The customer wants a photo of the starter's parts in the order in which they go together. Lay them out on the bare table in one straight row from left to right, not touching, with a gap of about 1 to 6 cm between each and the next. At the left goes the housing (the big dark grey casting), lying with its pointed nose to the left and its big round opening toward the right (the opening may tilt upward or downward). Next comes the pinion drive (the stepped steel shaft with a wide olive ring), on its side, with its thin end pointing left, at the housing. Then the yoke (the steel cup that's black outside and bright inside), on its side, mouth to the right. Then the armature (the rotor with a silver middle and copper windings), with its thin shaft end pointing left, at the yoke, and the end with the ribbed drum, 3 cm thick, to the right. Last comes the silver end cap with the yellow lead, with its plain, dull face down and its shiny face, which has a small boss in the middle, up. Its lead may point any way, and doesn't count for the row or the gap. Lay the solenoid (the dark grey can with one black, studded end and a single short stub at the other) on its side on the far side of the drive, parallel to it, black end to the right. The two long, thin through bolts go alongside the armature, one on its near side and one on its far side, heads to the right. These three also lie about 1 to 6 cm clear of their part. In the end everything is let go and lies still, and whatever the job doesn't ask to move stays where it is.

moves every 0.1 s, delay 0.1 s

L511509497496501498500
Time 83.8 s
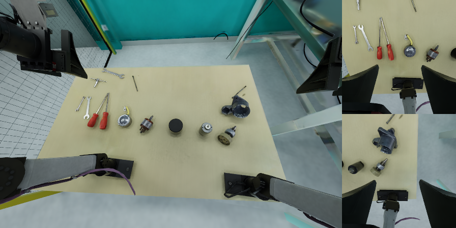C567 R593565297502590544600502491087 L415562317503587550600501492087

L522517493493501495500
L541531490487501491500
L556537489483500488500
L567539487481498487500
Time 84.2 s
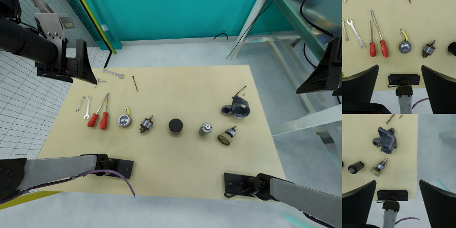C567 R593565297502590544600502491087 L425571314509592538599495489087

L572540487479496487500
L575541486478493490500
L576542486477492492500
L576543484476491496500
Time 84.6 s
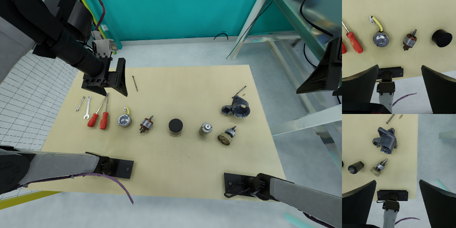C567 R593565297502590544600502491087 L445583310516597517599486491087

L576544484475491499500
L576544483475490502500
L576543485477490505500
L573538488481490506500
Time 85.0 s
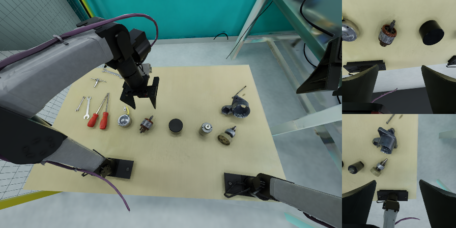C567 R593565297502590544600502491087 L468600303511599488599489498087

L569534489484490506500
L557534487488491506500
L549535488490492506500
L533530489495493503500
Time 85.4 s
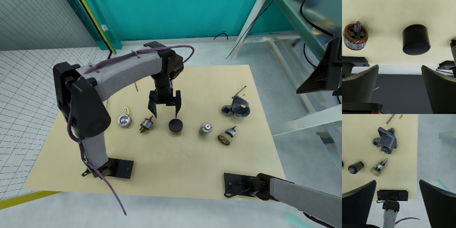C567 R593565297502590544600502491087 L489616298500595469600502505087

L523526492498495499500
L512513495500496498500
L505506494498497499500
L505501496
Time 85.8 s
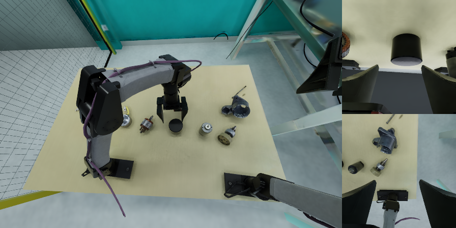C567 R593565297502590544600502491087 L493623297500595468600503509087

L505500497
L505499497
L505499497
L504499497
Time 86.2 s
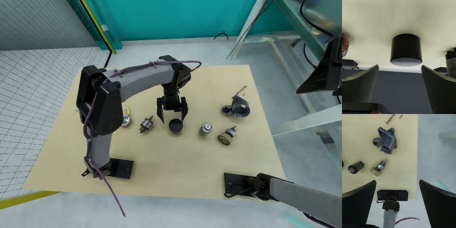C567 R593565297502590544600502491087 L494623296501595468599503510087

L503499498
L502499499
hold
hold
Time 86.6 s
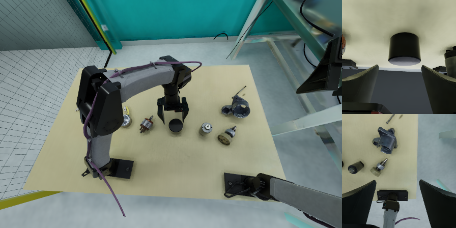C567 R593565297502590544600502491087 L494623296502594467599502510087

hold
L505505497
L509511494500502500500
L508518490
L504524489
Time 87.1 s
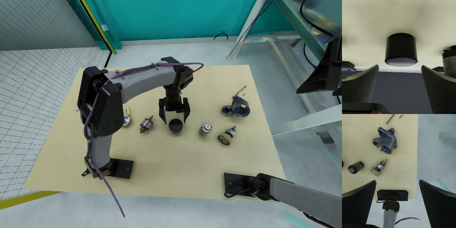C567 R593565297502590544600502491087 L497624295503595469600499508087

L499528489498499503500
L497528490498499503500
L496526490498499503500
L497525491498499503500
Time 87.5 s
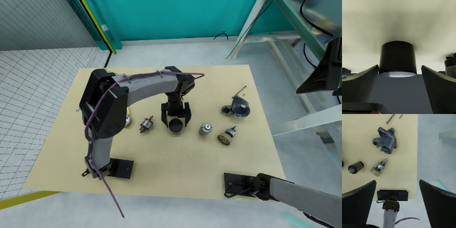C567 R593565297502590544600502491087 L498632292503595470600499508087

L497518493497499503500
L497512495497500503500
L497508497
L497506498
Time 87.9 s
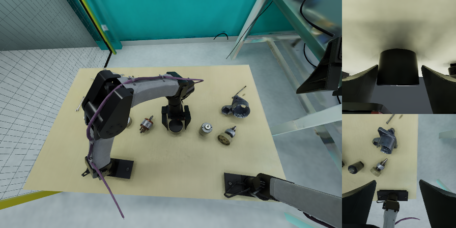C567 R593565297502590544600502491087 L498635291502595469600500509087

L497506498
L497506498
L498505499
L498503499
hold
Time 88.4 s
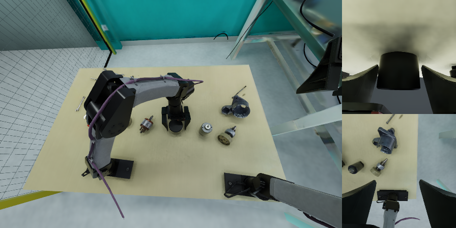C567 R593565297502590544600502491087 L497636290501595468600502509087

hold
hold
L500500500500500500460
L500500500500500500460
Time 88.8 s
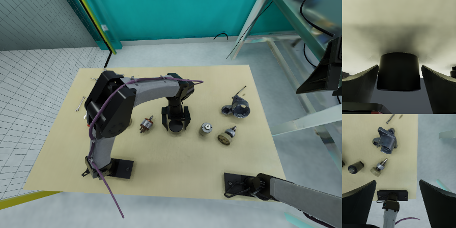C567 R593565297502590544600502491087 L497636290501595467600502509070

L500500500501500500460
L500500500500500500460
L499500500500500500460
L502481504502499498490
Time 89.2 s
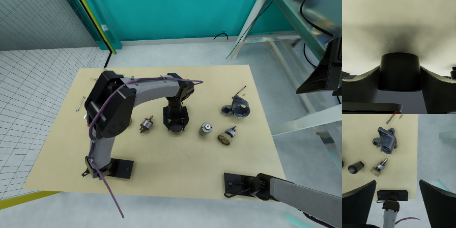C567 R593565297502590544600502491087 L497636290501595467600502509071

L505463508503499497490
L508447513505503489490
L515432523509507479490
L521439530515516463490
L521445533518523452490
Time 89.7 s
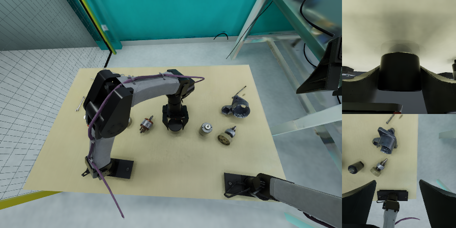C567 R593565297502590544600502491087 L497629292505595469600495502071

L521454533522530448490
L515462524523534452490
R493508496498503502500 L517467521527537454490
R487517493496506504500 L520465520531537455490
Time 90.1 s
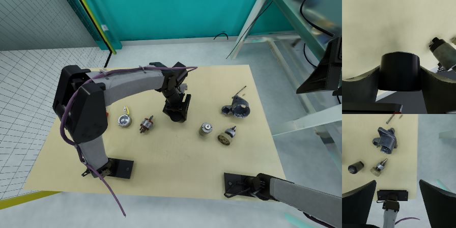C567 R593565297502590544600503491087 L502628303540590483586457474071

R475530485493514506492 L521460521536537456490
R466534478492522506492 L521457521539536456490
R459539472492530505490 L520455522543535458490
R459543472492536504495 L519455523545534460490
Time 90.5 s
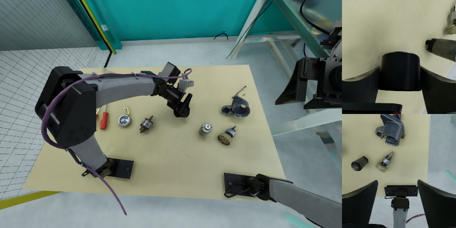C567 R584578292499595532598507481079 L507630312569572493550446432071

R459546472494540501494 L518457523548533463490
R460546474496542498500 L517459523551531464490
R462546477501541495500 L514473517542525471490
R466546481505541493500 L509489510531520479490
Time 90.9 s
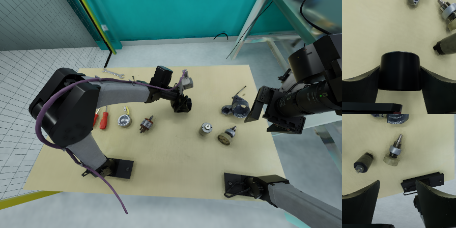C567 R565597280508598518587502451072 L514627323590543499508481402071

R478545489508535494500 L505504503518514488490
R489544496509531494500 L502512500509509493490
R501534503508522496500 L502505501506506494490
R507526506507514497500 L504497505506504494490
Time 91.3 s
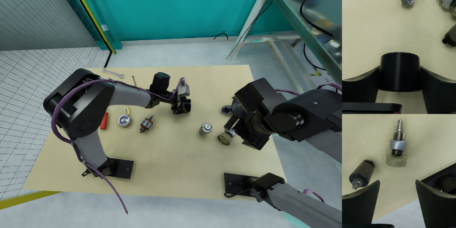C567 R558613276518597518571499429072 L515634323593536495497493400071

R508514506505508497500 L502496504504503496490
R507506502503505497500 L501496504503502497490
R506500503503504497500 L500496504502502498490
R505500503502503498500 L500496504502502498490
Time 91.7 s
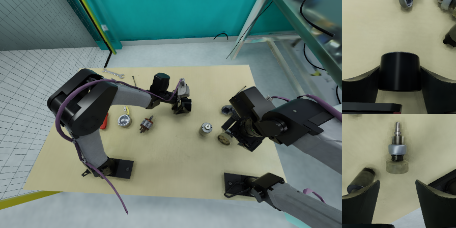C567 R558617277520596519568501426072 L515633323594535494495494400071

R505500503502502498500 L500496504502501498490
R505500503502502498500 L500496504
R504500502502502498500 L500496504
R504500501 L500496504
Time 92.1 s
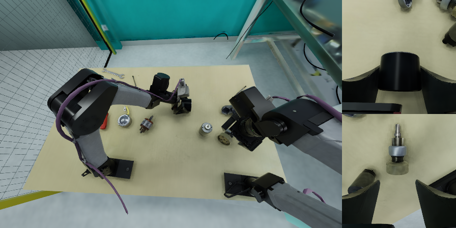C567 R559617277522596520567500426072 L515633323594534493494495400071

R502499501 L500496504
L501496504
L501497504
L501497504
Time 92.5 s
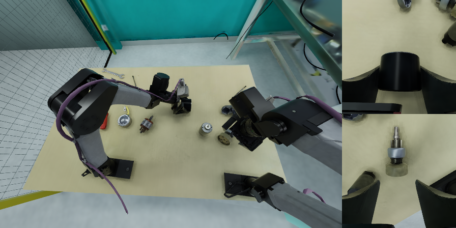C567 R559617277523595521566500425072 L515633323594533493494495400071

L501497504
L501497504
L501497503
L501497503
L501497503
L501497503
L501497503
L501497502
L502497501
L502497501
L502497500
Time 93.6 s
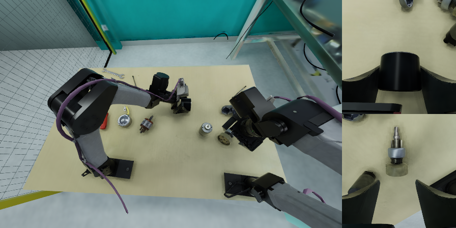C567 R559617277523595521566500425072 L515633324594534494495495400071

L502497500
L502497499
L502497499
L501497498
L501497498
L501497498500501499517
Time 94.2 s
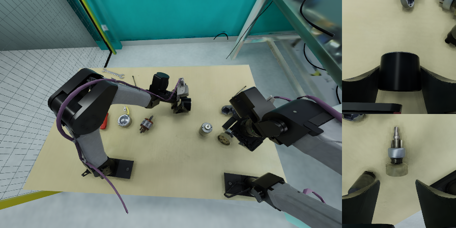C567 R559617277523595521566500425072 L515633324594534494496496400071

L501497498500501499517
L501498498500501499515
L498504496
L497506495
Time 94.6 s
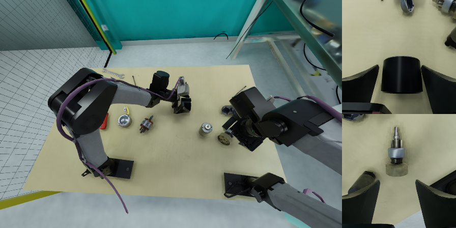C567 R559617277523595521566500425072 L516631325595532494494498400086

L497506496
R503506505 L488495496
R506512509 L480484497
R508520508 L469470499
R509529501495498498500 L464458503503499500500
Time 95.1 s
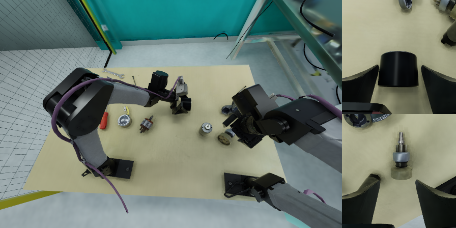C567 R560617282521594525564506423072 L513630324594534493495493400086

R509533496493497498500 L454458507504494503500
R508532495493497498500 L447463510503488507500
R508531495494497499500 L437471517503480513500
R507531495494497499500 L430476525503474517500
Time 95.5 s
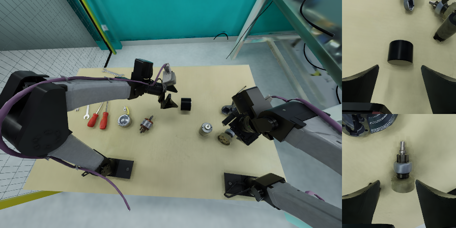C567 R563624285522594525564506423072 L497616326592539500504491400086

R507532493494497499500 L422479530502470522494
R506532493493497499500 L418478533501468525494
R506531492493497499500 L417472539503468527494
R506530492493497499500 L416465543505468528500
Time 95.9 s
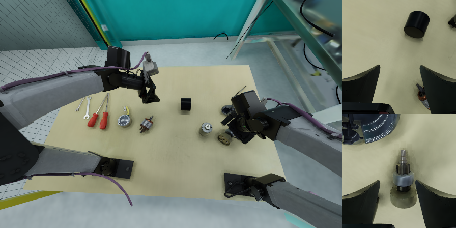C567 R565632287522594525564505423072 L472609331577560522535488407081

R504522490494497500500 L413465541503469529495
R502516489494498500500 L410467539501469530500
R500511489495498500500 L416471536500472528500
R500510490495498500500 L423481532498474527500
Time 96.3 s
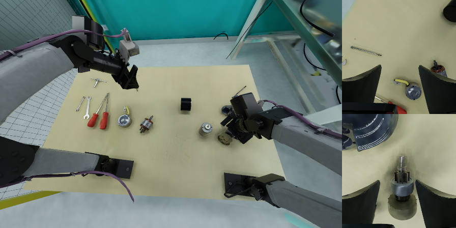C567 R566636287523594524564504424072 L443593342545579543566503425076

R500510490495498500500 L439493524496480522500
R500510490495498500500 L451497518496484518500
R499508492496498500500 L468500512497490512500
R499505495 L480502508498493508500
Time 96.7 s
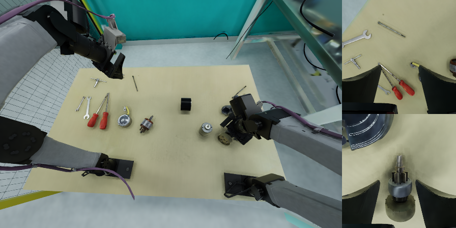C567 R566637285523595522565502424072 L430589346525586545575512435076

R499502498 L488504505498496505500
L491505503498497504500
L492505503498497503500
L493506503498497503500
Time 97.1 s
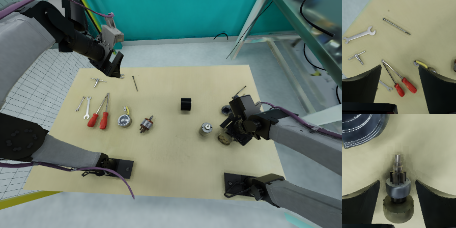C567 R566638284522595521566501425072 L427589347520587546576515437076

L494505503498498502500
L496503502
L498500501
hold
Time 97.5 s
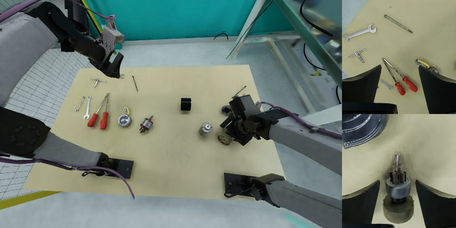C567 R566638284522595521566501425072 L426590348518588544577516438076

hold
hold
hold
R500500500500500500460
R500500500500500500460
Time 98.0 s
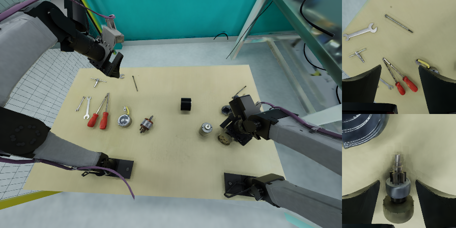C567 R566638284522595521566501425054 L426590348518588545577516438076

R500500500500500500460
R500500500500501500460
R500500500500501500460
R500500500500500500460
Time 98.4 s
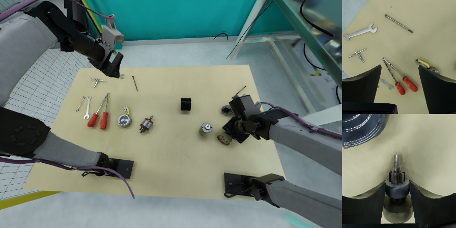C567 R566638284522595521566501425045 L426590348518588545577516438076

R498483505502500501490
R496465510504500501490
R493446512505498502490
R488430523510497503490
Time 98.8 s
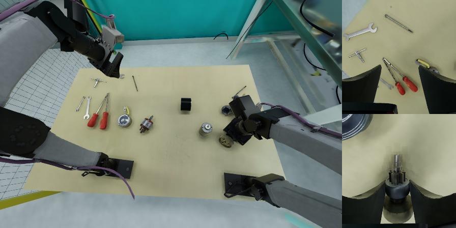C567 R567634280524596512566493425045 L426590348518588545577516438076

R478423530512489505490
R472426528509483505490
R463435526505473505490
R457441526502465505490
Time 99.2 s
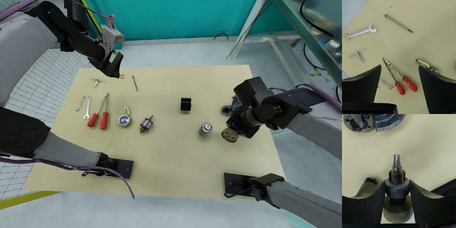C567 R562616285520596519574498432045 L426590348518588545577516438076

R446446531501455504490
R437446534502449505490
R432449535503443506490
R431453534504441506490
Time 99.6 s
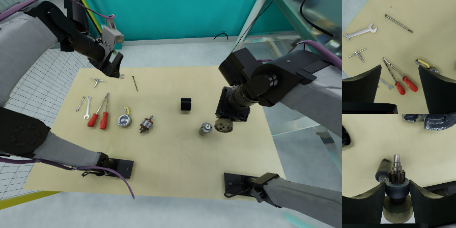C567 R542601297506597522597500477045 L426590348518588545577516438076

R431462532505439506490
R431469531506438506490
R431478530508438506490
R431484529510437506490
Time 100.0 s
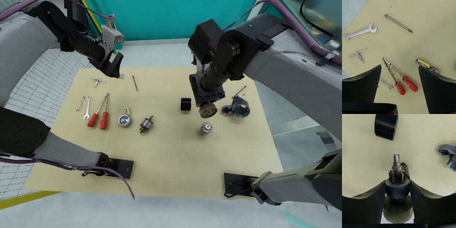C567 R523596308490597522596503529045 L426590348518588545577516438076

R431493529512437507490
R431499529514437508490
R434506528515441509490
R437510527515444509490
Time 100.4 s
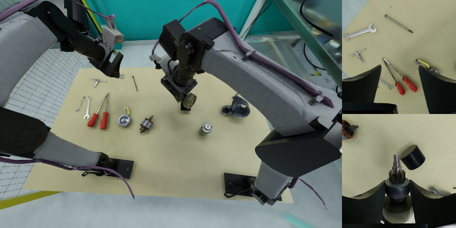C567 R499603320473595516556502583045 L426590348518588545577515438076

R447513522513452508490
R454515518511460508490
R466515512508471507490
R473513509505480506490
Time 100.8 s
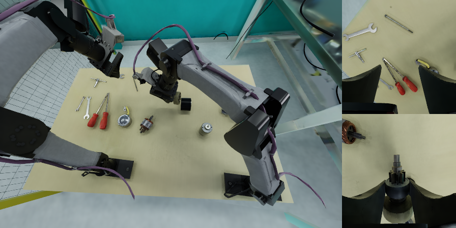C567 R487618326466594508519499598045 L426590348518588545577515438076

R481512505503487505490
R485513504501492504490
R487514502500495504490
R490520499498496502490
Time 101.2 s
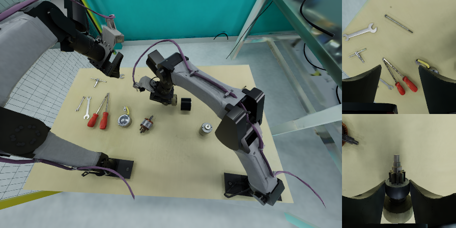C567 R484628327466594505510499599045 L426590348518588545577515438076

R491519498498497502490
R492516498498497502490
R491507498500497503490
R490501500501497505490
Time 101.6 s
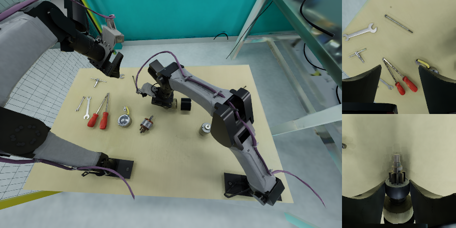C567 R485638327469595501510502600045 L426590348518588545577515438076

R490494500501498505490
R492493498500498504490
R494493497500498503490
R494493497500498503490
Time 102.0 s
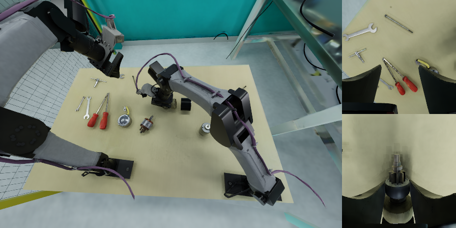C567 R484638328467594502510501600045 L426590348518588545577515438076

R494493497500498503490
R494493497500498503490
R494494497500498503490
R494494497500498503490
R495494497500498503490
R495494497
R496494497
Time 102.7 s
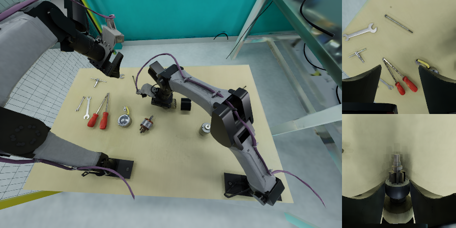C567 R483638328466594502508501600045 L426590348518588545577515438076

R497494498
R497494498
R498494500
R500494501
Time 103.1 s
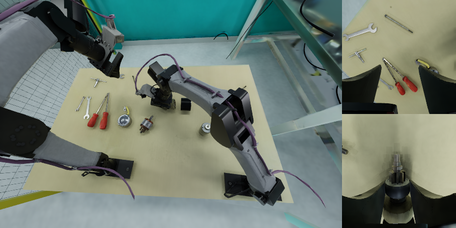C567 R482638326464593500506502600045 L426590348518588545577515438076

R501494502
R502495503
R502495504
R502495504501501500527
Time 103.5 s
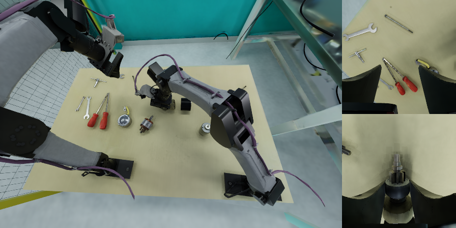C567 R482638326464593500506502600045 L426590348518588545577515438076

R502495504501501500527
R502495504501501500524
R502500503
R502506502
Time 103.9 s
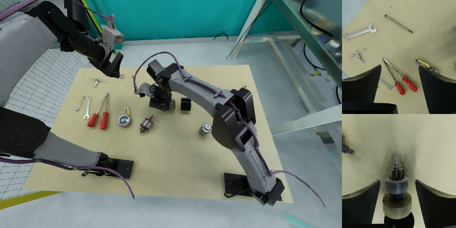C567 R481635326463593502506501600071 L426590348518588545577515438076

R502507501
R501507502
R506489505501502500500
R510469509502502501500
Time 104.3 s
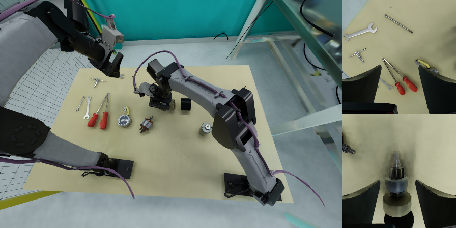C567 R481634326463593502506501600071 L426590348518588545577515438076

R517456507503502501500
R520444508505502502500
R532447501504508500500
R539453498505514499500
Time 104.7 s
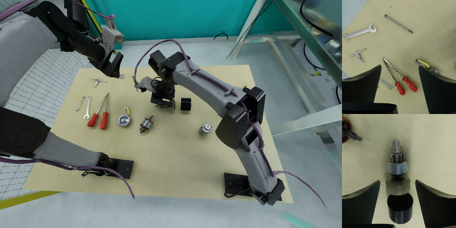C567 R487621326464593502510501600071 L426590348518588545577515438076

R554465490504523496500
R564478486504531494500
R577487483504541493505 L510505489498505503500
R586491483506549494505 L520510479496510505500
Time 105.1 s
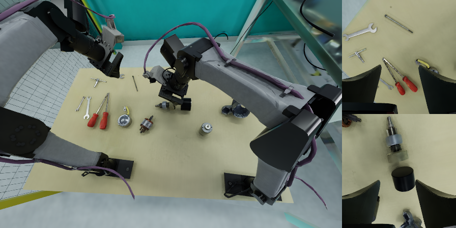C567 R502610322466593514530496595072 L426590348518588544577515438076

R593492484508554496505 L535511465495520511500
R595492484510557497500 L544510454495527516500
R596493483511559499500 L550501451499534520500
R595494482512559500500 L550496451502537522500
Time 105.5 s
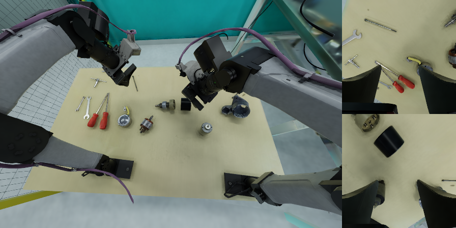C567 R530605316480591537574489567078 L440594338519592533560516422076

R595495481513559501505 L550496452504539523500
R595495481515559501505 L550498454505539524500
R594496480516558501505 L549500453506540525500
R593496479517557501500 L549502452507540525500
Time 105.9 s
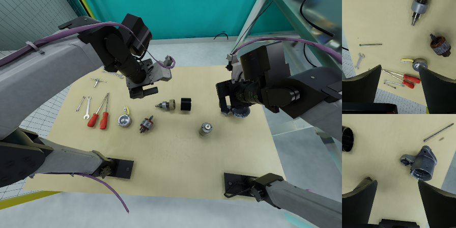C567 R563599308509582556599487504083 L466593321513596526509525404076

R584498480515550501500 L549504454509541525500
R574499482514545500500 L551507457510541526500
R556502485510534499500 L554508459511541526500
R543505487506526499500 L557504462513542524500
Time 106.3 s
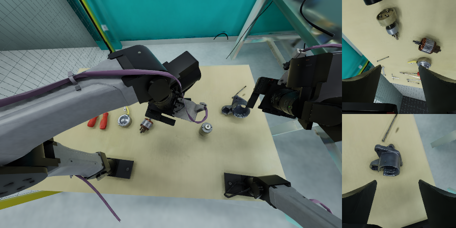C567 R586595303534572560589494456084 L487595303502596527456525414076

R527508491503516498500 L559500463515543522500
R516509494500510498500 L560498463515543521500
R509510494498506497500 L560500464516543521500
R509510495498504497500 L561503465516543520500
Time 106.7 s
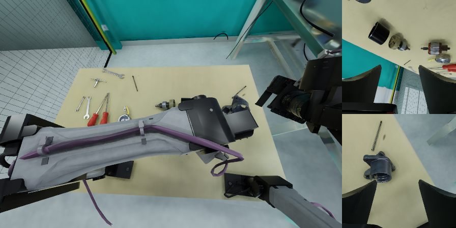C567 R591595302540570559584497446084 L510596286498593537417519447076

R508510495497504497500 L556511473517541519500
R508510495497503497500 L553518480516539518500
R507508496498503497500 L539528496514530515500
R505506497498502498500 L530534508512523511500
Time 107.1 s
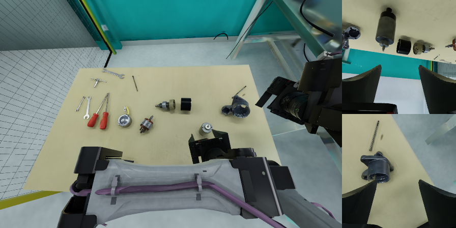C567 R592597301542570557583495444084 L528604276501588548401509486076

R503503499 L514531515509514509500
R501501500 L500531517508509510500
L494524514506505509500
L491516512505503508500
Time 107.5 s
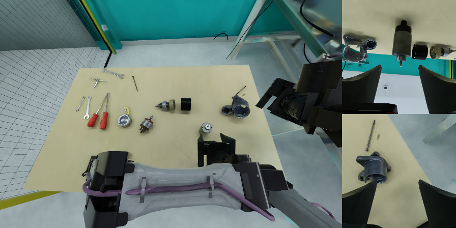C567 R593597301544570556582494443084 L534610277505586551400508497076

L492509509504501506500
L493507508504501505500
L493507507504501505500
L493507507504501505500
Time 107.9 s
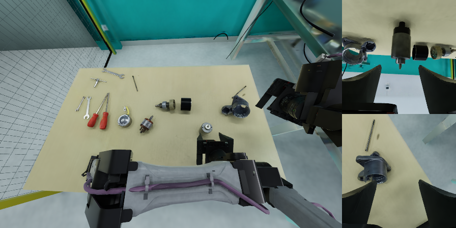C567 R593597301544570556582494443084 L534612278504585552400505499076

L494506506503500504500
L496504504502500502500
L498503502
hold
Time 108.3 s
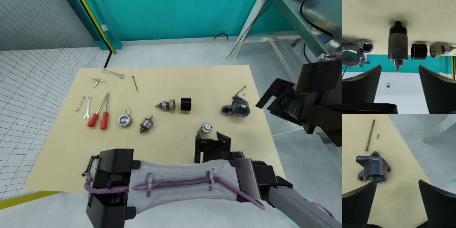C567 R593597301544570556582494443084 L532614280501584554400502499076

hold
hold
L504504506
L507508512
L506514516
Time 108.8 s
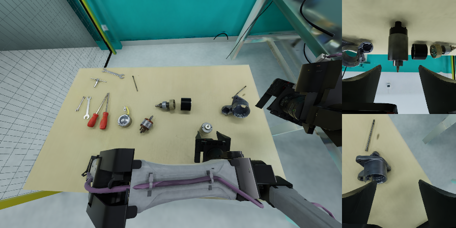C567 R593597301544570556582494443084 L533614281502584555400502499076

L505516516
L502517514
L500519512
L499520511
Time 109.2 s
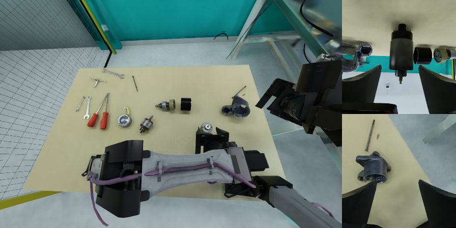C567 R593597301544570556582494443084 L534620287502584555400504499076

L499519510
L499512506
L499506502
L500502499
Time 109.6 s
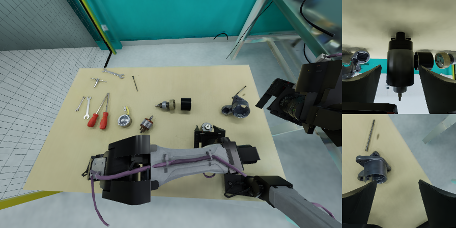C567 R593597301544570556582494443084 L534625290501584555400502499076

L501501498
L500501498
hold
L500501498
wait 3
L500501499500500500460
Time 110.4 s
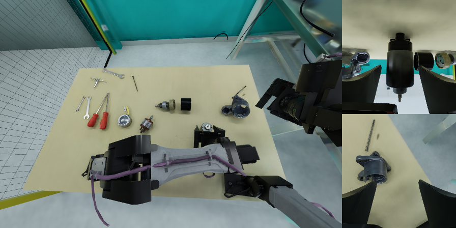C567 R593597301544570556582494443084 L534625290501584554400502499076

L500500499500500500460
L500500500500500500460
L500500500500500500460
L500500500500500500460
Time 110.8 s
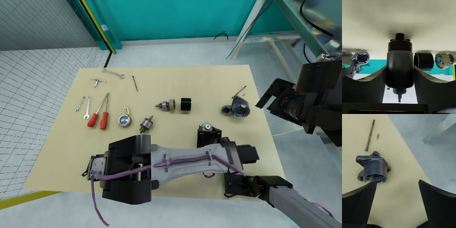C567 R593597301544570556582494443084 L534625290501584554400502499049

L500500500500500500460
L504480499500500498490
L508460498501500496490
L506441502499499494490
L508422509501496490490
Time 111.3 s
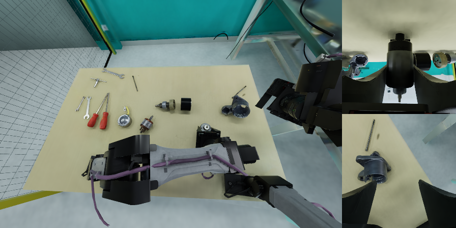C567 R593597301544570556582494443084 L531624288495587549400495500049

L501412523496488484490
L492407536491480479490
L478421551483469474490
L469434558478462471490
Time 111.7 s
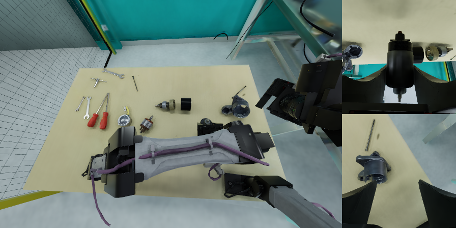C567 R593597301544570556582494443084 L529612293492593537401496488049

L465442556474459466490
L465442551473459463490
L469441546474460459490
L471440543475460457490
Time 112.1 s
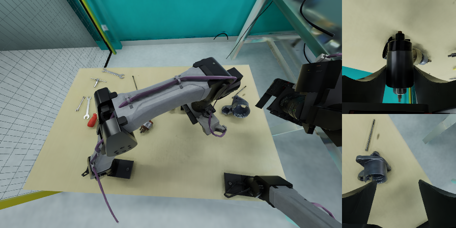C567 R593597301544570556582494443084 L510609317503600502422504438049

L472444543476462454490
L472450543476463453490
L470461540476466453490
L472469538476468452490
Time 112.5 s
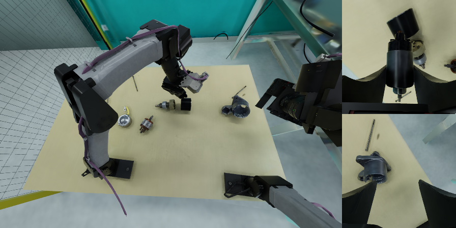C567 R593597301544570556582494443084 L494609338543590489462507408049

L481477530481475455490
L488480522485481458490
L500483510491489465490
L511485500494495471490
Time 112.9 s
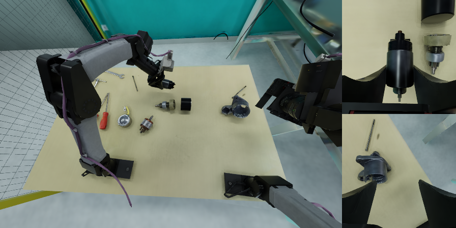C567 R593597301544570556582494443084 L481620350569572494493499400049

R489502497502498500500 L518488493497500478490
R477503494504496500500 L519492494499502483490
R459507485509494499500 L517497496501503486490
R450510477512494499500 L515504498501503488490
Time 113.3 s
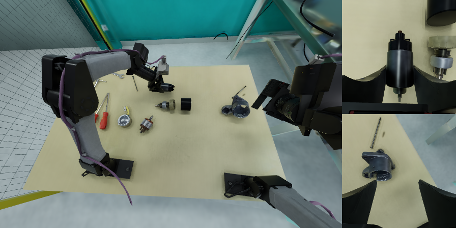C567 R584598300539569561587496450084 L481629350577563496497497400049

R460518485514497500500 L513506497500503489490
R475525497515501500500 L512504497499502489490
R496529504509505499500 L513495499500502489490
R508528506503505498500 L511496499499502492490
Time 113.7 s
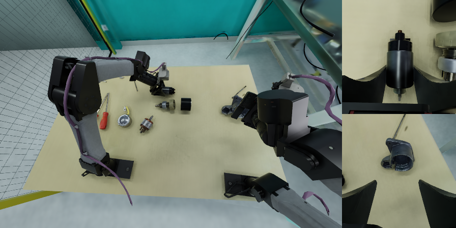C567 R570604299531560574590505457084 L483636350580560496497498400049

R512517504501505497500 L509496497498502493490
R511513498498503496500 L507495498498502494490
R509508496498502496500 L507495497498502495490
R509507497499502497500 L507495497498502495490
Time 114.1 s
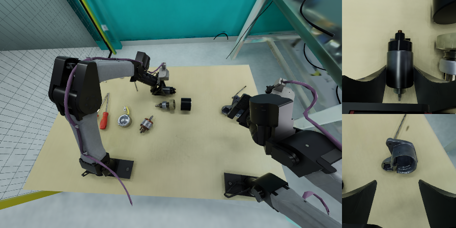C567 R571607301532559574589507456084 L483636350581559496496498400049

R509507497499502497500 L506495498498501495490
R508507496499502497500 L506495497498501495490
R506505497499501497500 L506495498499501496490
R504501498 L505496498499501497490
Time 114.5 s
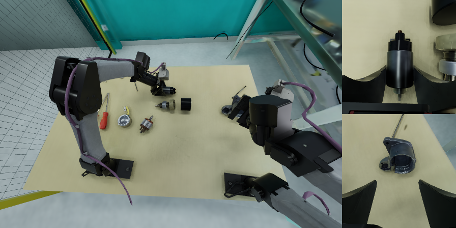C567 R572609300534559573589505455084 L484636350582557495496497400049

R503500499 L504496499
R502500500 L503496499
L502496500
L502496500
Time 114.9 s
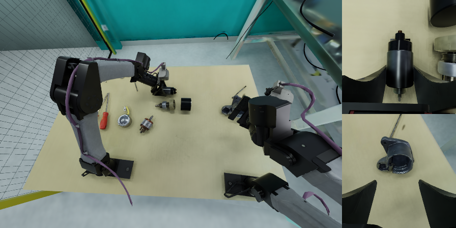C567 R573609300535558573589503454084 L484636349583556494496496400049

L502496500
L502496500
L502496501
L502496501
L501496501
L501496501
L501496501501500499525
L501496501501500499525
L501497501501500499522
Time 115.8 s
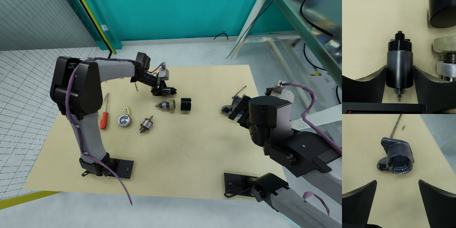C567 R573609300535558573589504454084 L485635349584554493495496400061

L497500503
L496502504502499503500
L495502504502499503500
L495502504502499503500
R504506506 L490486508503499502500
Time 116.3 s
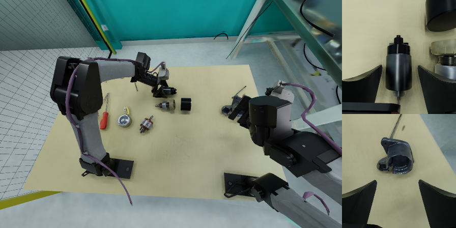C567 R573609300535558573589504454084 L486635349584553493494496400072

R508512513500501500500 L484469512505499501500
R509520515 L477456512506499502500
R507527513495498499500 L470447513507497502500
R505528512494497499500 L466444502502491509500
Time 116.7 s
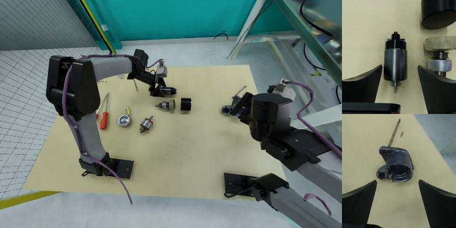C567 R577612306539555574587506450084 L480627348582556492496491400072

R504527512495496500500 L465445490495486516500
R503527513495496500500 L463453476487477525506
R502527512495496500500 L460460470483469531506
R501527511495496500500 L457464466483460534507
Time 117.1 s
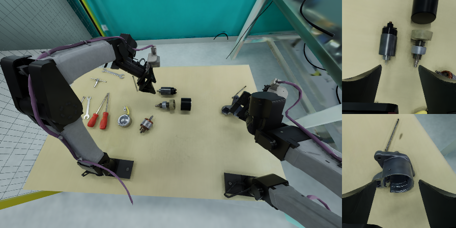C567 R580618311539555574587505450084 L468610339570572497516480403078

R502526510495496500500 L459465464485456536500
R500519506496496500500 L460470463489451535505
R497513501496496500500 L458477464493447534500
R495508499497497501500 L456489463499444531500
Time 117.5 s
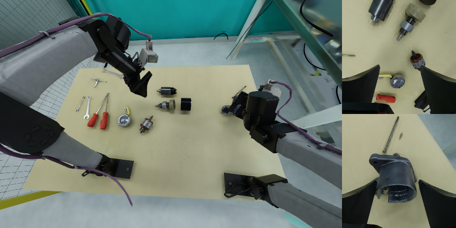C567 R582623313539556573587504451084 L458597325540591510560482422083

R495507500497497501500 L453502459502441530500
R496507500497497501500 L453515459509440525500
R496507500497497501500 L454522463516440522500
R496505500498498501500 L453531462523441516500
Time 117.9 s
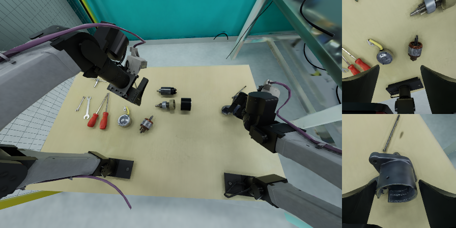C567 R581624313538557573588504452084 L449597311511596526590501457083

R497503500 L453537465529443512500
L453542467534446505500
L453544471538449500500
L455543482537456497500
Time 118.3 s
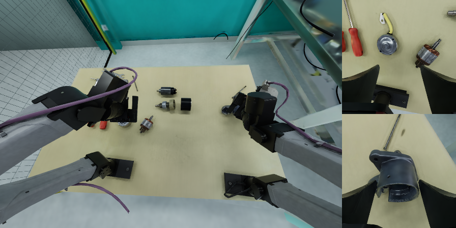C567 R581625313537558573588504453084 L440610296485584552599512508083

L457541492535462495500
L464532505524473498500
L470525511514483502500
L478514509506490506500
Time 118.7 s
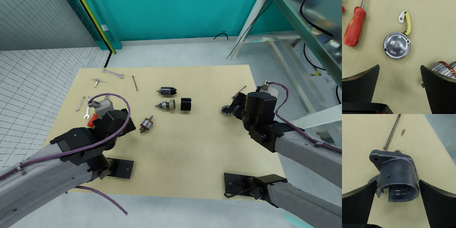C567 R581625313537558573588504453084 L433624294474567570591494540083

L480511500500494508500
L483508497498497509500
L485508497498497508500
L486508497498498508500
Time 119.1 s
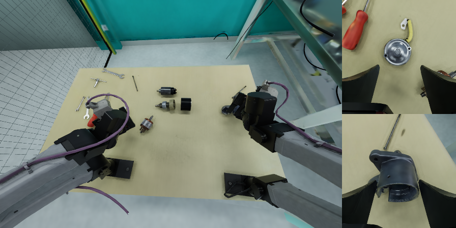C567 R581625313537558573588504453084 L431625296471564571589491544083

L486507497499497507500
L489506497499498506500
L493503499500499504500
L496501500
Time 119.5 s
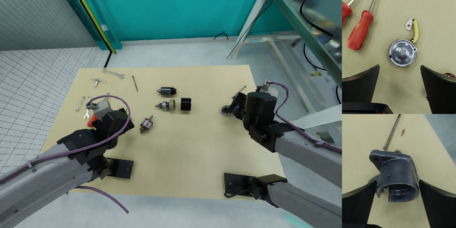C567 R581625313537558573588504453084 L428627295467563570589496546083

L498500500
hold
hold
hold
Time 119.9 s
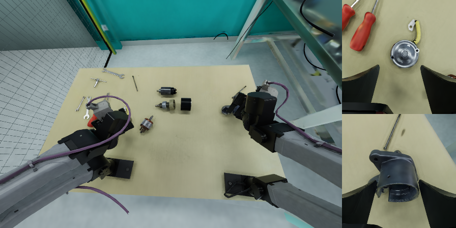C567 R581625313537558573588504453084 L427627295466562570589497546083

R501500500500500500460
R501500500500500500460
R501501499499500499460
R501501499499500499460
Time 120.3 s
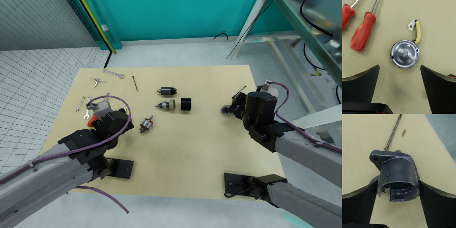C567 R580624314536558573588505453078 L427627295466562570589498546083

R501501499499500499460
R499481503501499500490
R497461507503499500490
R493441508505498500490
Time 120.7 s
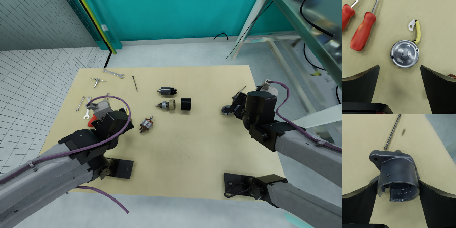C567 R581624312537562569588501453078 L427627295466562570589498546083

R489424513510497501490
R473412522514491503490
R459407527516485505490
R443426526511477505490
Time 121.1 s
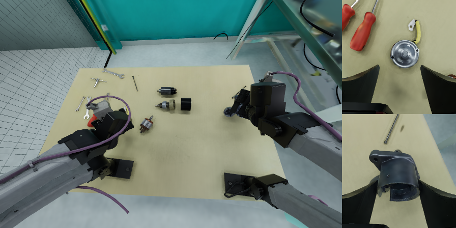C567 R577613310533566567591496459078 L427627295466562570589498546083

R433446521507472505490
R421458521504466505490
R413464522503463505490
R408464523504460505490
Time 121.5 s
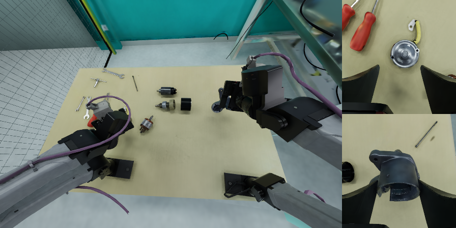C567 R553604315506570571600497494078 L427627295466562570589498546083

R405462522505459506490
R404462520506458507490
R403463519506458507490
R402465517506457508490
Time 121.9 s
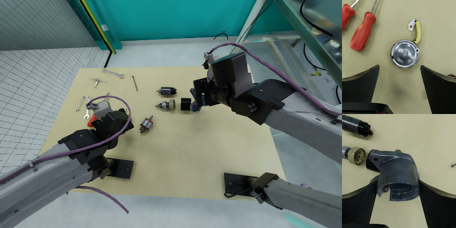C567 R524603321476574563594500535078 L427627295466562570589498546083

R400466516507456509490
R400467514508455511490
R400468512508454512490
R401469510509454514490
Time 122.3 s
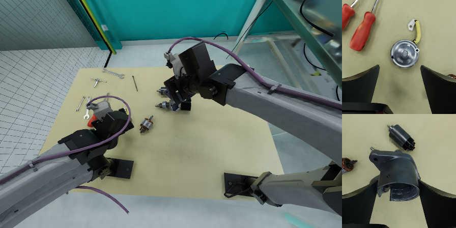C567 R499604326454574548574503567078 L427627295466563570589497546083

R401469509510455515490
R407473506510457516490
R413477503510460517490
R427484501509466517490
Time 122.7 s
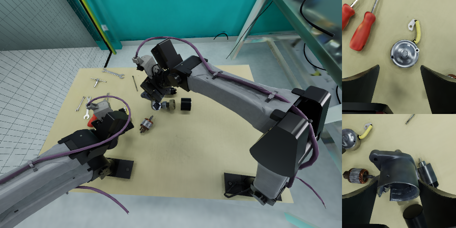C567 R472609330434570526541506591078 L427627295466563570589497546083

R439489499508471516490
R455492498506478514490
R466493497506483513490
R474488497505488512490
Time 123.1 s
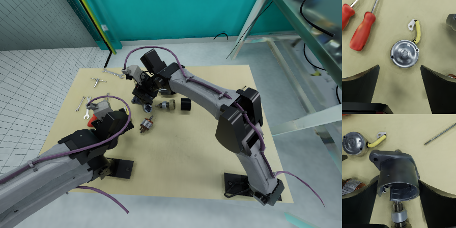C567 R457621331426567509518506598078 L427627295466563570589497546083

R478483499505491512490
R482478497504493511490
R485477496503494510490
R487476494502495508490
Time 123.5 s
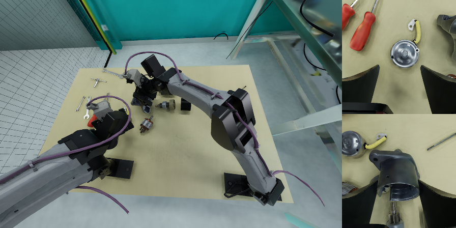C567 R454625333423564508513504599078 L427627295466563570589497546083

R488476493501495508490
R488475494501495508490
R488476494501495508490
R489477494501496507490
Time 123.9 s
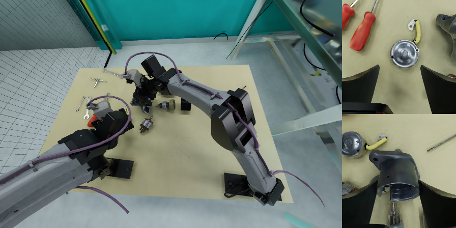C567 R453624332422562507512504599078 L427627295466563570589497546083

R491479496502497506490
R495481497501498504490
R498483500501500503490
R500485502
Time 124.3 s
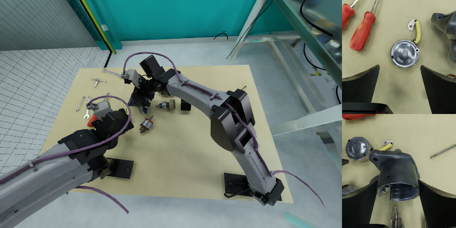C567 R451623330420560504508505600078 L427627295466563570589497546083

R500485503
R500486503
R500486503
R500486503
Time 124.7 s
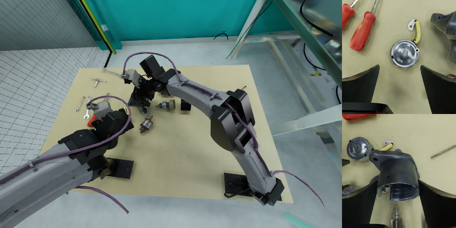C567 R451622330420559504508505600078 L427627295466563570589497546083

R500488503
R500492502
R501497502
R501501502
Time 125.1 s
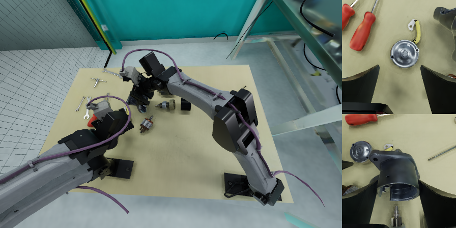C567 R451618330419558505509504600078 L427627295466563570589497546083

R501503502
R500503501
R500503501
R501503502
R501502501
R500502501
R500505500
R500508500499500498490
R501511499
R501514500498500497490
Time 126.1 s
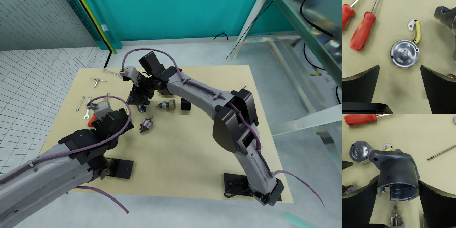C567 R451619331419558505509504599078 L427627295466563570589497546083

R500515500498500497490
R500517500498501497490
R499521501498501497490
R500524500497501497490
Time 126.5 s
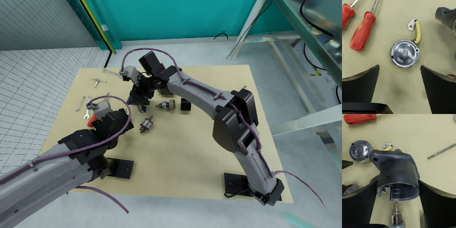C567 R451618331420559506510504599078 L427627295466563570589497546083

R500526499497500497490
R500529498496500497490
R501532498496500497490
R501535498496500496490
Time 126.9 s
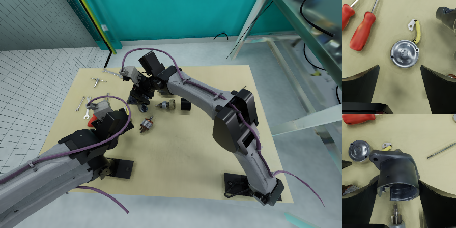C567 R451618331420559506511504599078 L427627295466563570589497546083

R503539496495500496490
R504540496494500495490
R504544495494500495490
R504546494494500494490
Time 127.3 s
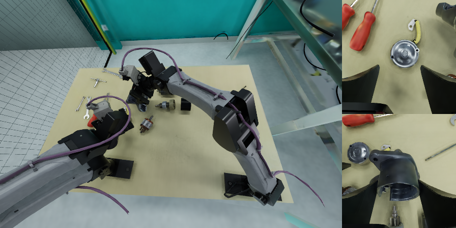C567 R451618332419558507511502599078 L427627295466563570589497546084

R505548494494500494490
R505550494493500494490
R505552494493500494490
R505552494493500494490
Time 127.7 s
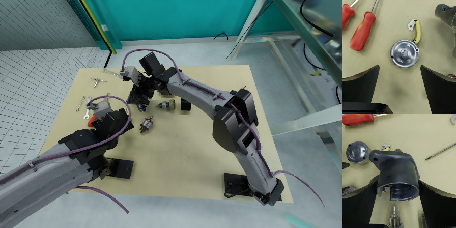C567 R451619332419558508511502599078 L427627295466563570589497546084

R505551493493500494490
R506549493493500494490
R505547493493500494490
R505546493493500494490
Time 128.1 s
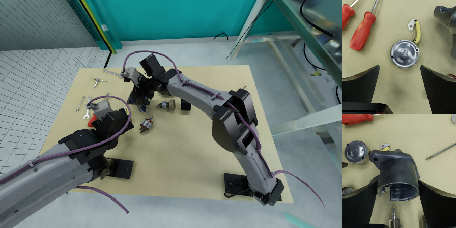C567 R450621332419558508511502599078 L427627295466563570589497546084

R505545494493500494490
R506541493494500494490
R500500500500500500490
R500500500
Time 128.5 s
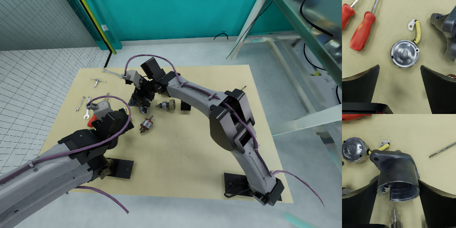C567 R451625332419559507511504599078 L427627295466563570589497546084

hold
hold
R500501500500500500514
R500501500500500500511
R500501500500500500510
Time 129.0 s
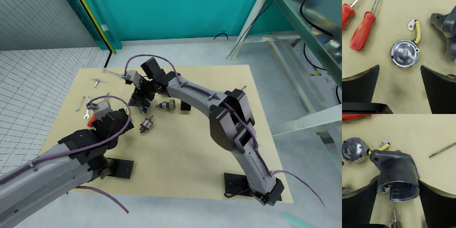C567 R450624332419558507511504599086 L427627295466563570589497546084

R501502499
R501502499
R501502499
R511491499 L504503502499492500500
R521479500499501499500 L509507505499485499500
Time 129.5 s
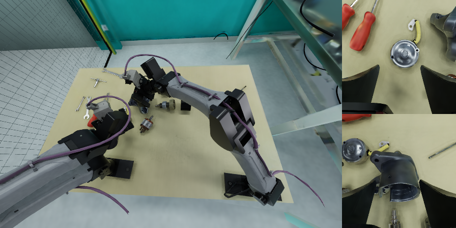C567 R450625332419558507511504599087 L427627295465563569589498546084

R532467497499502499500 L508508511501483499500
R539452500501503500500 L509503521508484496500
R549448497501507500500 L504502525510489496500
R556453494501511499500 L499504524508494497500
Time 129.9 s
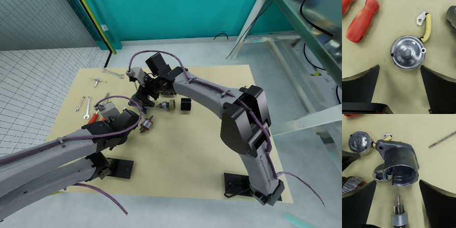C567 R460618330421561507514508599087 L428634296455566560581503558084

R563464489498517496500 L494506520505497499500
R568471489497522493500 L489512511
R575474489495527492500 L489512502497502505500
R582473489495530491500 L494507498496502504500
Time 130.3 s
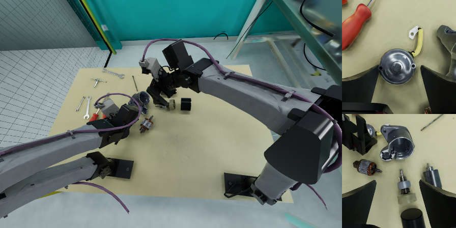C567 R482604323426565518531510595087 L427637303454563563578494563084

R586472490495532491500 L498502498497502503500
R587472490495533491500 L499501499498502502500
R587473490496534491495
R586475489496534491495
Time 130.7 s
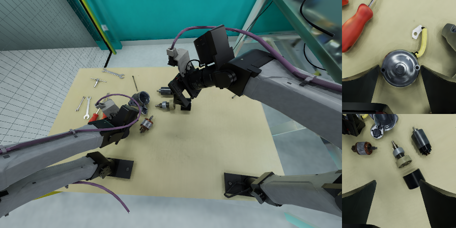C567 R506595318438571532555512583086 L427637303453563562578497562084

R587476488495533491500
R587477488495533492500
R587477488495533492500
R585475487496532492500
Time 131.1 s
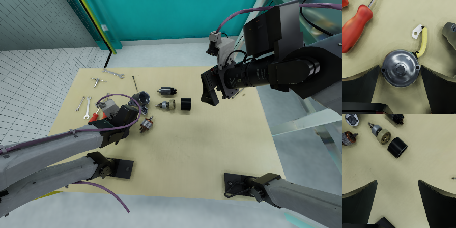C567 R537585310459580544582512556083 L427637303453563562579498561084

R584471488497531492500
R584465490498530492500
R584463488498530492495
R583464487498529492495
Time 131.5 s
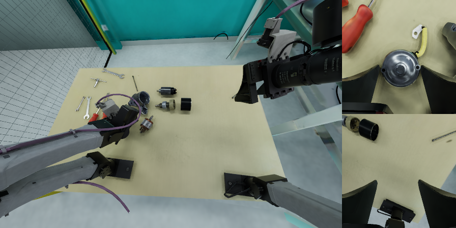C567 R564576303480586546596510524081 L427637303453563562579498561084

R576469488497525493500
R569474490497522493500
R555484494496516494500
R544490495495512494500
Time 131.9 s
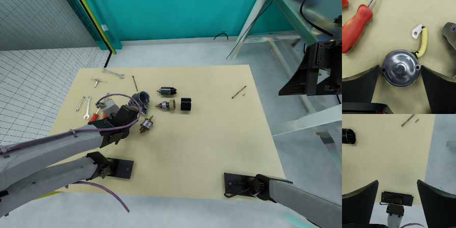C567 R586566298496588547600507497078 L427637303453563562579498561084

R527495498496506495500
R517498501498503496500
R511501501498501496500
R510501500498501497500
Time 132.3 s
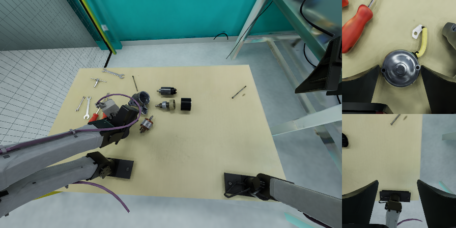C567 R591565298499589546600505492078 L427637303453563562579498561084

R509501500498501497500
R509501500498501497500
R507501500498501497500
R505501500
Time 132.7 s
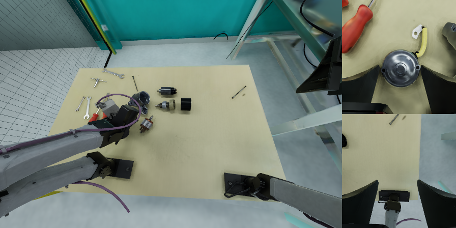C567 R592565298500589545600504492078 L427637303453563562579498561084

R503500500
hold
hold
hold
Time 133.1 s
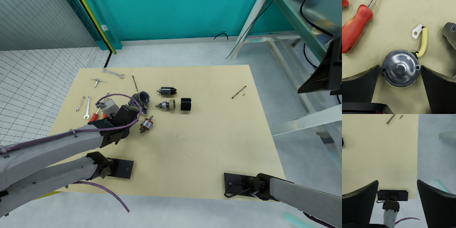C567 R593565298502590544600502492078 L427637303453563562579498561084

hold
L500500500500500500460
L500500500500500500460
L500500499500500500460
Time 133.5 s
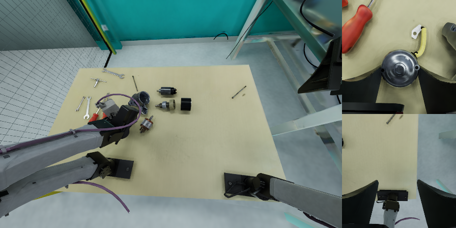C567 R593565298502590544600502492078 L427637303453563562579498561070

L500500500500499500460
L500500500500499500460
L504482504502500498490
L507464508504500497490
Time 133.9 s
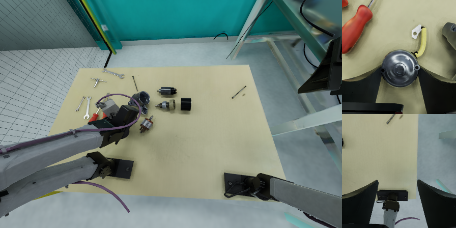C567 R593565298502590544600502492078 L426637302453563562579499561070

L510444511506501496490
L515427518511500494490
L518420518512502494490
L518422515510503495490
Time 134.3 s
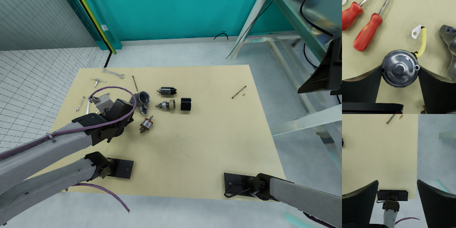C567 R593565298502590544600502492078 L426622300453566558580504560070

L525428513508505495490
L531433512506506496490
L545435514506511495490
L557436516505514494490
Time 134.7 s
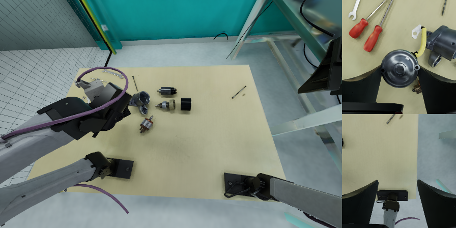C567 R593565298502590544600502492078 L434603301458567561585505552070

L570440516505518492490
L577444515504520492490
L581452513502522493490
L583456511501524494490
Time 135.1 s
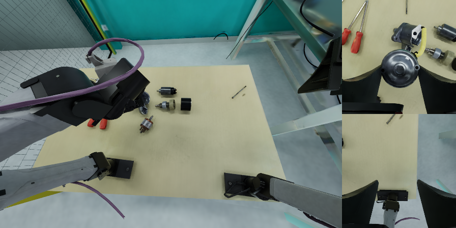C567 R593565298502590544600502492078 L458587306476570568595501532070

L585461510501526495490
L586465508500528496490
L587472508500530496490
L588478508500531496490
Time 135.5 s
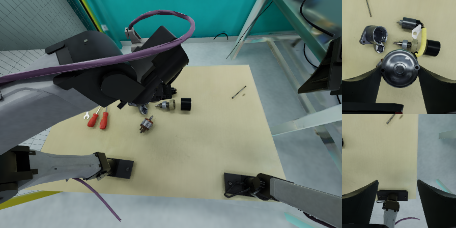C567 R593565298502590544600502492078 L485580310498572569600498505070

L589487507501532496490
L591493505502533496490
L589503504503533496490
L587510503503533496490
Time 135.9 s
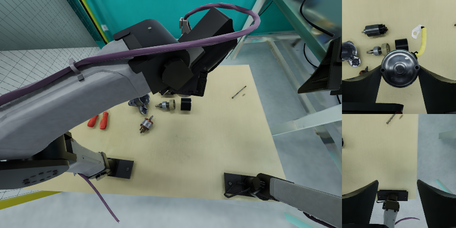C567 R593565298502590544600502492078 L513583315522573565596495474070

L582519502504532497490
L581523501505531496490
L580526499506531495490
L580526499507531494490
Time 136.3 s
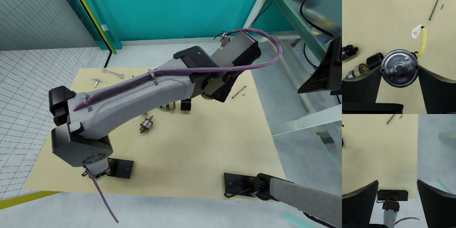C567 R593565298502590544600502492078 L535595318539572558586494449070

L575525498508530494490
L572524498509528494490
L564522497509525494490
L559520496508522493490
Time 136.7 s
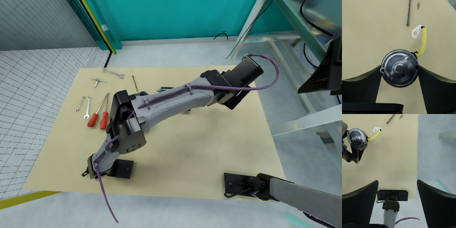C567 R593565298502590544600502492078 L558615321556568547567496426070

L545518495507517494490
L536515495506514493490
L526513494504509494490
L519514494503506495490
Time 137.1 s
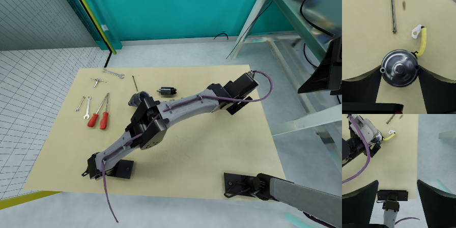C567 R593565298502590544600502492078 L567628323562566542557499418070

L514515493501504496490
L510519491500503498490
L508519491500503499490
L508516491500503498490
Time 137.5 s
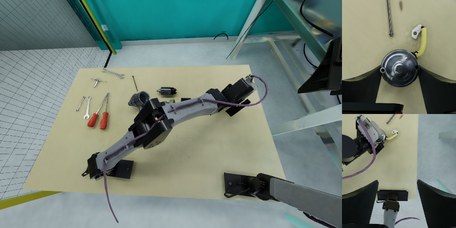C567 R593565298502590544600502492078 L568635323564565542556499417070

L509506491500503498490
L509498491500503497490
L508498491500503498490
L508498491500503498490
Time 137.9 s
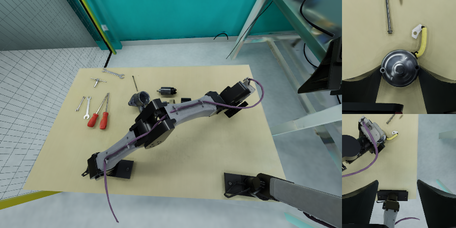C567 R593565298502590544600502492078 L569637323564564542556499417070

L508498491500503498490
L508498491500503498490
L507498492500502498490
L505498494
L503498498
L501498501
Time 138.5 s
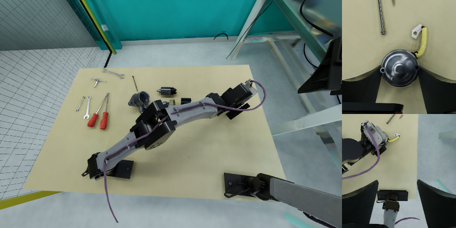C567 R593565298502590544600502492078 L570637321566564540554498416070

L500498503
L500498503
L500498502
L500498502
L500499502
L500498502
L500498502
L500498502
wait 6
L501499500500500499518
L501499500500500499518
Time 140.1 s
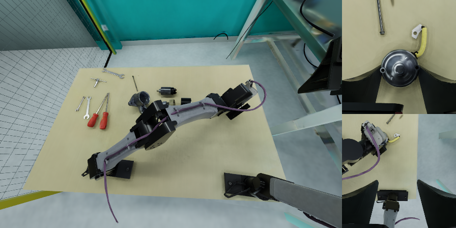C567 R593565298502590544600502492078 L571637320566563540553498416070

L500499500500500500516
L498502499
L498502499
hold
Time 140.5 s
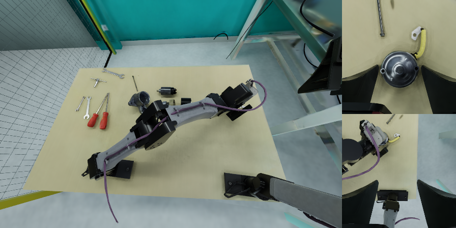C567 R593565298502590544600502492078 L571637321567563541553498416086

hold
L493488496
L487475493501500499500
L474463491
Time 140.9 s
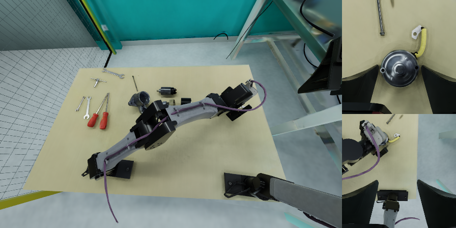C567 R593565298502590544600502492078 L569637320566564540554498416086

L466449492501499498500
L457443500500494498500
L449443507499489499500
R487508499499500502500 L438454517497484500492
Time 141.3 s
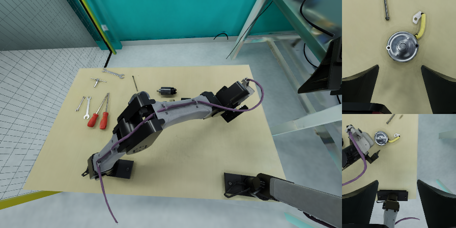C567 R593565298502590544600502492078 L557626316563566540556497417086

R474515498497500504500 L431465523496480502492
R452524496495503508500 L423472529495477503489
R436527494495506510500 L419473532494475503493
R427525493496511511500 L416472535495473502490
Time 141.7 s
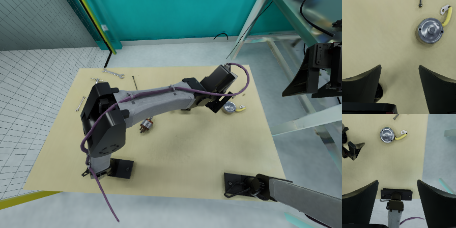C567 R583570298497592540600506494078 L537618323552572546570495429075

R425524493495515511500 L416472536496472501494
R425525495494517510500 L415476534496473501491
R425527496494518510500 L414482532495473502493
R425531497493519509500 L414487531495473503490
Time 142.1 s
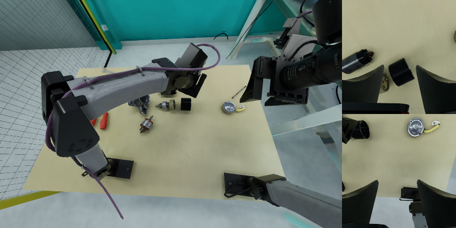C567 R553578297488592536598517489078 L507611336532578554589494456061

R424536496491519507500 L414490531495473503493
R424538496490518506500 L414492530496474502490
R424538496491518505500 L414493529496474502493
R425537497492518504500 L414494528495474502490
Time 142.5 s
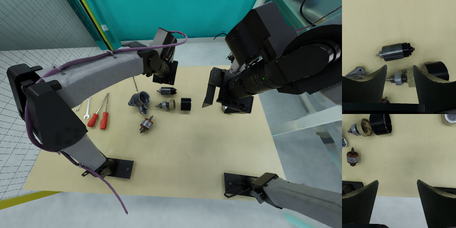C567 R526588295485594529595522478078 L480611347513583554599495484049

R423534498493517503500 L416495528495474502494
R421529501495517504500 L419494533497474501491
R420526502497517504500 L422497537498475501494
R421526501497516504500 L428507532496477501492
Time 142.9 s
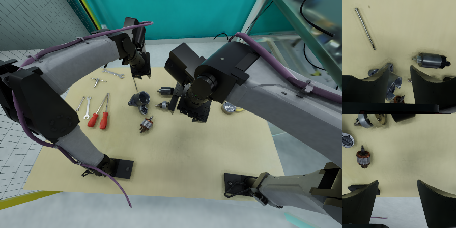C567 R500600294487597522592520465078 L452608357497587550599496514038

R421527501497515503500 L434513526494479502495
R427529501497514502500 L450511520495484501494
R433531501497514501500 L462507517497488501500
R444535502498512500500 L479503511499493501500
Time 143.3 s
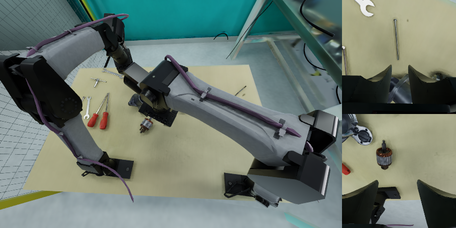C567 R473610294486597520587521455078 L434612364487590542594498534031

R452538504498511500500 L490502506500496501500
R471536504499508498500 L496502502
R485533505499506498500 L497502501
R495520504500503498500 L497502501
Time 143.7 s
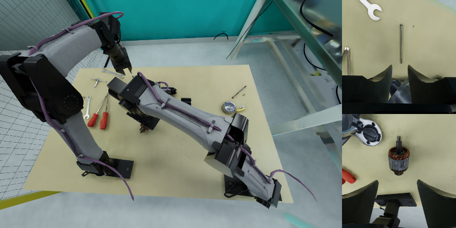C567 R462620295488598518584519449078 L432612365486590542593497536031

R497509502 L497502501
R497504502 L497502501
R497504502 L497502500
R498504502 L498502500
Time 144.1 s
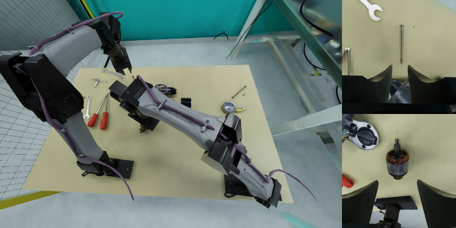C567 R462623295490598517583518448078 L432612365485590541593498537031

R498505502
R499506501
R499505500
R499502499
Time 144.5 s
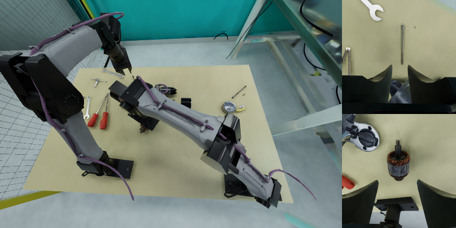C567 R461624296490598518583518447078 L431612365485590541593499537031

hold
hold
hold
hold
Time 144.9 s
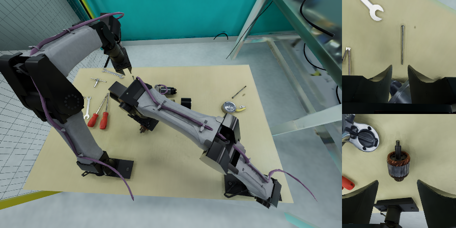C567 R461624295490598518583518447078 L431612365485590541593499537031

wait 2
R500510502
R500520504500499500500
R503530503
R507534502498499496500
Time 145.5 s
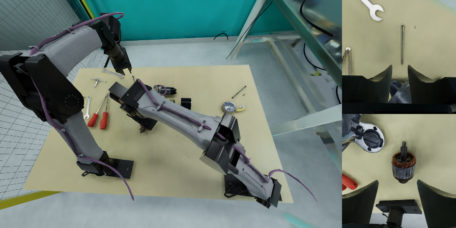C567 R459626297487597520582522447078 L431612365485590541593499537031

R507532503498499497500
R508532503498499496500
R509523501498498496500
R509516500498498497500
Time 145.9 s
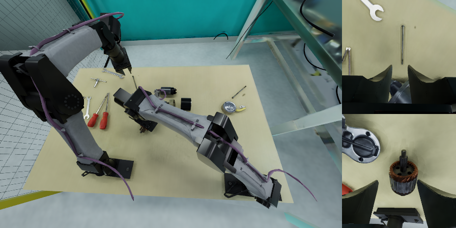C567 R458635298488597520582521448078 L431612365485590541593499537031

R509509500498499497500
R509506500498499497500
R508505501
R508505501
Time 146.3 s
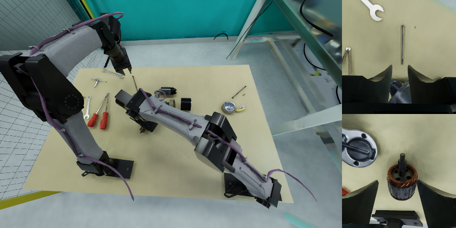C567 R458636297488597520583521448078 L431612365485590541593499537031

R507504501
R506503501
R504502500
R503502499
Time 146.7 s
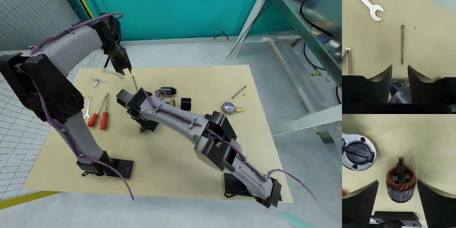C567 R459637298489597519583520449078 L431612365485590541593499537031

R501502498
R501501499
hold
hold
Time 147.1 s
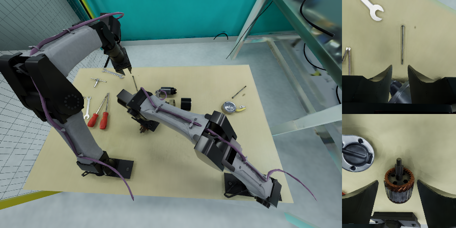C567 R460638298490598519584519449078 L431612365485590541593499537031

hold
hold
R499500499500500501460
R499500499500500501460
R499498499500500501460
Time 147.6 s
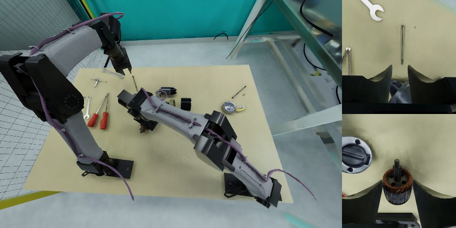C567 R460638298491598518584518448056 L431612365485590541593499537031

R498497500500500501460
R498497500500500501460
R498497500500500501460
R494476500502500504490
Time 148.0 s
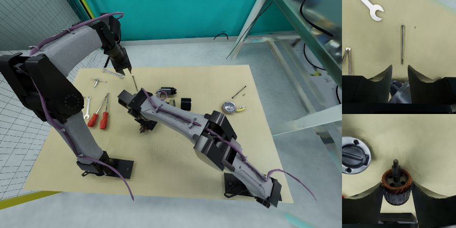C567 R461638298491598518584518448052 L431612365485590541593499537031

R491456500504499506490
R494437503505498508490
R494418508507497511490
R502405516510486512490
R515398521511477511490
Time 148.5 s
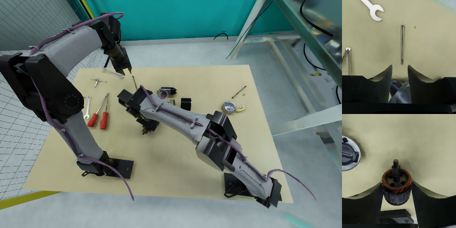C567 R465633296496599514587510451052 L431612365485590541593499537031

R537409525509462506490
R551422527508451502490
R558433527508442501490
R564443522506437499490
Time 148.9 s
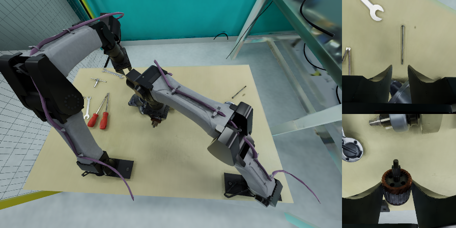C567 R483621305496599512599505487052 L431612365485590541593499537031

R567449518505434499490
R566451517504432500490
R566451518504431502490
R567451520505431504490
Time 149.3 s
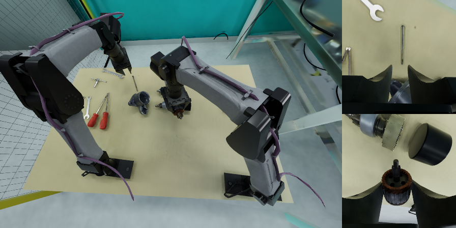C567 R507617312498600503589500546052 L431612365485590541593499537031

R567455521506431505490
R567459522507431506490
R559474520507436507490
R550487518508442508490
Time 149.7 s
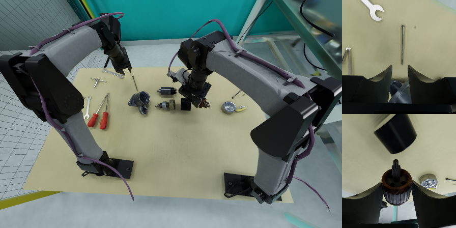C567 R532613318496600496547506588052 L431612365485590541593499537031

R530501514508456508490
R513508511508468507490
R500509507508480506490
R494508505508488506490
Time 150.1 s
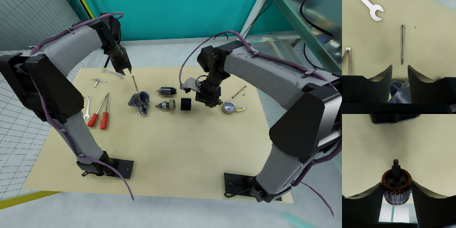C567 R542625321494600493514508599052 L431612365485590541593499537031

R493508505508493505490 L504509493
R493509505507496504490 L507518486499501500500
R493506505507498504490 L504527489
R493504505506498504490 L500523500502500500500
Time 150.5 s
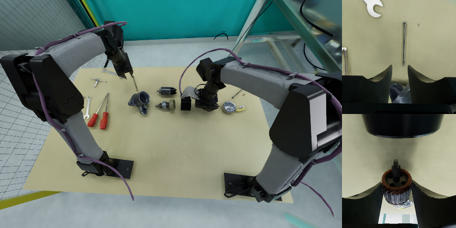C567 R542634321492600494509506599052 L431620363484591538593500537031

R493501505505499503490 L500516509504500500500
R493499506505499503490 L499517507
R492495507505499503490 L500513503
R493495506504499503490 L500509499
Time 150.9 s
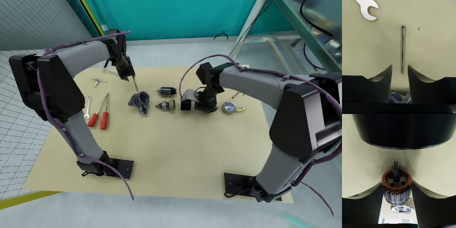C567 R542638321491600496508504600052 L431626365485590541593499537031

R493495504503499502490 L500503499
R493495505503499502490
R493495505503499502490
R494494505503499502490
R494495505503499502490
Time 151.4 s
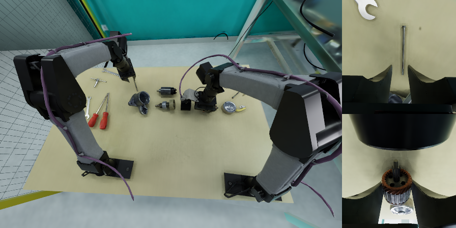C567 R542638321491600497508504600052 L431627365485590541593499537031

R495495504503500502490
R496495502
R497495501
R497495501
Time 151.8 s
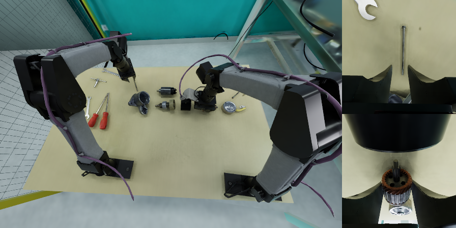C567 R541638322490599498508503600052 L431627365485590541593499537031

R497495501
R497495501
R498495500
R498495500
R498496500
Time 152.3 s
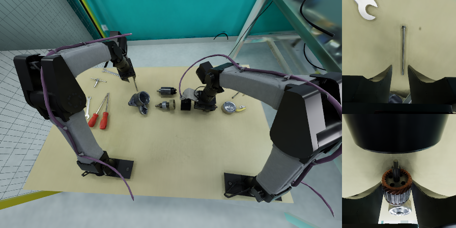C567 R541638322490599499508502600052 L431627365485590541593499537031

R499496500
R499496500
R500496500
R500496500
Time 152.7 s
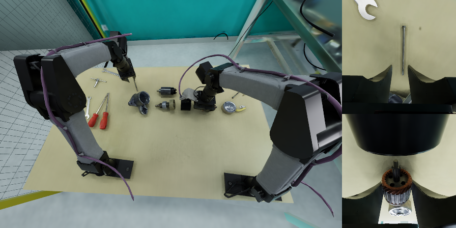C567 R540638322489599499508502600052 L431627365485590541593499537031

R501496501
R502496502
R502496502
R502497502
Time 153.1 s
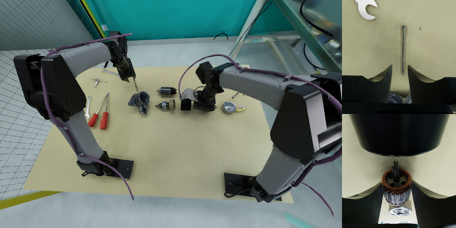C567 R540638322489599499508502600052 L431627365485590541593499537031

R502498502
R502499502
R502499502
R502499502500500499525
R502499502501500499525
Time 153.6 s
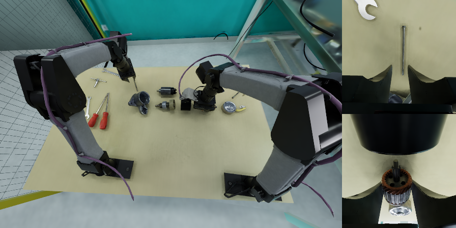C567 R540637322488599499508502600054 L431627365485590541593499537031

R501499502501500499521
R501506500
R502512497497500499500
R501512497497500499500
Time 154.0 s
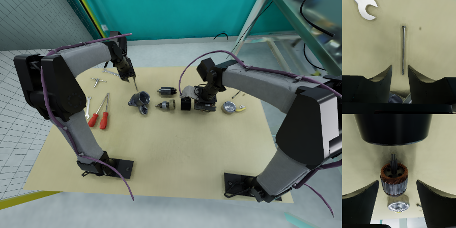C567 R540634323488599503508498600076 L431627365485590541593499537031

R501512496496500499500
R501494500498500500500 L503507502
R500475505501500501500 L506514504500501500500
R502458507503502501500 L504519504
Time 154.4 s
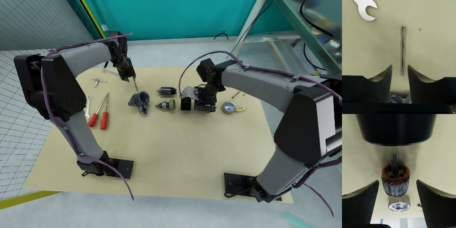C567 R540632322489599500508501600076 L431628366485589542593498537031

R506450508503505502500 L502521503
R519452511503521501488 L501519504
R530456517504537500488 L500516506
R538466517503550499482 L499515506
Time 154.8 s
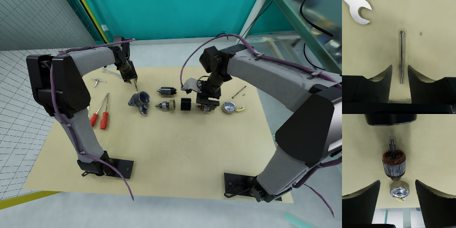C567 R543622324490599500517502599067 L431634367484590541593499537031

R540475515502556499488 L499514507
R540487512500559499484 L500508506
R539496511498561499490 L500503504
R538503512498562499488 L501503503
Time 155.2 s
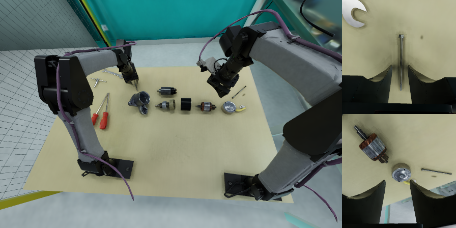C567 R557612330493599508565499576046 L431638369484590541593499537031

R537505512499562499493 L501503503
R536504513500562499492 L501503503
R537503515502562499495 L501503503
R537507516503562500500 L501503503
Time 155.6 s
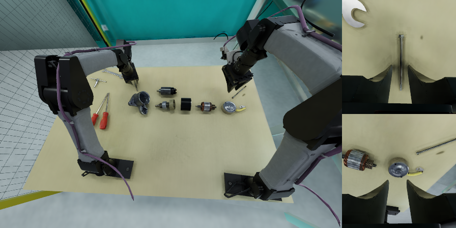C567 R571613334500599511599499517033 L431638369484590541593499537031

R538510516503562500500 L501503503
R538514516503562500500 L501503501
R538517517505562500500 L500503500
R535525517505556500500 L500503499
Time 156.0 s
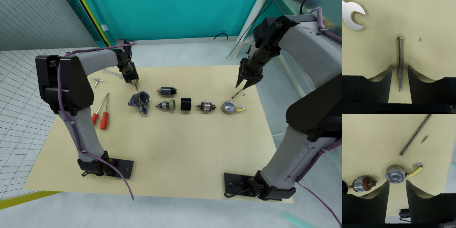C567 R581615338505599511593499464033 L431638370484589542593499536031

R533532517505550500500 L500503499
R523537510502534500500 L500503499
R514540502498520500500 L501503499
R506530496496510500500 L500503499
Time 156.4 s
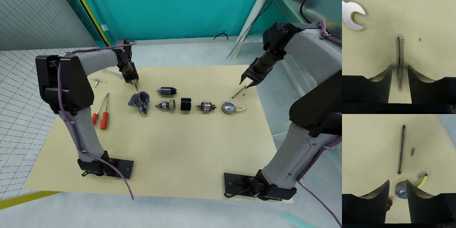C567 R590623344511598516567504426033 L431638370484589542593499536031

R504520495496506499500 L500503499
R504513495498504499500 L500503499
R505511496498503499500 L500503499
R504510495497503499500 L500503499
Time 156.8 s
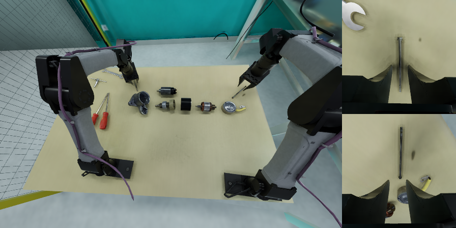C567 R590626344511598514565504424033 L431638370485589542593499536031

R504508495498502499500 L500503499
R504508495498502499500 L500503499
R504507496 L500503499
R503503499 L500503498
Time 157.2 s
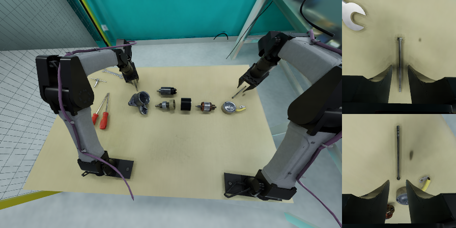C567 R590628343512599512564502423033 L432638370485589542593499536031

R502502500 L500503498
L500503498
L500503498
L500503498
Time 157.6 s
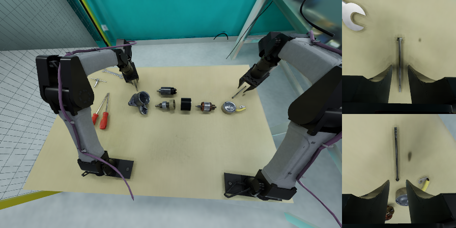C567 R591628343513598512563501423033 L432638370485589542593499536031

L500503498
L500503498499500499469
L500503498499500499469
L499503497499500500487
L498502497
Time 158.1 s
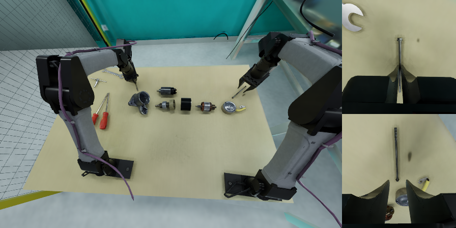C567 R591628343513598512563501423033 L432638370486589542593498536004

L498502497
L498502497
L501483499500500500496
L502465500501501500496
L506445500503502500496
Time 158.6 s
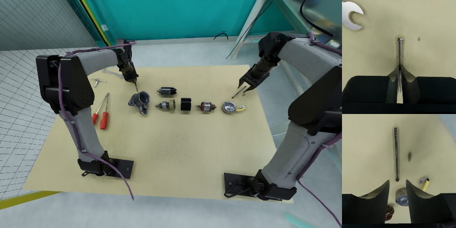C567 R591628343513598512563501423033 L432637369485591540593499536004

L511427505506503500496
L518415502508507499496
L526407499510512498496
L542414488510520498496
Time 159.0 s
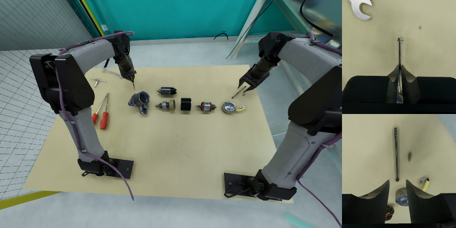C567 R591628343513598512563501423033 L433627365485593532594504533004

L554421481509527497496
L568434471508534496496
L576446465507539495496
L580456457506541495496
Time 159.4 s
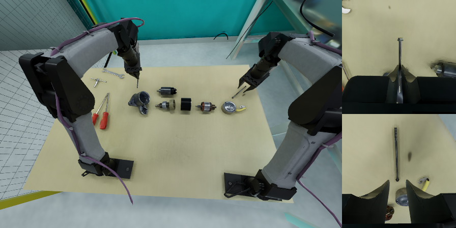C567 R591628343513598512563501423033 L449614359494593535600504506004

L580465450504543496496
L579472449504543496496
L578474449504543495496
L577476450504543495496
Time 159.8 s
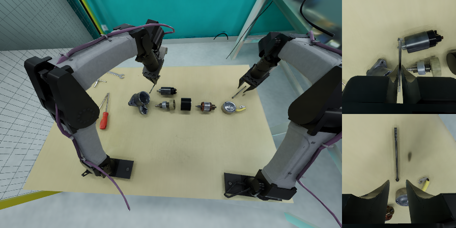C567 R591628343513598512563501423033 L478612343513594531590502457004

L576476451504543494496
L577480452505543493496
L579483454504543492496
L580491455503542493496
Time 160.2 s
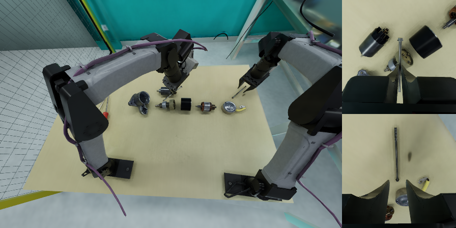C567 R591628343513598512563501423033 L502611328528594522562500422004

L580497454502542493496
L574500455502540493496
L570499457502539492496
L560502463502534492496
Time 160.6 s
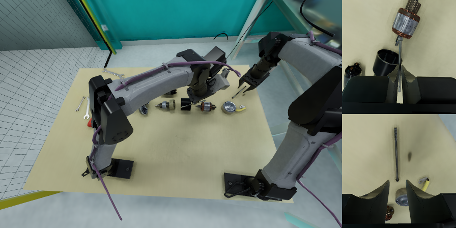C567 R591628343513598512563501423033 L524617317535593509529498404004

L554506468502530492496
L537512477502521493496
L525516485501514493496
L513517492501508494496
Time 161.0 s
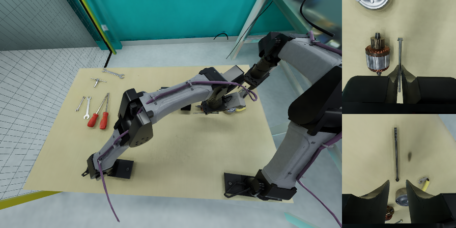C567 R591628343513598512563501423033 L540627309541591500500500400004

L504523492499504497496
L499521491498503499496
L500513491498502499496
L501502492498502498496
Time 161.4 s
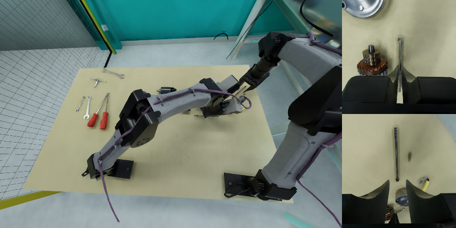C567 R591628343513598512563501423033 L541637309542591500498500400004

L503495493498502497496
L501494492498502498496
L501494492498502498496
L501494492498502498496
L501494492498502498496
L501494492
L501494492
L501494492498502498514
L501494492498501499511
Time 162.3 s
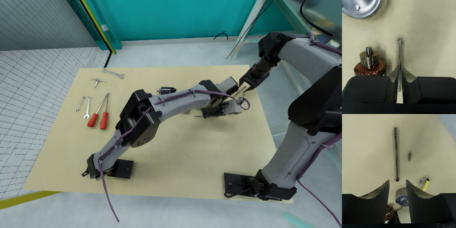C567 R591628343513598512563501423033 L541638309543590499498500400006

L500494492498501499508
L499494492
L499494492
L500494493
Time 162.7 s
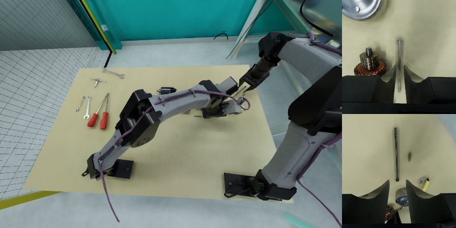C567 R591628343513598512563501423033 L541638309543590499497500400015

R503505505 L491481496
R507511509500499500500 L483467497499499500500
R508516510 L473453498500497499500
R507514511 L472438502502495496500
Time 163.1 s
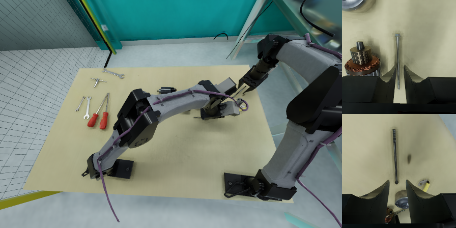C567 R592633343512599510563500423033 L536637305538592495497495400015

R505510511 L464428508504489493500
R503510509 L457424514505483491500
R502514506 L445430515505477493500
R502516503 L438438515505473495500
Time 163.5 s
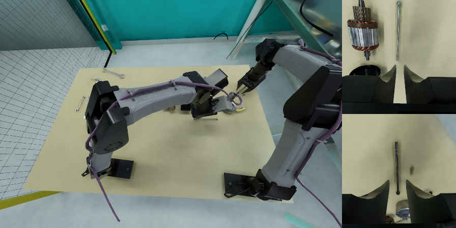C567 R594637346513598513563502423033 L520621305540592499508495400015

R501512500 L430442517505469496500
R500507498 L425442519506467496500
R500502499 L421441520506465496505
R500502499 L419441519506465497505
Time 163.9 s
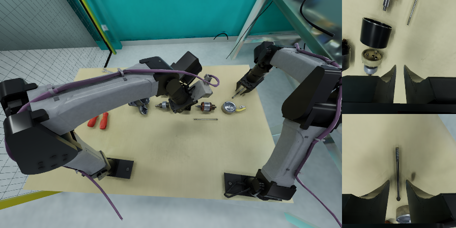C567 R594640346513598513564502423033 L499609307539591510534496406015

R500502499 L419444517506465497500
R500502499 L419446517506466497500
R500502499 L418448515506466498500
R500502499 L418448515507466498500
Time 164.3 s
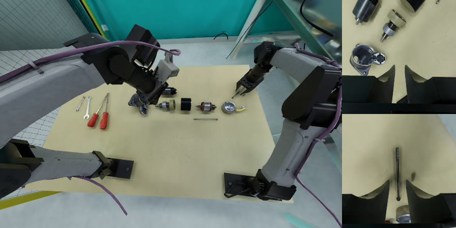C567 R594640346513598513564502423032 L472595311534591524564496424019

R500502499 L419447515508467498500
R500502499 L420443517510468498500
R500502499 L421438518512468498505
R500502499 L420437516512469499505
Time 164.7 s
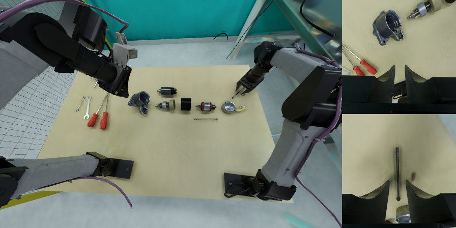C567 R594640346513598513564502423032 L442582314522592533589495455021

R500502499 L426442513512472501500
R499502499 L432447511511475502500
R500502499 L448460509508482502500
R500502499 L459470508506486503500
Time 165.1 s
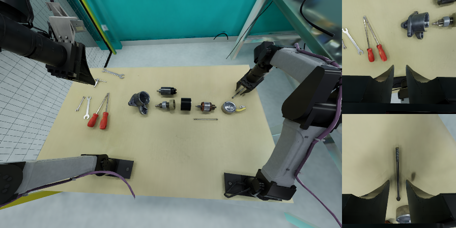C567 R594640346513598513564502423032 L422569316511590543598496482023

R499502499 L477479505505493503500
R500502499 L487483503506496502500
R500502499 L493485501506498502500
R500502499 L494485501505498502500
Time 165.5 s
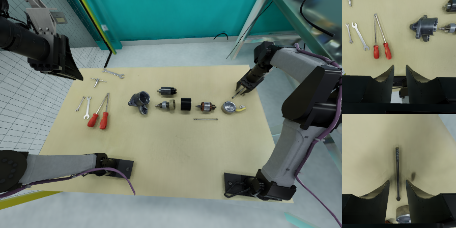C567 R594640346513598513564502423032 L416566318507590544599497490023

R500502499 L495485500505499502500
R500502499 L495485501505499502500
R500502499 L495489500504499502500
R500502499 L496493499503499502500
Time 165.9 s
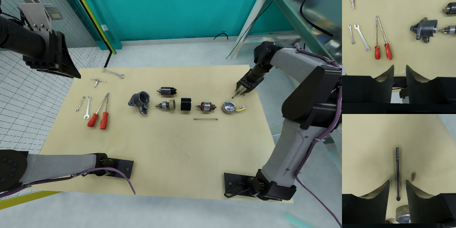C567 R594640346513598513564502423032 L415564318507588546599498490023

R500502499 L497496498
R500502499 L498496498
R500502499 L499496498
R500502499 L499496498
R500502499 L500496498
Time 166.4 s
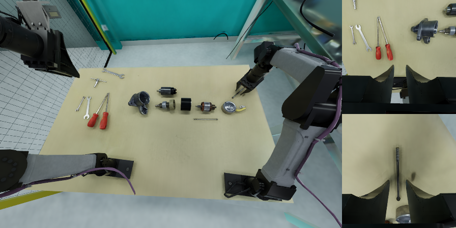C567 R594640346513598513564502423032 L415563318506588547600498490023

R500502499 L500497499
R500502499
R500502499
R500502499
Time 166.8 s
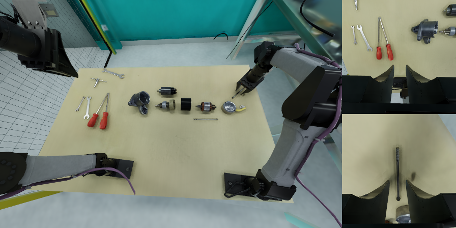C567 R594640346513598513564502423032 L415562318506587548600499491023

R500502499
R500502499499500500468
R500502499499500500468
R499502500500500500487
R498502500
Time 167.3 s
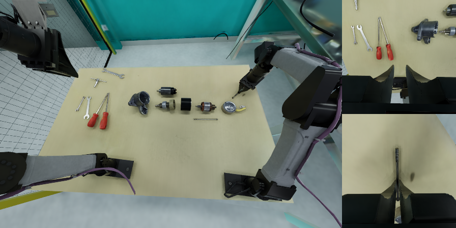C567 R595640346513598512564501423004 L415562318506587548600499491023

R498502500
R498502500
R497482504501500500497
R496463508503499500497
R484449508503486499497
R474442510504472499497
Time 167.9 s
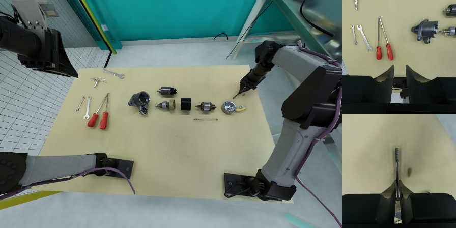C567 R595635345512599510565500424004 L415562318506587548600499491023

R462448504503457500497
R453453503503446500497
R452461498501441501497
R455462498502439502497
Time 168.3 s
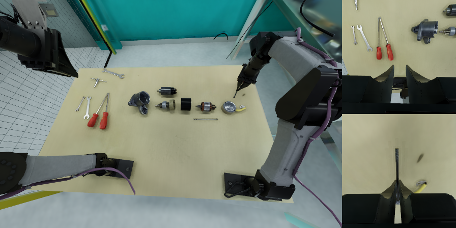C567 R583629343506600507592497461004 L414562318506587548600499491023

R458469498503438503497
R459474496503438503497
R457475496504437504497
R455476494505436504497
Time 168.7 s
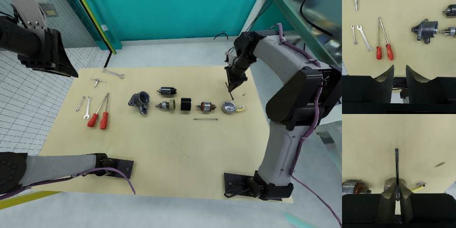C567 R570629342499600504598500521004 L414562318506587548600499491023

R453477494506436505497
R453477494507436506497
R452480497509436507497
R452484497509436508497
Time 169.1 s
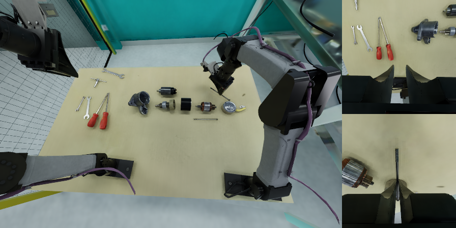C567 R557630338492600500566506574004 L414562318506587548600499491023

R455490497509440508497
R458495498509444509497
R470501500508461507497
R480506502507477506497
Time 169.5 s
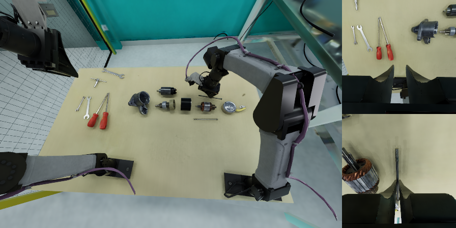C567 R545637337487599496518506598004 L414562318506587548600499491023

R488502503506488505497
R491497502505494504497
R491495501503496503497
R491495500502496503497
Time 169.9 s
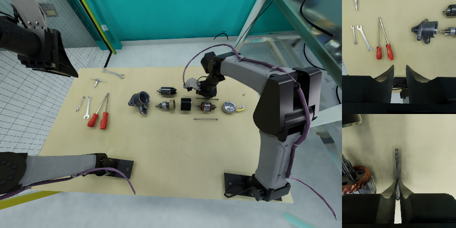C567 R544640338485599499511502599005 L414562318506587548600499491023

R492495500501497503497
R492495500501497503497
R492495500501497503497
R492495500501497503497
R492495500501497503497
R492495500501497503497
R492495500501497503519
R491495500501497503519
R492495500501497503514
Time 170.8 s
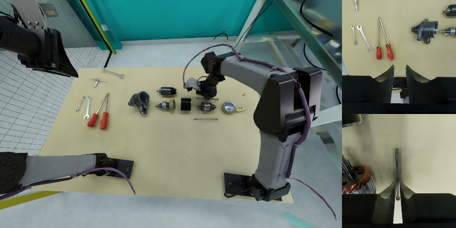C567 R544640338485599499510502599015 L414562318506587548600499491023

R493495499501498502500
R493495499
R493495499
R497476503503499503500
R502458507505500503500
R508441505506504504500
R512426506509508504500
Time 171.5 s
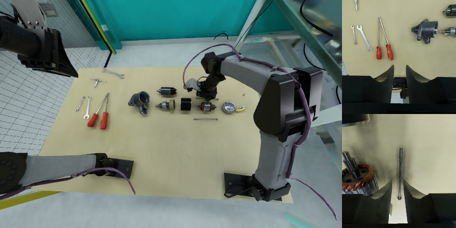C567 R544638335485599496508506599022 L414562318506587548600499491023

R523421495510518504500
R531424483509527504500
R538428470508537504500
R541433464507544505500
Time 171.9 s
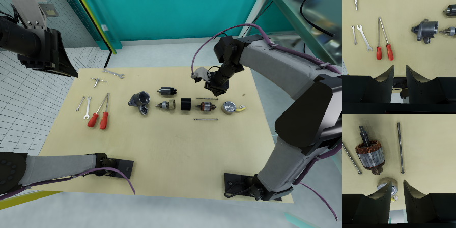C567 R554617331482598507528499596022 L414562318506587548600499491023

R544433461507549506500
R548430460507552507500
R551429459508554508500
R551430459509554508500
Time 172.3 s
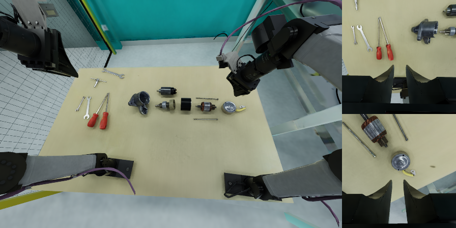C567 R569597319482596521570497571022 L414562318506587548600499491023

R550432458509553508500
R549433458509552508500
R544436465510547507500
R539439471512543506500
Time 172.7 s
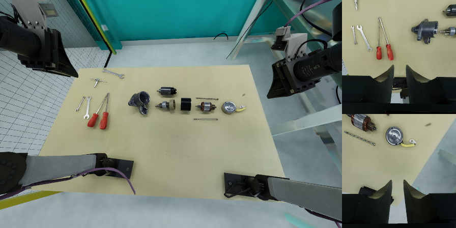C567 R584582306488594532595502532022 L414562318505587548600499491023

R529450477511533504500
R521460482509526503500
R510472488507516501500
R505479492506510500500
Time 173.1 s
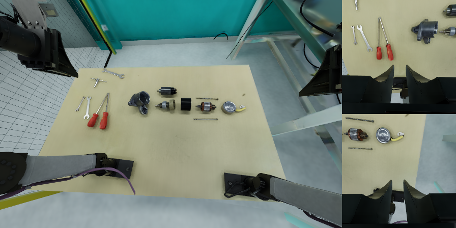C567 R594570299495591541600506499022 L414562318505587548600499491023

R502483494505506499500
R502483494505505499500
R502483494505504499500
R502483494505504498500
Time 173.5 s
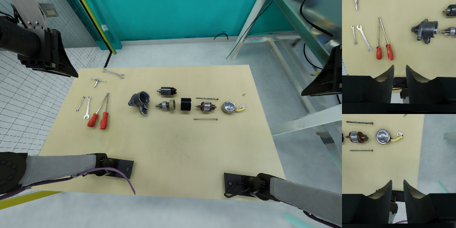C567 R594569299496591542600506496022 L414562318505587548600499491023

R501486495504503498500
R500491496502502499500
R501497498
R502501500
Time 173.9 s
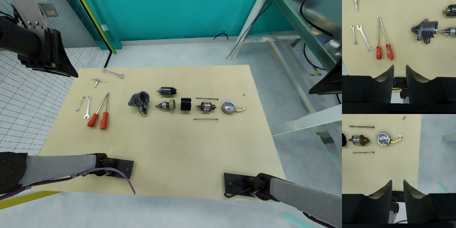C567 R593565298497589546600506494022 L414562318505587548600499491023

R502502500
R502502500
hold
hold
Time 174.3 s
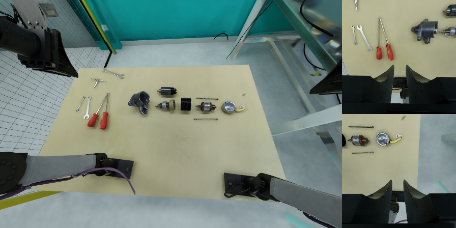C567 R594565298498589545600505494022 L414562318505587548600499491023

hold
hold
hold
hold
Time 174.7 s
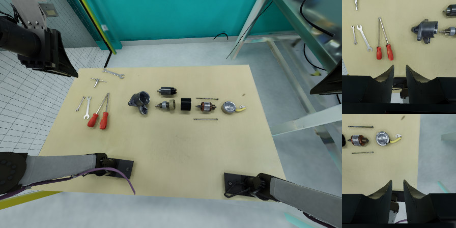C567 R594565298498589545600505493022 L414562318505587548600499491023

hold
hold
hold
hold
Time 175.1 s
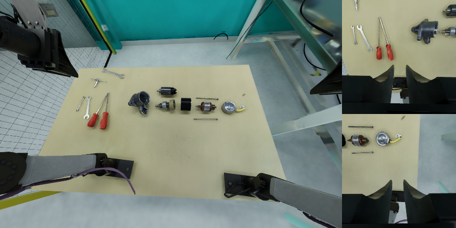C567 R594565298498589545600505493022 L414562318505587548600499491023

hold
hold
hold
hold
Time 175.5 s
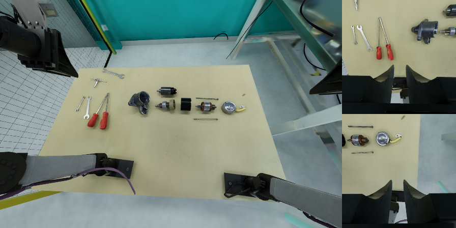C567 R594565298498589545600505493022 L414562318505587548600499491023

done
